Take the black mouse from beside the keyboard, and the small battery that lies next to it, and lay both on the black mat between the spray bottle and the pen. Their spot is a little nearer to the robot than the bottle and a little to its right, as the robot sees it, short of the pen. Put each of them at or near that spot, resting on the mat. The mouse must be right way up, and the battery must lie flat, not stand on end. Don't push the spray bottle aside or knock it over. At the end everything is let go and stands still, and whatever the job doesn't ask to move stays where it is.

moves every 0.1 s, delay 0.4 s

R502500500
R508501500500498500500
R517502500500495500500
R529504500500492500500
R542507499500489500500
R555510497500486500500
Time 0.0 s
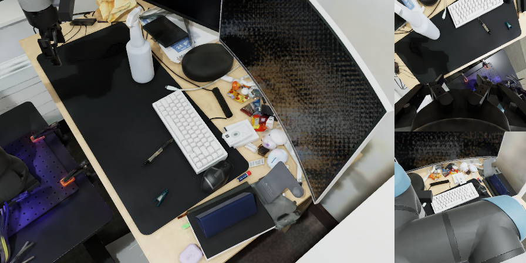C556 R408660424499600501513501401085

R567514495500483500500
R578518491500481500500
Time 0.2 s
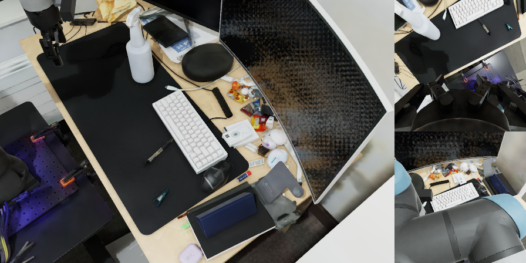C556 R410660424499600501515501401085

R588522486500478500500
R595527480500476500500
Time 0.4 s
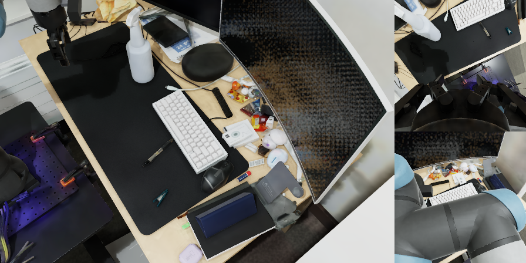C556 R414661424499600501519501402085

R601532474500474500500
R606538466500473500500
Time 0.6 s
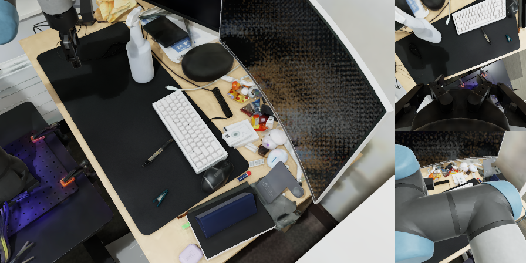C556 R420662424499600501523501403085

R608544459500472499500
R609550451499471499500
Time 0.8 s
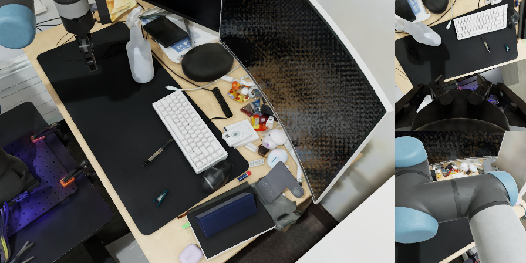C556 R429664423499600501531501405085

R582541459499478500500
R581545454499477500500
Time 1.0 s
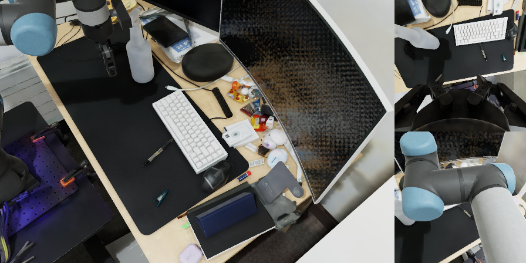C556 R444668420499600501544501410085

R579549448500477500500
R583556439500475500500
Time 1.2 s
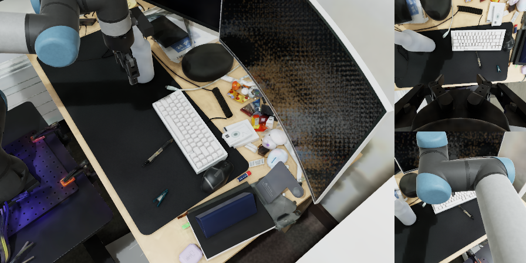C556 R454671417500600501551501414085

R584563431500473500500
R580567426500473500500
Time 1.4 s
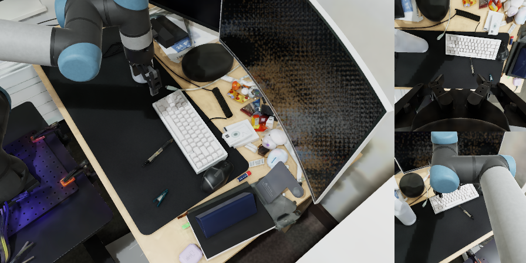C556 R467677412500600501561501421085

R574569424500474500500
R565569424500475500500
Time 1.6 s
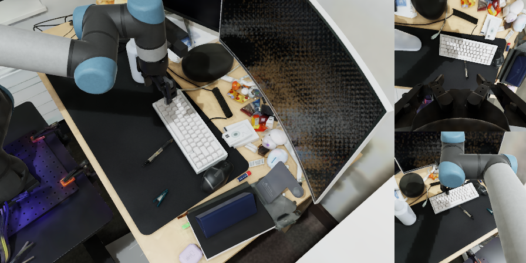C556 R476682407500600501568500427085

R557567427499477500500
R548563431499479500500
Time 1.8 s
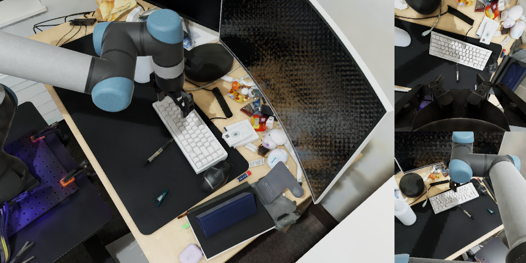C556 R486688399500600501575500434085

R539557438499481500500
R531550446500484501500
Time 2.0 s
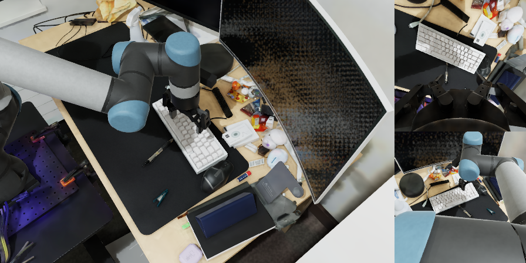C556 R498698388500600501584500446085

R523541456500487501500
R515530468500491501500
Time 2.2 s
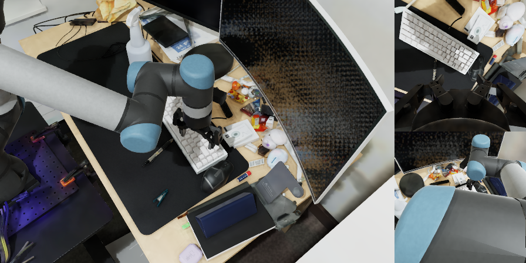C556 R506706380500600500589500454085

R509520479500494501500
R504513488500497500500
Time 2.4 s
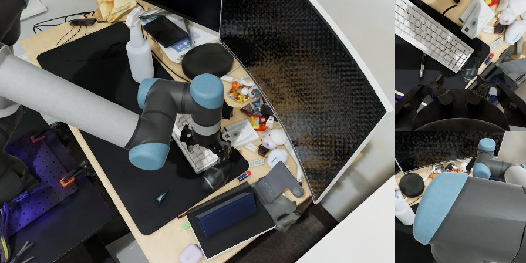C556 R510712374501600500592499460085

R502508494
R500505497
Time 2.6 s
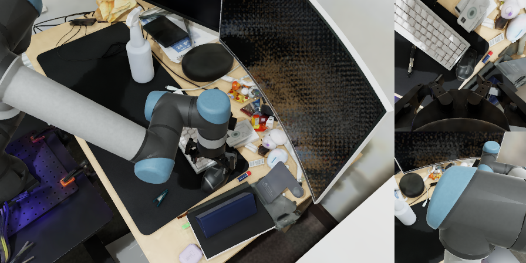C556 R514718366500600500594500467085

R500504498
R499504499
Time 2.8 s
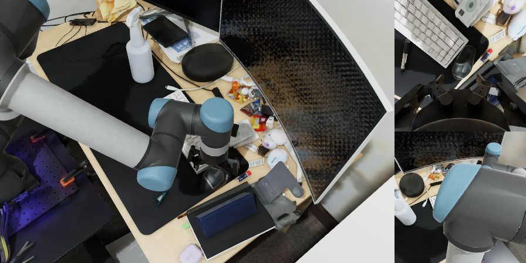C556 R516721364500600500595500470085

R498503499
R498503500
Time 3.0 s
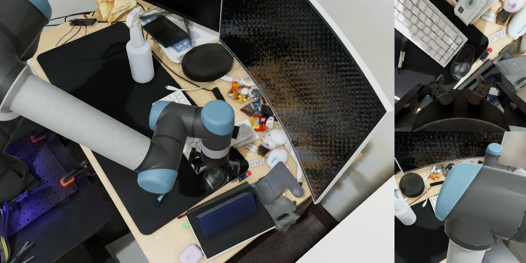C556 R516721363501600500596499471085

R498502500
hold
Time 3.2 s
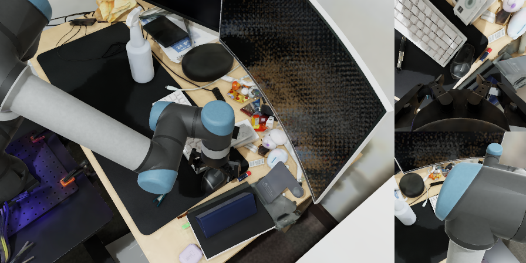C556 R516721362501600500596499471085

hold
hold
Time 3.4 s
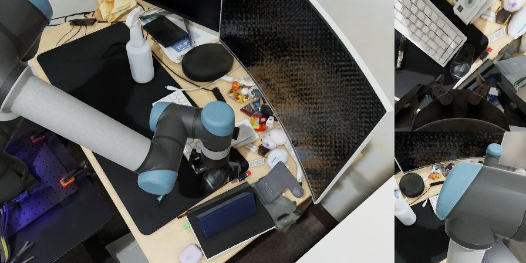C556 R516722362501600500596499471085

hold
hold
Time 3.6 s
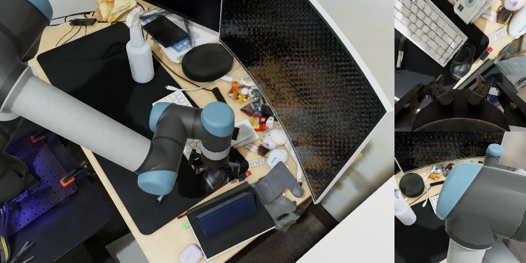C556 R516722362500600500596500471085

R501504500500497500500
R502508500500495500500
R502509500500494500500
R501511500500495500500
R501512500500497500500
R500513500
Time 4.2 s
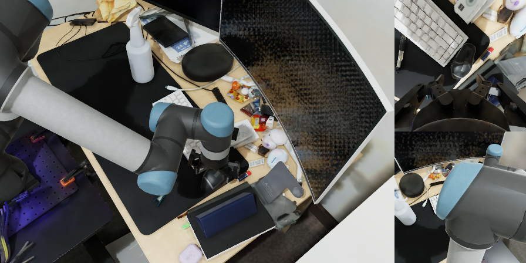C556 R516723362500600500596500471085

R500513500
R500513500
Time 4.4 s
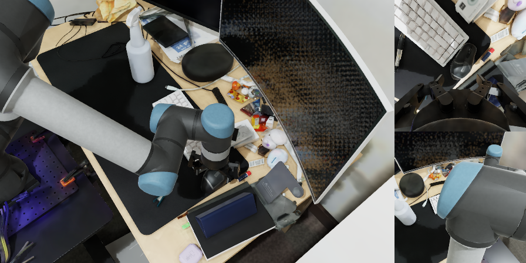C556 R516724362500600500597500474085

R500512500
R500511500
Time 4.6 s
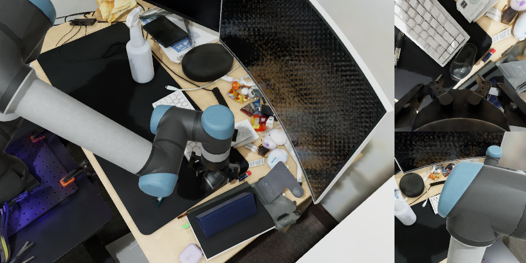C556 R516725362500600500597500475085

R500509500
R500508500
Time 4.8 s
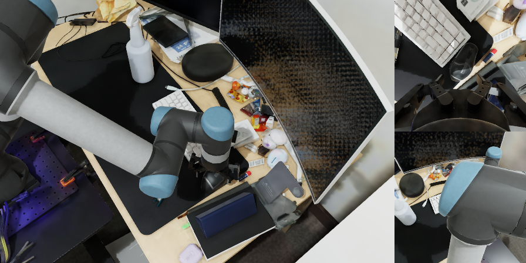C556 R516727362500600500597500476085

R500508500
R501507500
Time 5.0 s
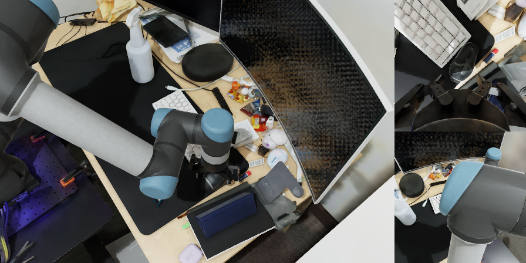C556 R516728362500600500597500476085

R501506500
R500506500
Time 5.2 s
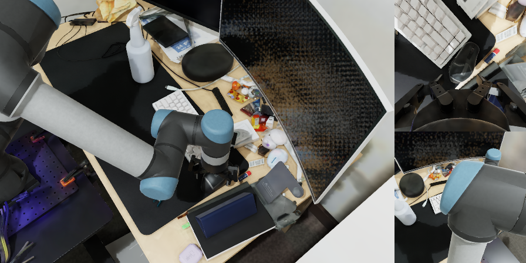C556 R516729362500600500597500476085

R500505500
R500505500
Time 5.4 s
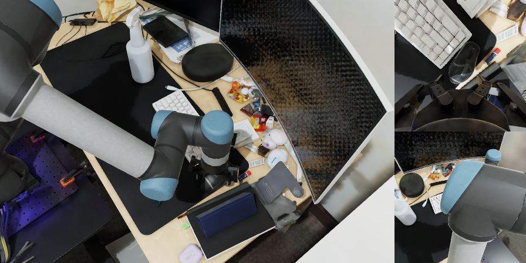C556 R516730362500600500597500476085

R500505500
R500505500
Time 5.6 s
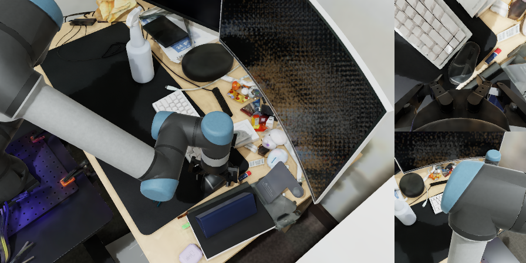C556 R516731362500600500597500476085

R500505500
R500504500
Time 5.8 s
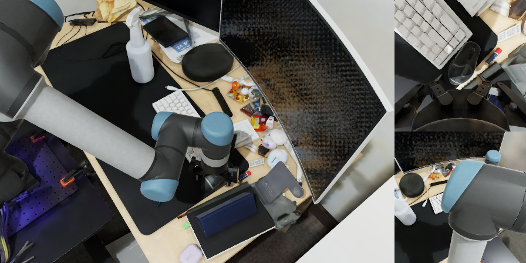C556 R516731362500600500597500476085

R500504500
R500504500
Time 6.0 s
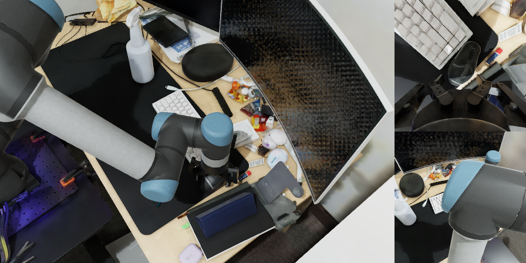C556 R516732362500600500597500476085

R500505500
R500504500
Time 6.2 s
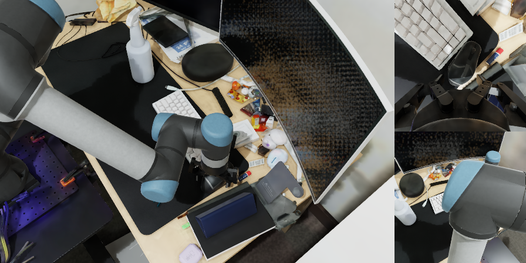C556 R516732362500600500597500476085

R501503500
R501502500
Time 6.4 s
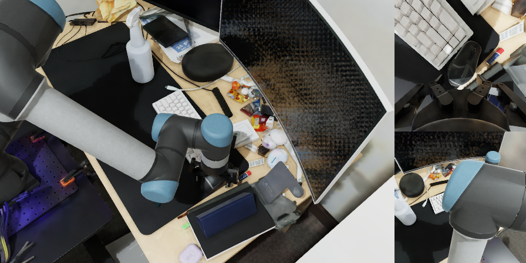C556 R516733362500600500597500476085

hold
hold
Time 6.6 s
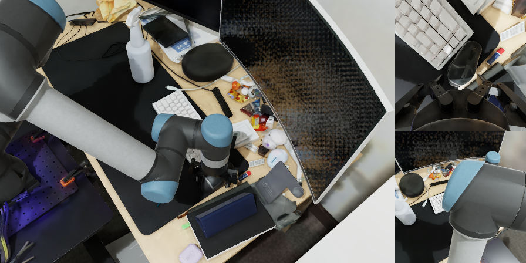C556 R516733362500600500597500476085

hold
hold
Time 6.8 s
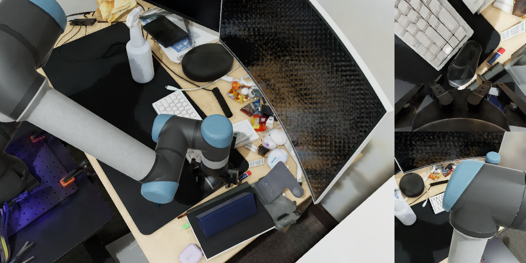C556 R516734362500600500597500476085

hold
hold
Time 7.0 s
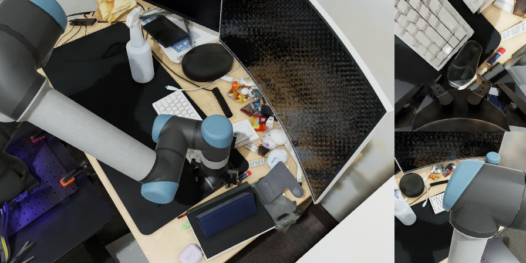C556 R516734362500600500597500476085

R501499500500500500460
R500499500500500500460
R500500500500500500460
hold
R500500500500500500460
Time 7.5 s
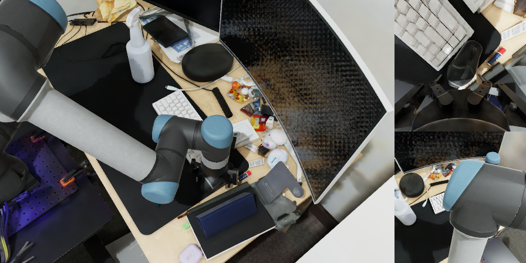C556 R516734362500600500597500476085

R499500500500500500460
R499500500500500500460
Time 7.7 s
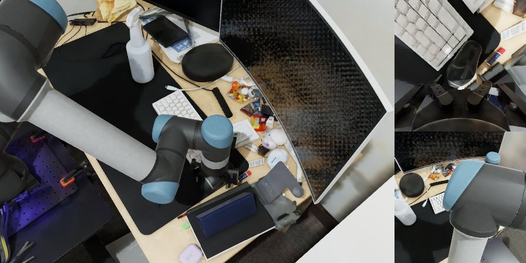C556 R516734362500600500597500476078

R499500500500500500460
hold
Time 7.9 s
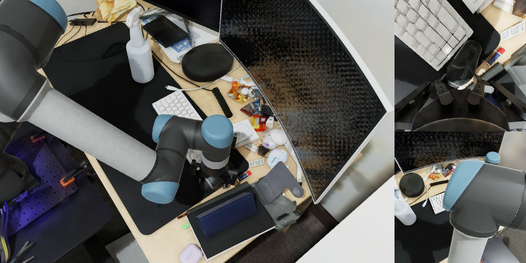C556 R516734362500600500597500476066

hold
hold
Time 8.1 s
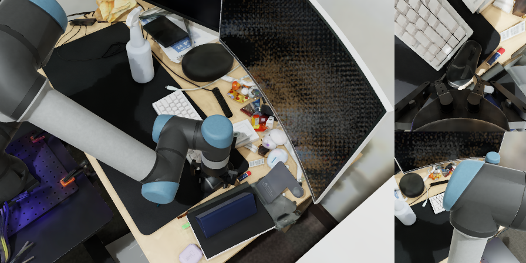C556 R516734362500600500597500476066

hold
R499495500
R499489500
R499471501
R499454501
R497445504
R494441507
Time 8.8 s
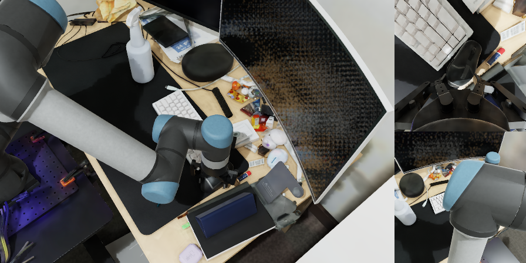C556 R516734362500600500597500476066

R493450508
R493461508
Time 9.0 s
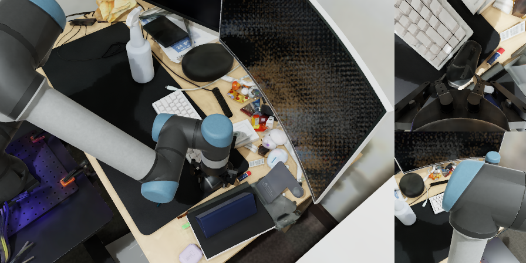C556 R516733362500600500597500476066

R496473507
R498482505
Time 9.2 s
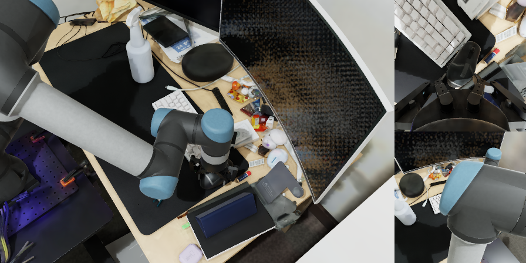C556 R516728362500600500597500476066

R500488503
R501492502
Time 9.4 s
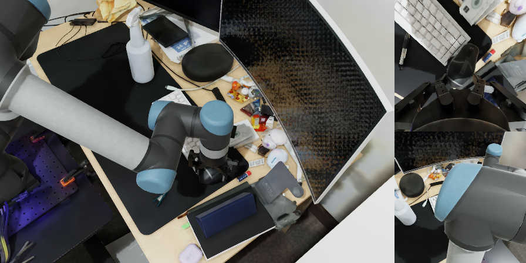C556 R514720363499600500597501476065

R501493501
R501495501
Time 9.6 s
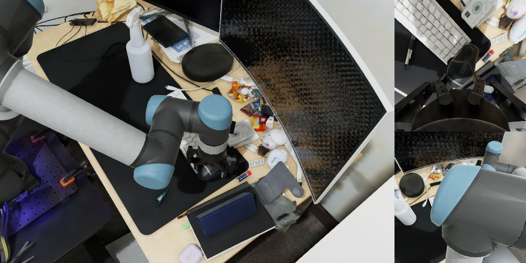C556 R514717364499600500597501476065

R501496500
R501498500
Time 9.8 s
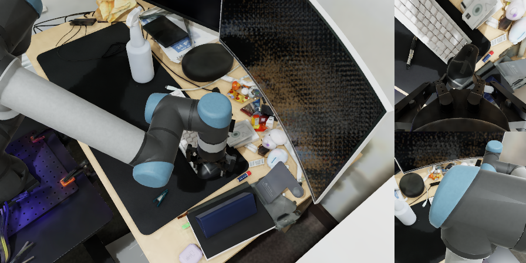C556 R513716364499600500597501476065

hold
hold
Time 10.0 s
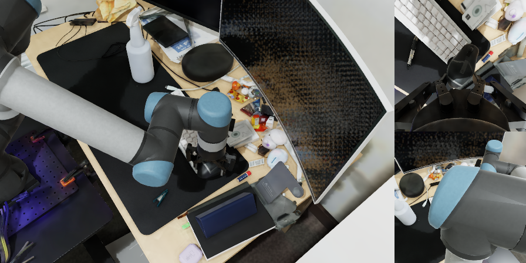C556 R513715364500600500597500476065

hold
hold
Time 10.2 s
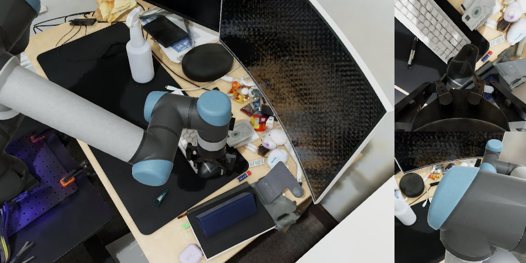C556 R513715365500600500597500476065

R498502505
R491502520500502500490
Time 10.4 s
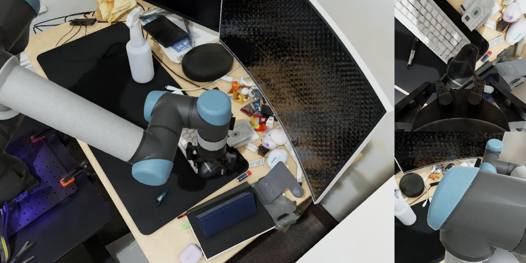C556 R514714365500600500597500476065

R479502543500504500490
R464503568500506501490
R446504592500508501490
R428506609500510501490
R439505588500508500490
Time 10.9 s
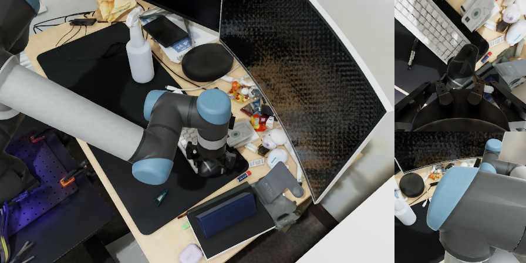C556 R513714366500600500597500475065

R425507593500510500490
R411508595500511500490
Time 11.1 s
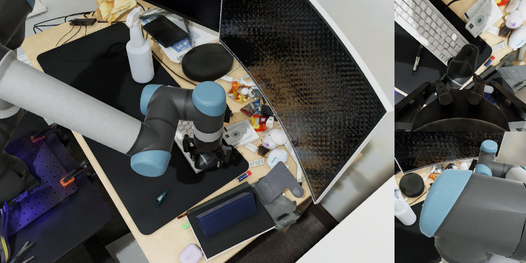C556 R510715373500600500596500473065

R426507575500509500490
R412509579500510500490
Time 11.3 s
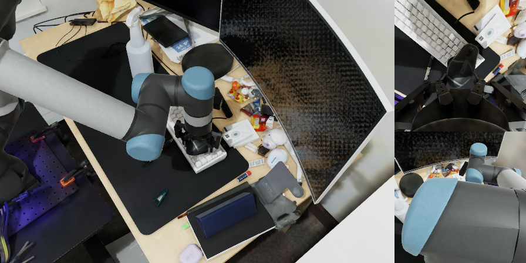C556 R502715386500600500595500469065

R401510576500511500490
R419509559500509500490
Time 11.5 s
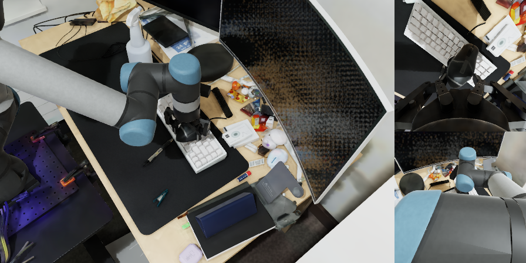C556 R494715397500600500594500466065

R410510557500509501490
R408511551500509501490
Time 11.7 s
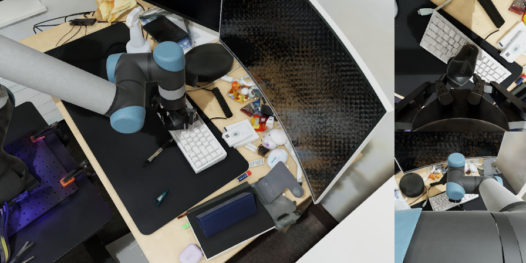C556 R484716408500600500592500462065

R407511546500509501490
R414511538500508500490
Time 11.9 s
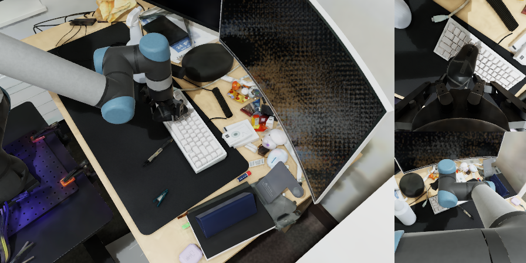C556 R474717417501600500591500458065

R432509527500507500490
R454507516500504500490
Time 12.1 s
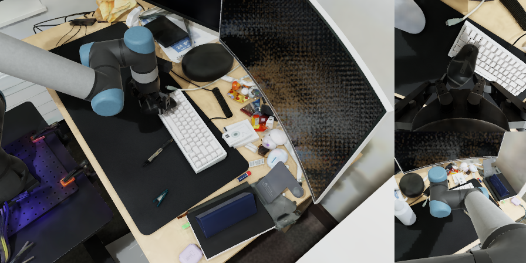C556 R466718422501600500589500455065

R472505508
R484503503
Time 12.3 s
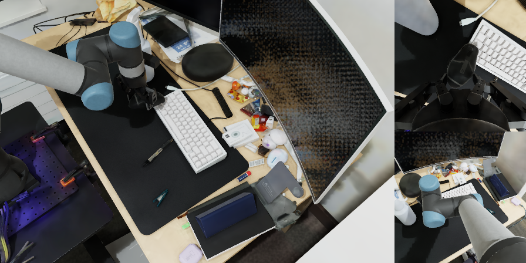C556 R452719430500600500587500451065

R491502501
R495502500
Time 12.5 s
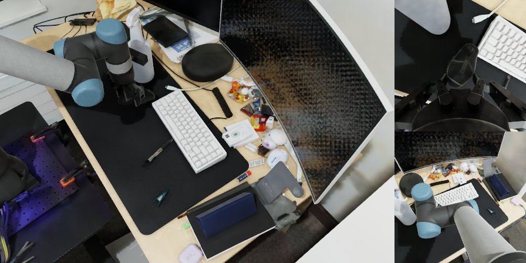C556 R444720434500600500586500448065

R497502499
R499501499
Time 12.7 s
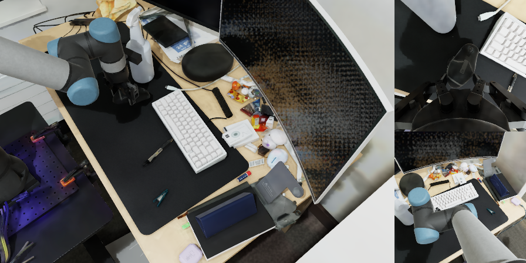C556 R440721435500600501585500447065

hold
hold
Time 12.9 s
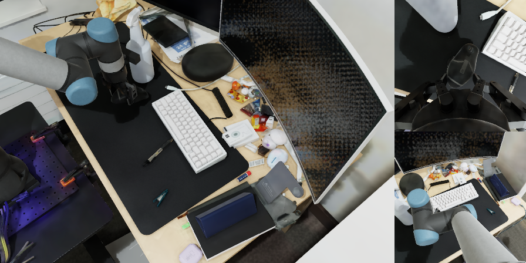C556 R439721435500600500585500447065

hold
hold
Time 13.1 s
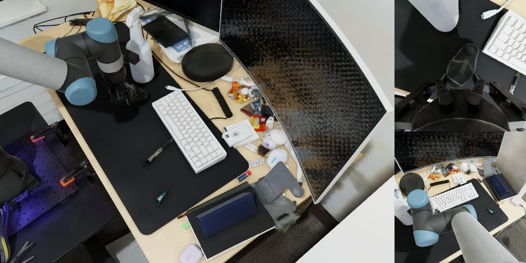C556 R438721435500600500585500447065

R502512500
R502535500
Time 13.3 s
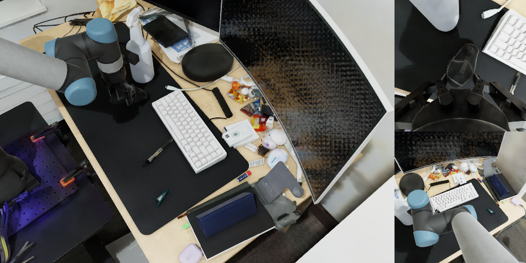C556 R438721435500600500585500447065

R501547500
R500543500
R499531499
R498519499
R498511499
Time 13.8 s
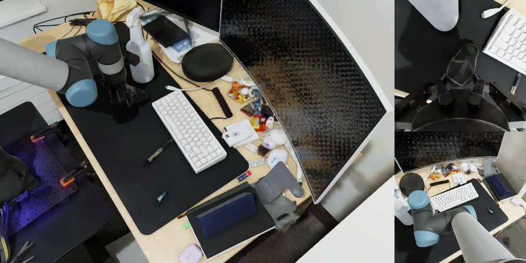C556 R438724435500600500585500447065

R498506499
R498504499
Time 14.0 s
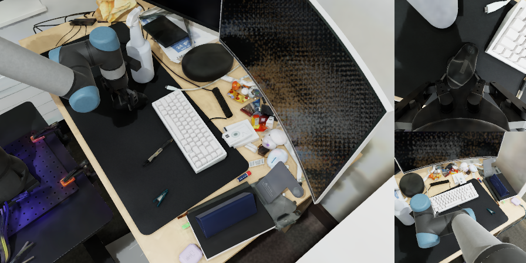C556 R438729435501600501585500447065

R499503500
R499502500
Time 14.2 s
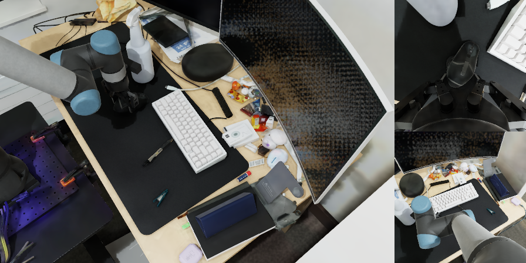C556 R438732435501600501585500447065

hold
hold
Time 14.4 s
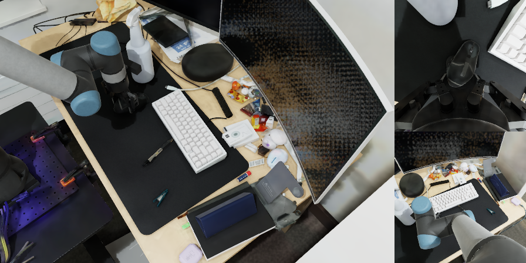C556 R438732435501600501585500447065

hold
hold
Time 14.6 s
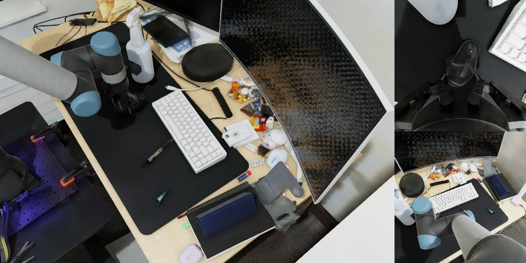C556 R438733435501600501585500447065

hold
R500499500500500500516
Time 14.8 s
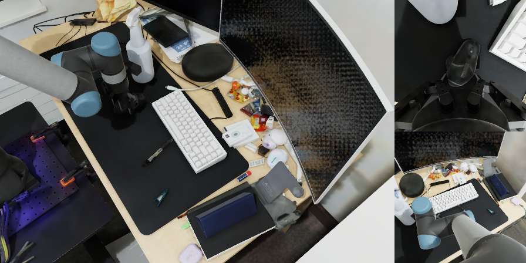C556 R438733435500600500585500447064

R500498500500500500516
R501493500500500500516
R501489500500500500516
R502472500500500500514
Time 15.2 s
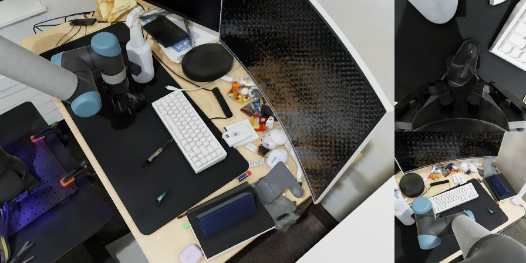C556 R438733435500600500585500447064

R503456500
R507448498
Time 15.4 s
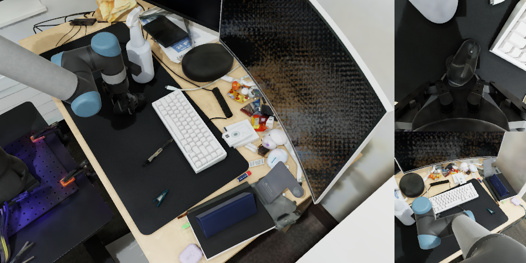C556 R438733435500600500585500447065

R510445496
R511454495
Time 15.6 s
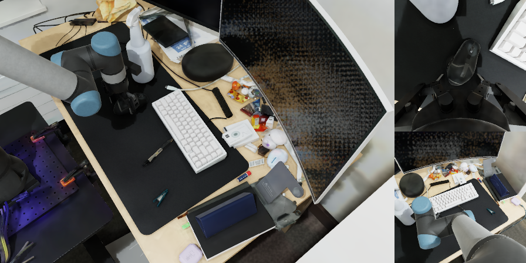C556 R438732435499600500585501447080

R511464494
R509476496
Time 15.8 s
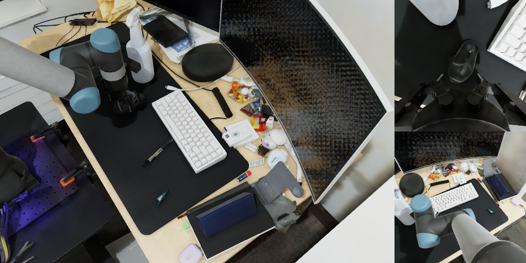C556 R438728435499600500585501447080

R506485497
R505491498
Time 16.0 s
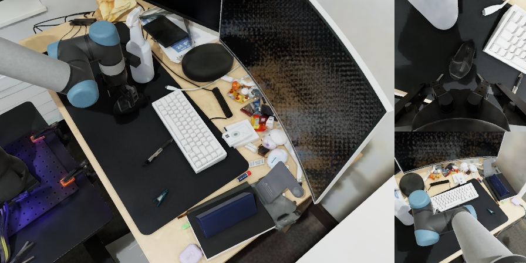C556 R438722434499600500585501447080

R504495499
R503496500
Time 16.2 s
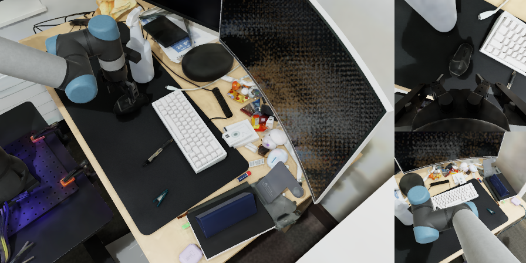C556 R439717434499600500585501447080

R503497500
R502497500
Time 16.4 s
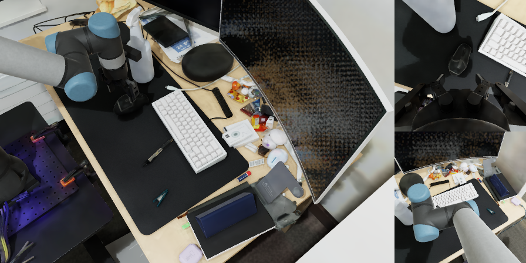C556 R440716433499600500585501447080

R502498500
hold
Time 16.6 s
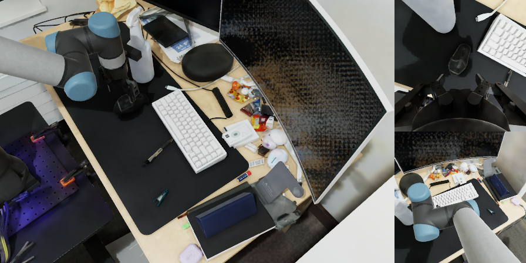C556 R440715433499600500585501447080

hold
hold
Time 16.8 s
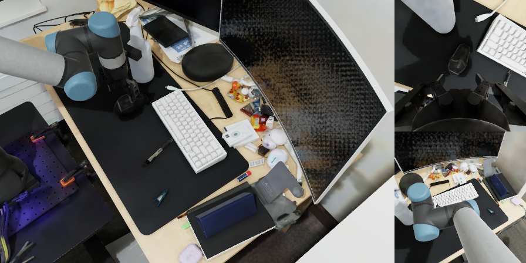C556 R440715433499600500585501447080

hold
hold
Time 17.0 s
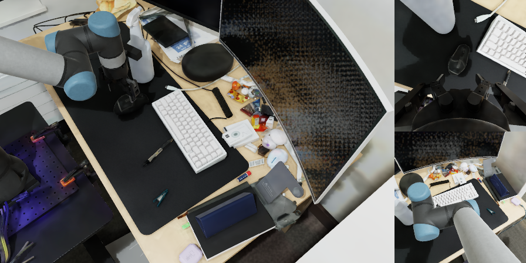C556 R441715433499600500585500447080

R502500500500502500500
R511500499500506500500
R523499497500512500500
R539498494500519500500
R556498490500527500500
R572498485500535500500
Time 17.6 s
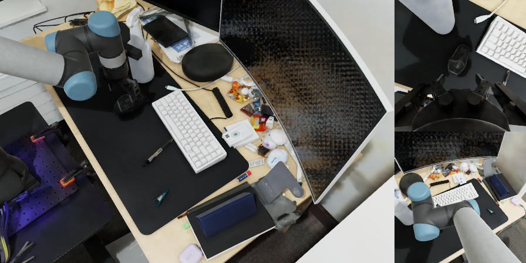C556 R441714433500600500585500447080

R586499478500542501500
R598500471500548501500
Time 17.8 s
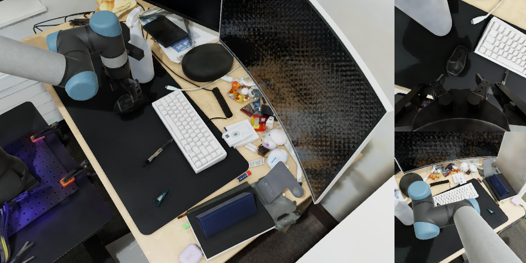C556 R444714433500600500582500443080

R607503462500553501500
R613506454500557501500
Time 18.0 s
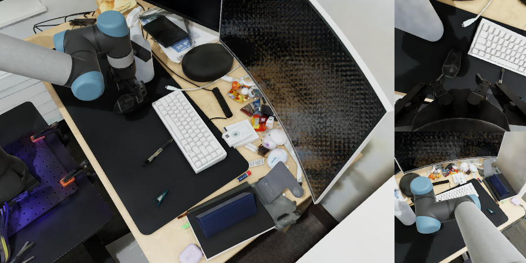C556 R450713432501600501576500435080

R617509444500561501500
R589509455500547501500
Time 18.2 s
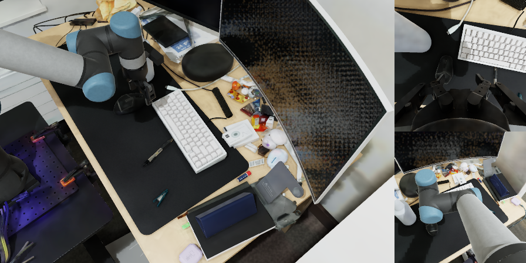C556 R460713430501600501564500424080

R589512448500548501500
R588514441500549501500
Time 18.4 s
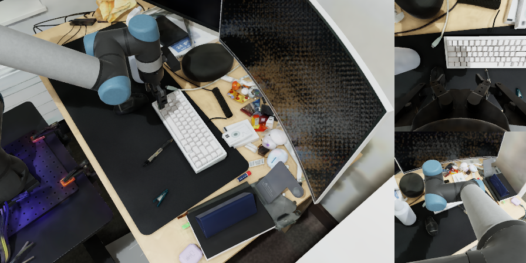C556 R469712427501600500552500414080

R593518430500554501500
R595521421500557501500
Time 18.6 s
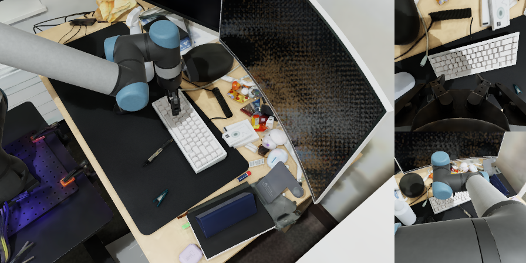C556 R487713420501600500524500403080

R592523415500557501500
R584525414500555501500
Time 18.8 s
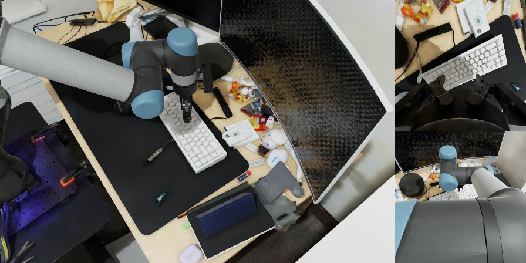C556 R498714414501600500504500400080

R574526416500551501500
R563525422500546501500
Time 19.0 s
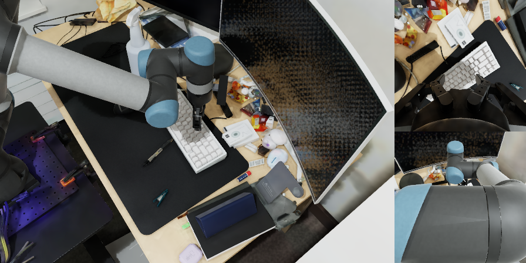C556 R509715407501600500482500402080

R552523431500539501500
R540520443500532501500
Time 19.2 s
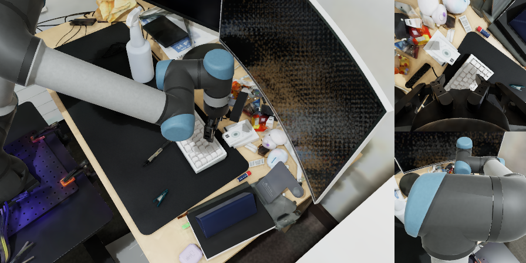C556 R518717400501600500465501406080

R527517458500523501500
R516513473500515501500
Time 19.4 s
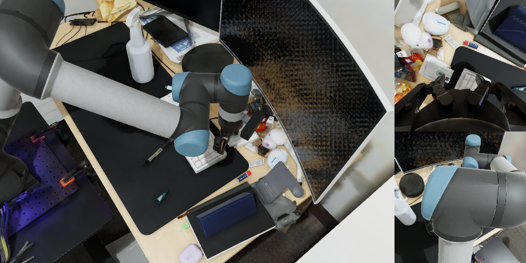C556 R530720387501600500440501420080

R508510484500509501500
R503508492500504501500
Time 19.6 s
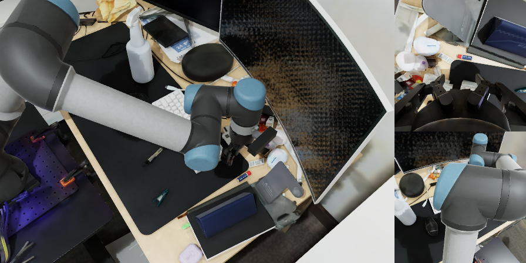C556 R537722378501600500427501431080

R501506496
R499506498
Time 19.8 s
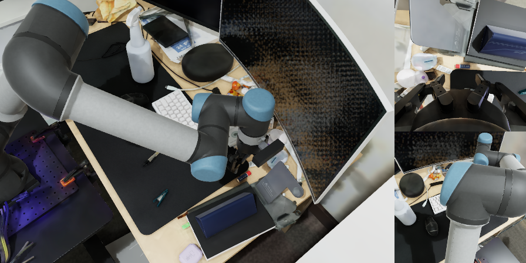C556 R541723373501600500420501440080

R499505499
R499505500
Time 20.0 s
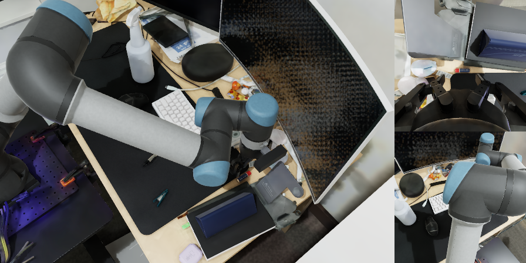C556 R543724371501600500418501443080

R499504500
R499502500
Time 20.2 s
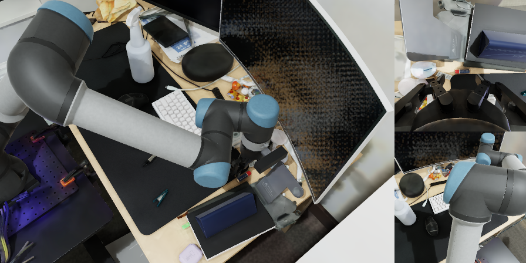C556 R543724370501600500417501444080

hold
hold
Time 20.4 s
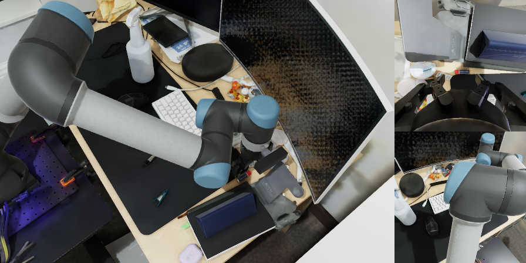C556 R543725370501600500417501444080

hold
hold
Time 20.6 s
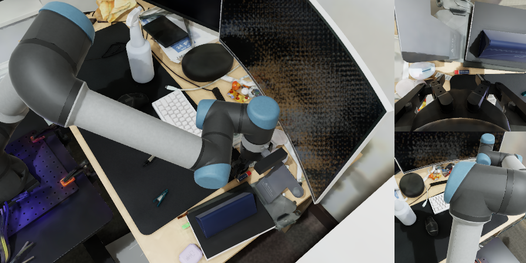C556 R543726370500600500417500444080

R499508500
R497525500
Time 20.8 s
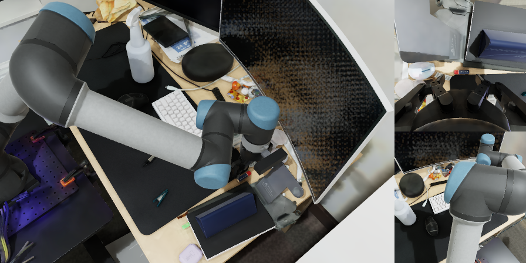C556 R543726370500600500417500444080

R495534500
R495531500
R496523500
R497514500
R498508500
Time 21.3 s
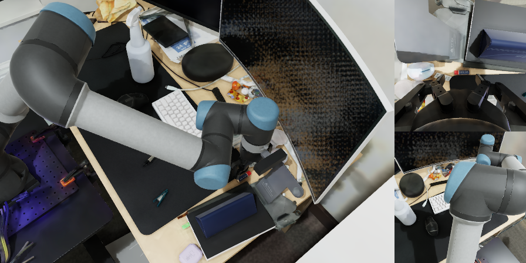C556 R543728370500600500417500444080

R499504500
hold
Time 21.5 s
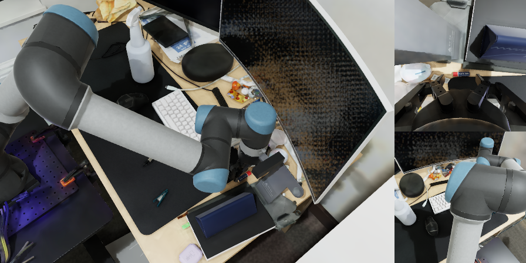C556 R542732370500600500417500444080

hold
R500498500
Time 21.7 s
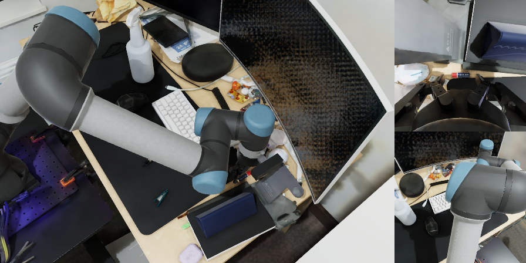C556 R542733370500600500417500444080

R500498500
R500498500
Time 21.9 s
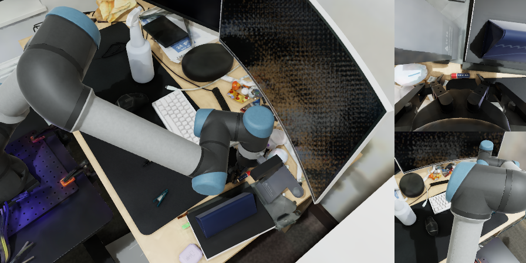C556 R541735370500600500417500444080

R501498500
R501498500
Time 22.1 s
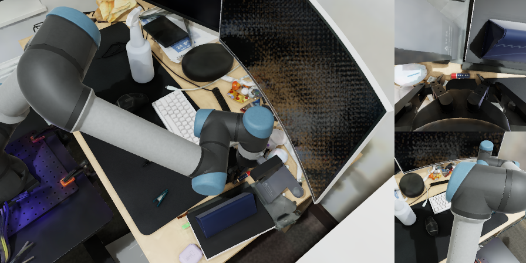C556 R541735370500600500417500444080

R501497500
R501497500
R501497500
R501498500
R501498500
R501498500
R501498500
R501498500
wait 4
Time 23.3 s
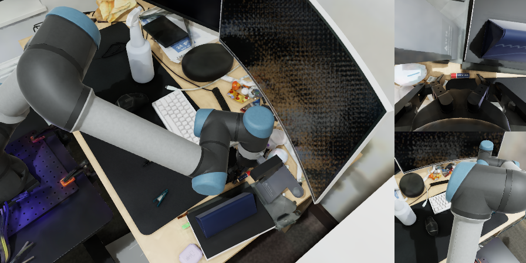C556 R541735370500600500417500444080

hold
R500501500500499500460
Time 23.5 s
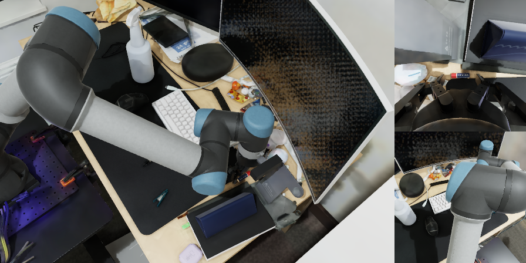C556 R541734369500600500417500444080

R500501500500499500460
R500501500500499500460
hold
R500501500500500501460
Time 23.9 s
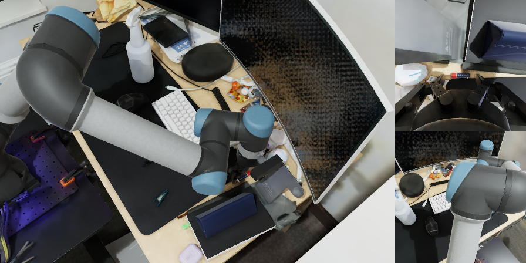C556 R541734369500600500417500444080

R500501500500500501460
R499501500500500501460
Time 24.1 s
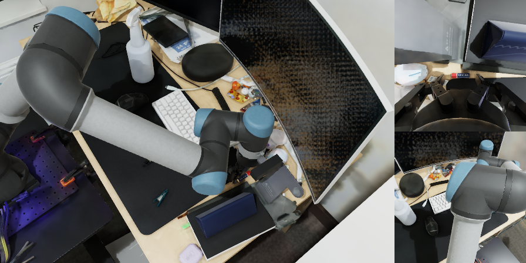C556 R542734369500600500417500444073

R499502500500500501460
R499503500500500500460
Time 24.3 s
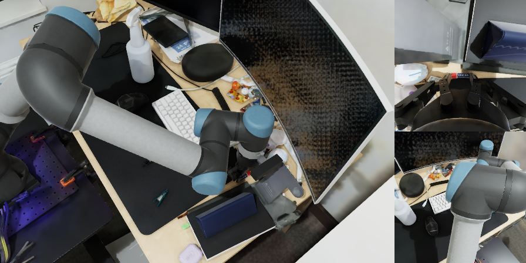C556 R542734369501600500418500443049

R499503500
R499502500
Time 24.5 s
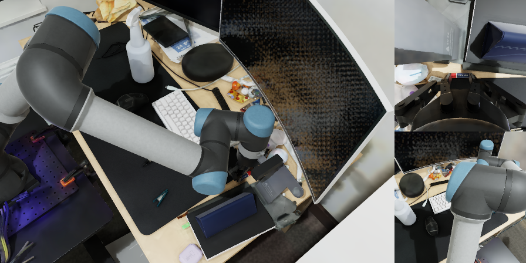C556 R542734369500600500418500443046

R499502500
R499502500
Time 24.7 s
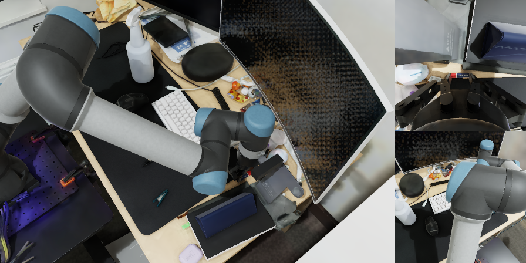C556 R542734369500600500418500443046

R499496500
R499491500
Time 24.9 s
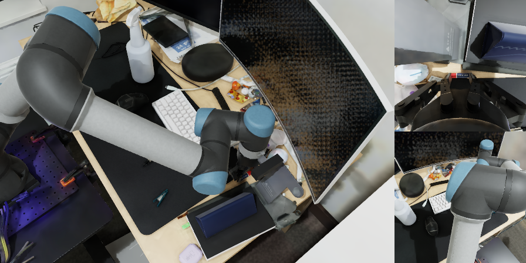C556 R542734369500600500418500443046

R499474501
R498457501
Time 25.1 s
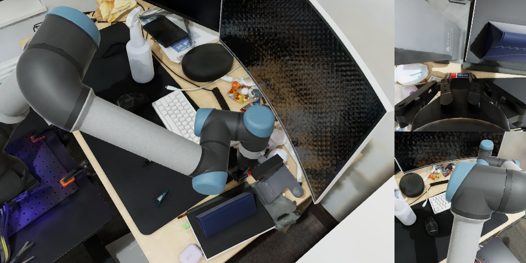C556 R542734369500600500418500443046

R496446503
R494441505
R493449506
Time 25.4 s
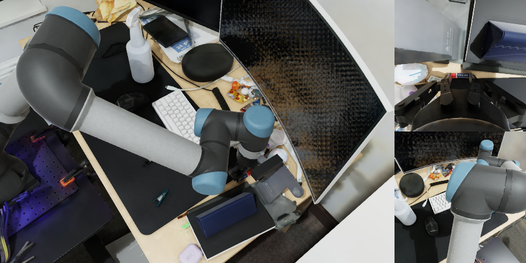C556 R541734369500600500418500443046

R493459506
R496471505
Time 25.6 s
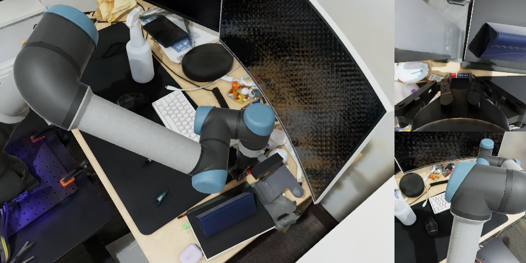C556 R541731370500600500418500443046

R497480503
R499487502
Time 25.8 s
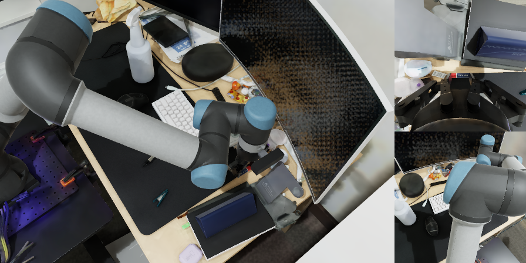C556 R540726370499600500418499443046

R500490501
R500492501
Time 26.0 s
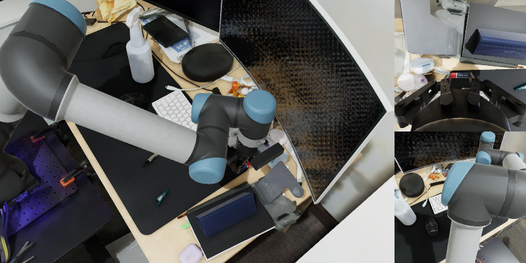C556 R539720371499600500418500443046

R500493501
R500493501
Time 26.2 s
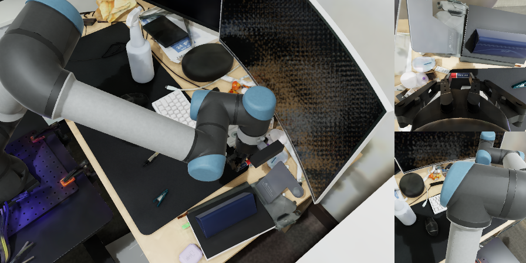C556 R539718371500600500418500443046

R500495501
R500497501
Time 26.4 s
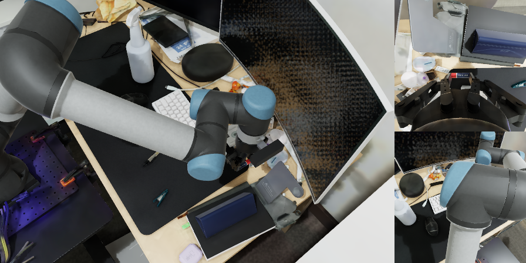C556 R539718371500600500418500443046

hold
hold
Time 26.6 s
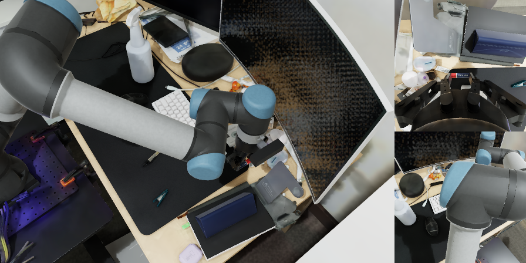C556 R539717371500600500418500443046

hold
hold
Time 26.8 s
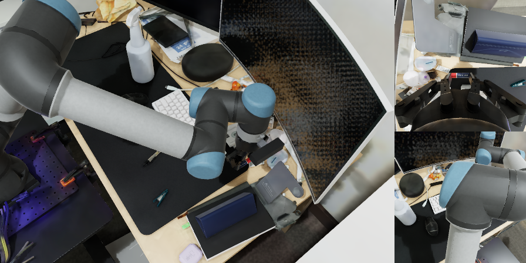C556 R539716371500600500418500443046

hold
hold
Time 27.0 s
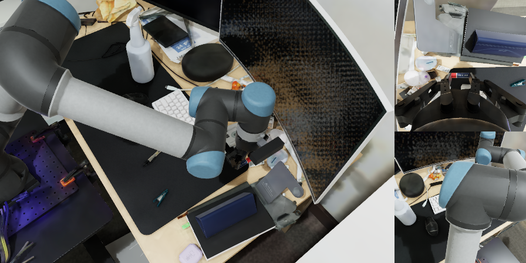C556 R539715371500600500418500443046

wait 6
R496501505
R484501521500501501490
R465501544
R441500569500502500490
R415500591500503500490
R427498576
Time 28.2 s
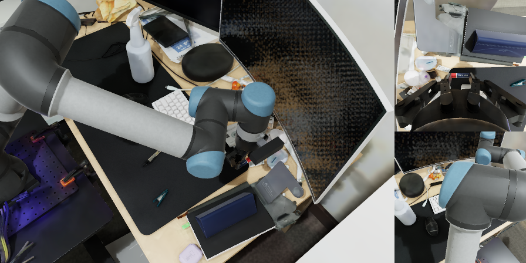C556 R539716371501600500418500443046

R408500584500503499490
R389502587500503499490
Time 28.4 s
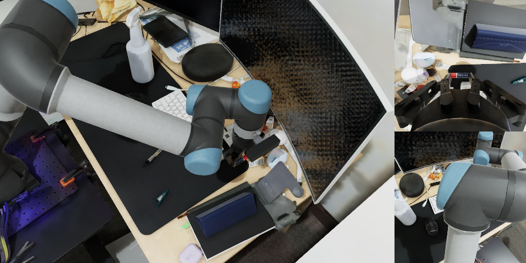C556 R535717376500600500417499444046

R407502569
R388505571500503499490
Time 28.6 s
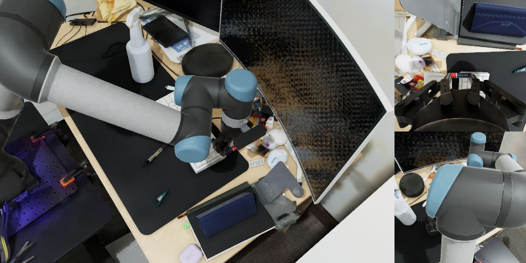C556 R526717386499600500417499445046

R376507566500503499490
R399506550
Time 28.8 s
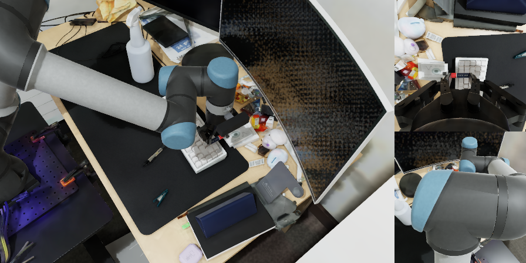C556 R516717396499600500416499446046

R390508546500503499490
R392509538
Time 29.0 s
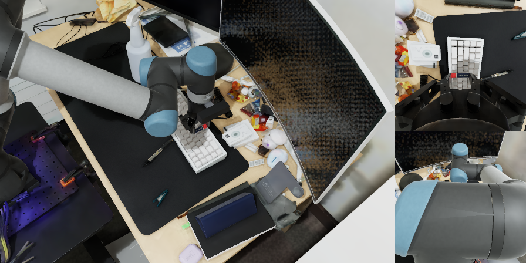C556 R506718403499600500416499446046

R397510532
R415508524
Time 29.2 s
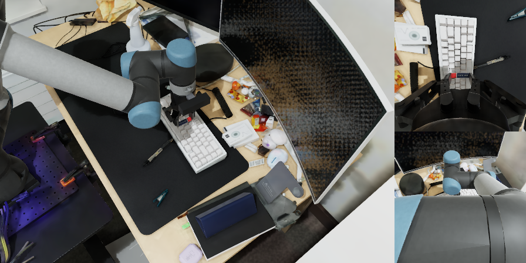C556 R493719411499600500415499447046

R441505515
R465502508
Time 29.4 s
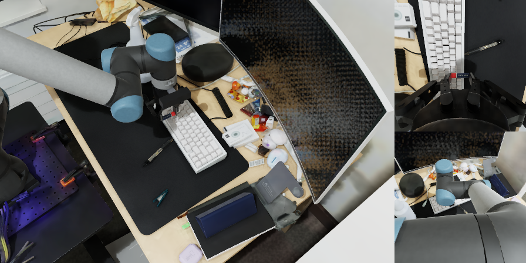C556 R476721419499600500414499449046

R482500504
R492498502
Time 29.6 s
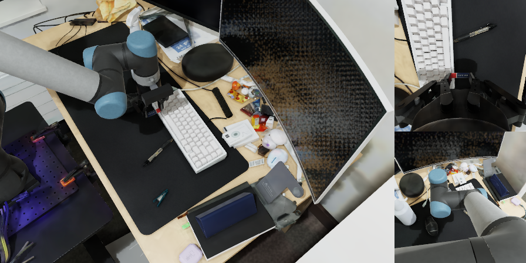C556 R463722423500600500414499449046

R497498501
R499498501
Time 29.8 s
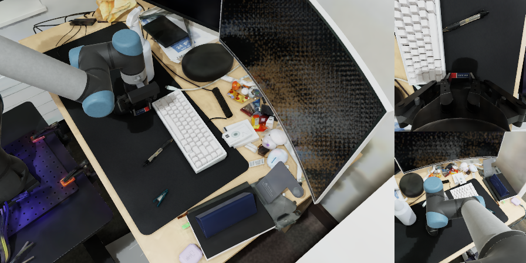C556 R455723425500600500414499449046

R501498500
R502499500
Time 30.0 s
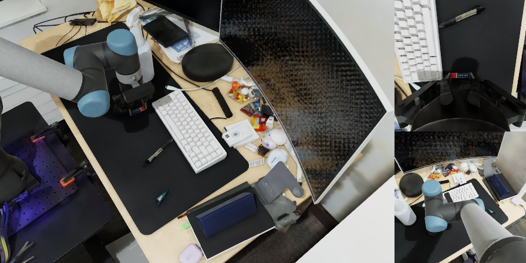C556 R452723426500600500414499450046

R502499500
hold
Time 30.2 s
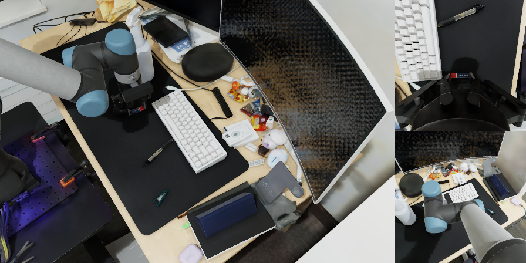C556 R451723426500600500414500450046

hold
hold
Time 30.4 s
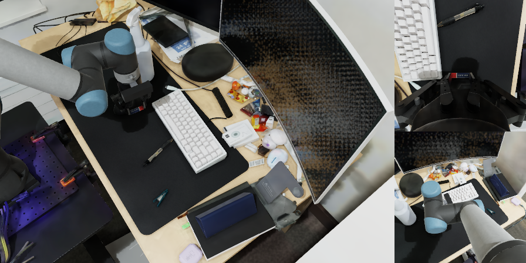C556 R451723426500600500414500450046

R502511500
R501531500
R500541499
R499537499
R498528499
R497517499
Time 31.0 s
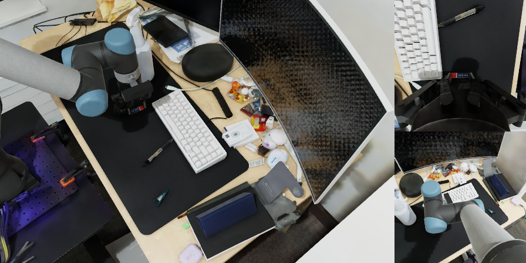C556 R452723426500600500414500450046

R497510499
R497506499
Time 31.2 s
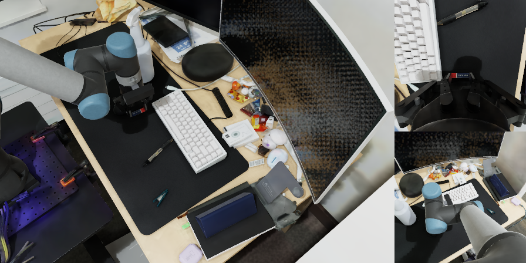C556 R452726426501600500414501450046

R497505499
R498504499
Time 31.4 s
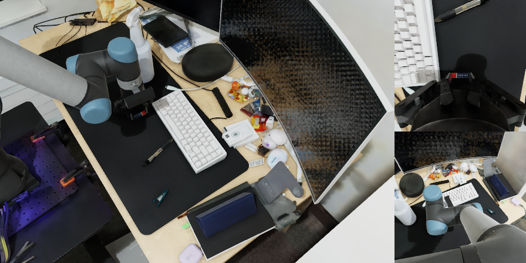C556 R452731426501600500414501450046

R498503499
hold
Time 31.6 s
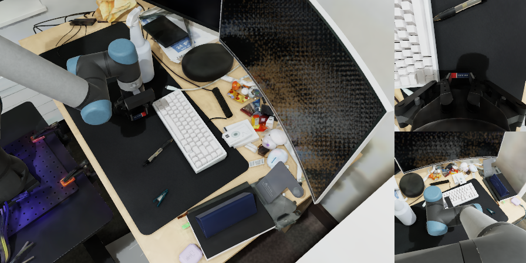C556 R452732426501600500414501450046

hold
hold
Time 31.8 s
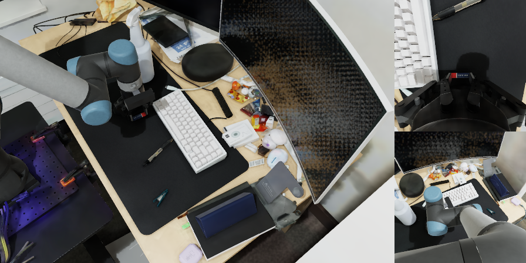C556 R452732426501600500414501450046

hold
R500499500500501500518
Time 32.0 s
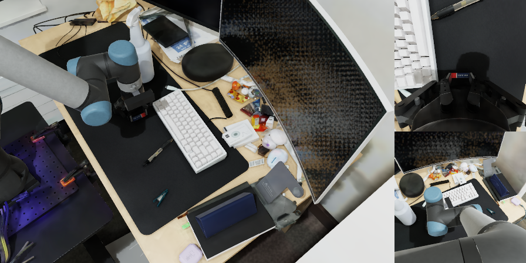C556 R452733426500600500414500450046

R500498500500501500518
R500492500500501500518
R500487500500501500518
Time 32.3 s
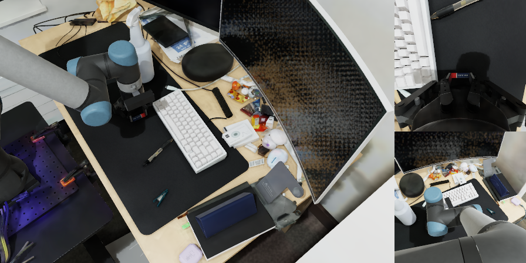C556 R451733426500600500414500450046

R500466499500500500515
R501447499
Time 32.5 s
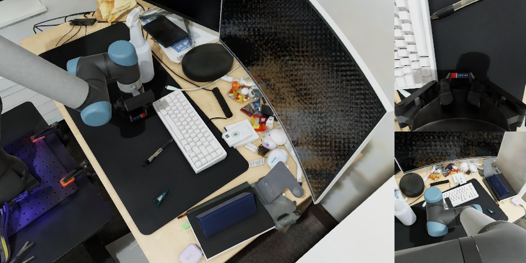C556 R451733426500600500414500450046

R500436494
R499432490
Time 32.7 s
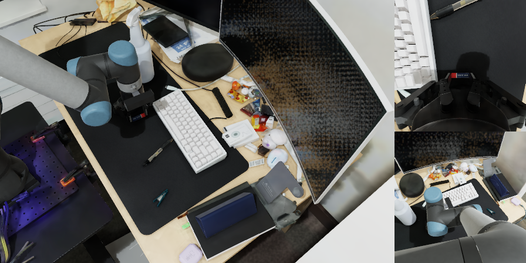C556 R451733426500600500413500450056

R499443489
R499455489
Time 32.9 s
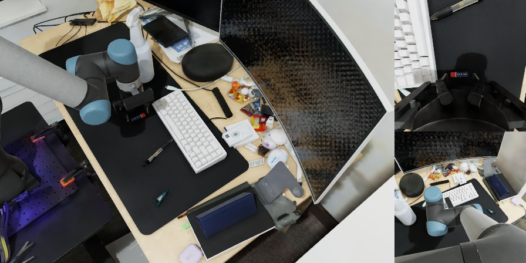C556 R451731426500600499413499450064

R500469492
R501480495
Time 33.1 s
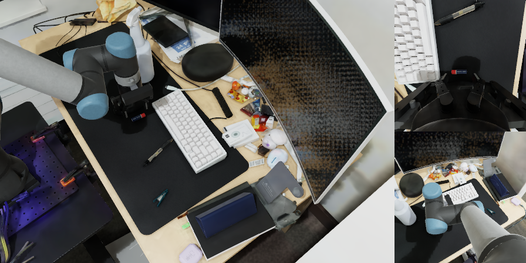C556 R451724425499600499413499450064

R501487498
R502491499
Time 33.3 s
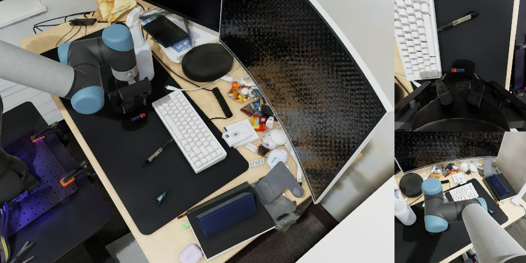C556 R450718424499600499413499450064

R502493500
R503495501
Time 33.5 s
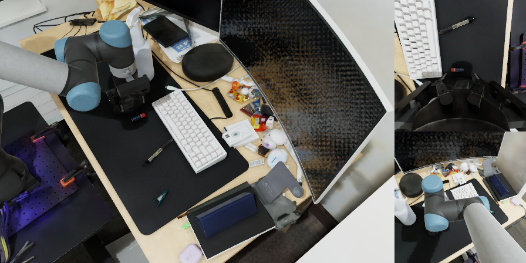C556 R450713422499600499413499450064

R502496501
R501498501
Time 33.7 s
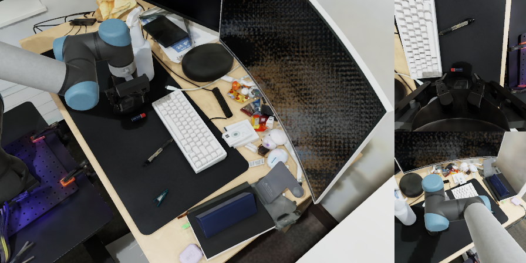C556 R450712422499600499413499450064

hold
hold
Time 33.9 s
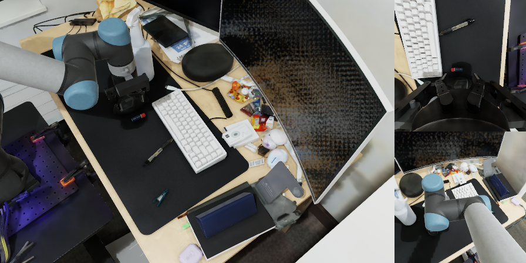C556 R450712422499600499413499450064

hold
hold
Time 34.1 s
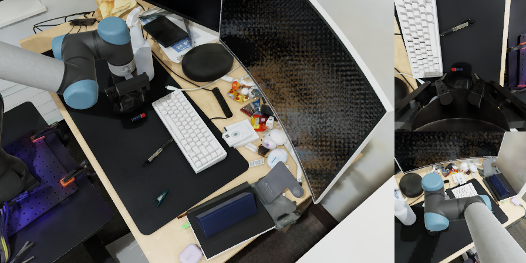C556 R450711422500600500413500450064

hold
hold
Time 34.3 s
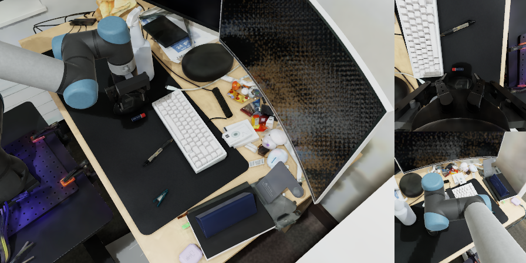C556 R450710422500600500413500450064

hold
hold
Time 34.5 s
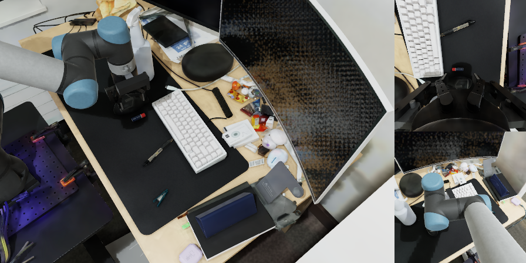C556 R450710422500600500413500450064

hold
hold
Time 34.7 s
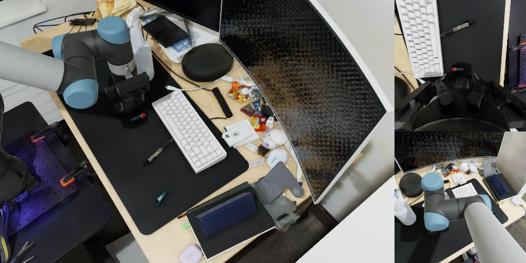C556 R450710422500600500413500450064

hold
hold
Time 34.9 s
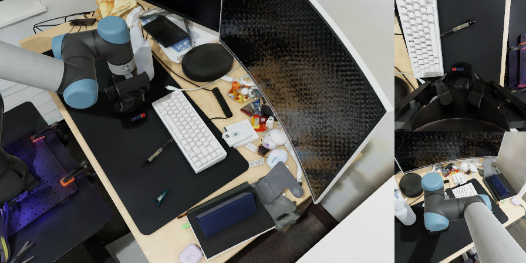C556 R450710422501600500413500450064

hold
hold
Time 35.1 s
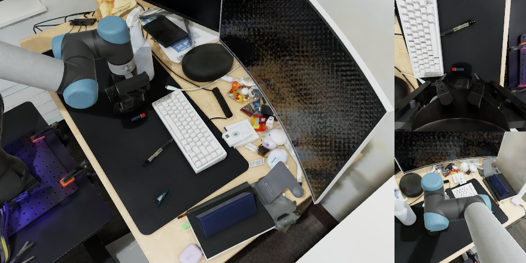C556 R450710422501600500413500450064

hold
hold
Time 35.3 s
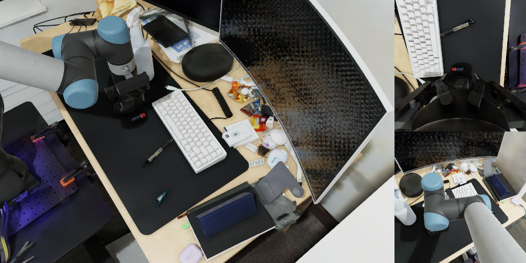C556 R450710422500600500413500450064

hold
hold
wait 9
done
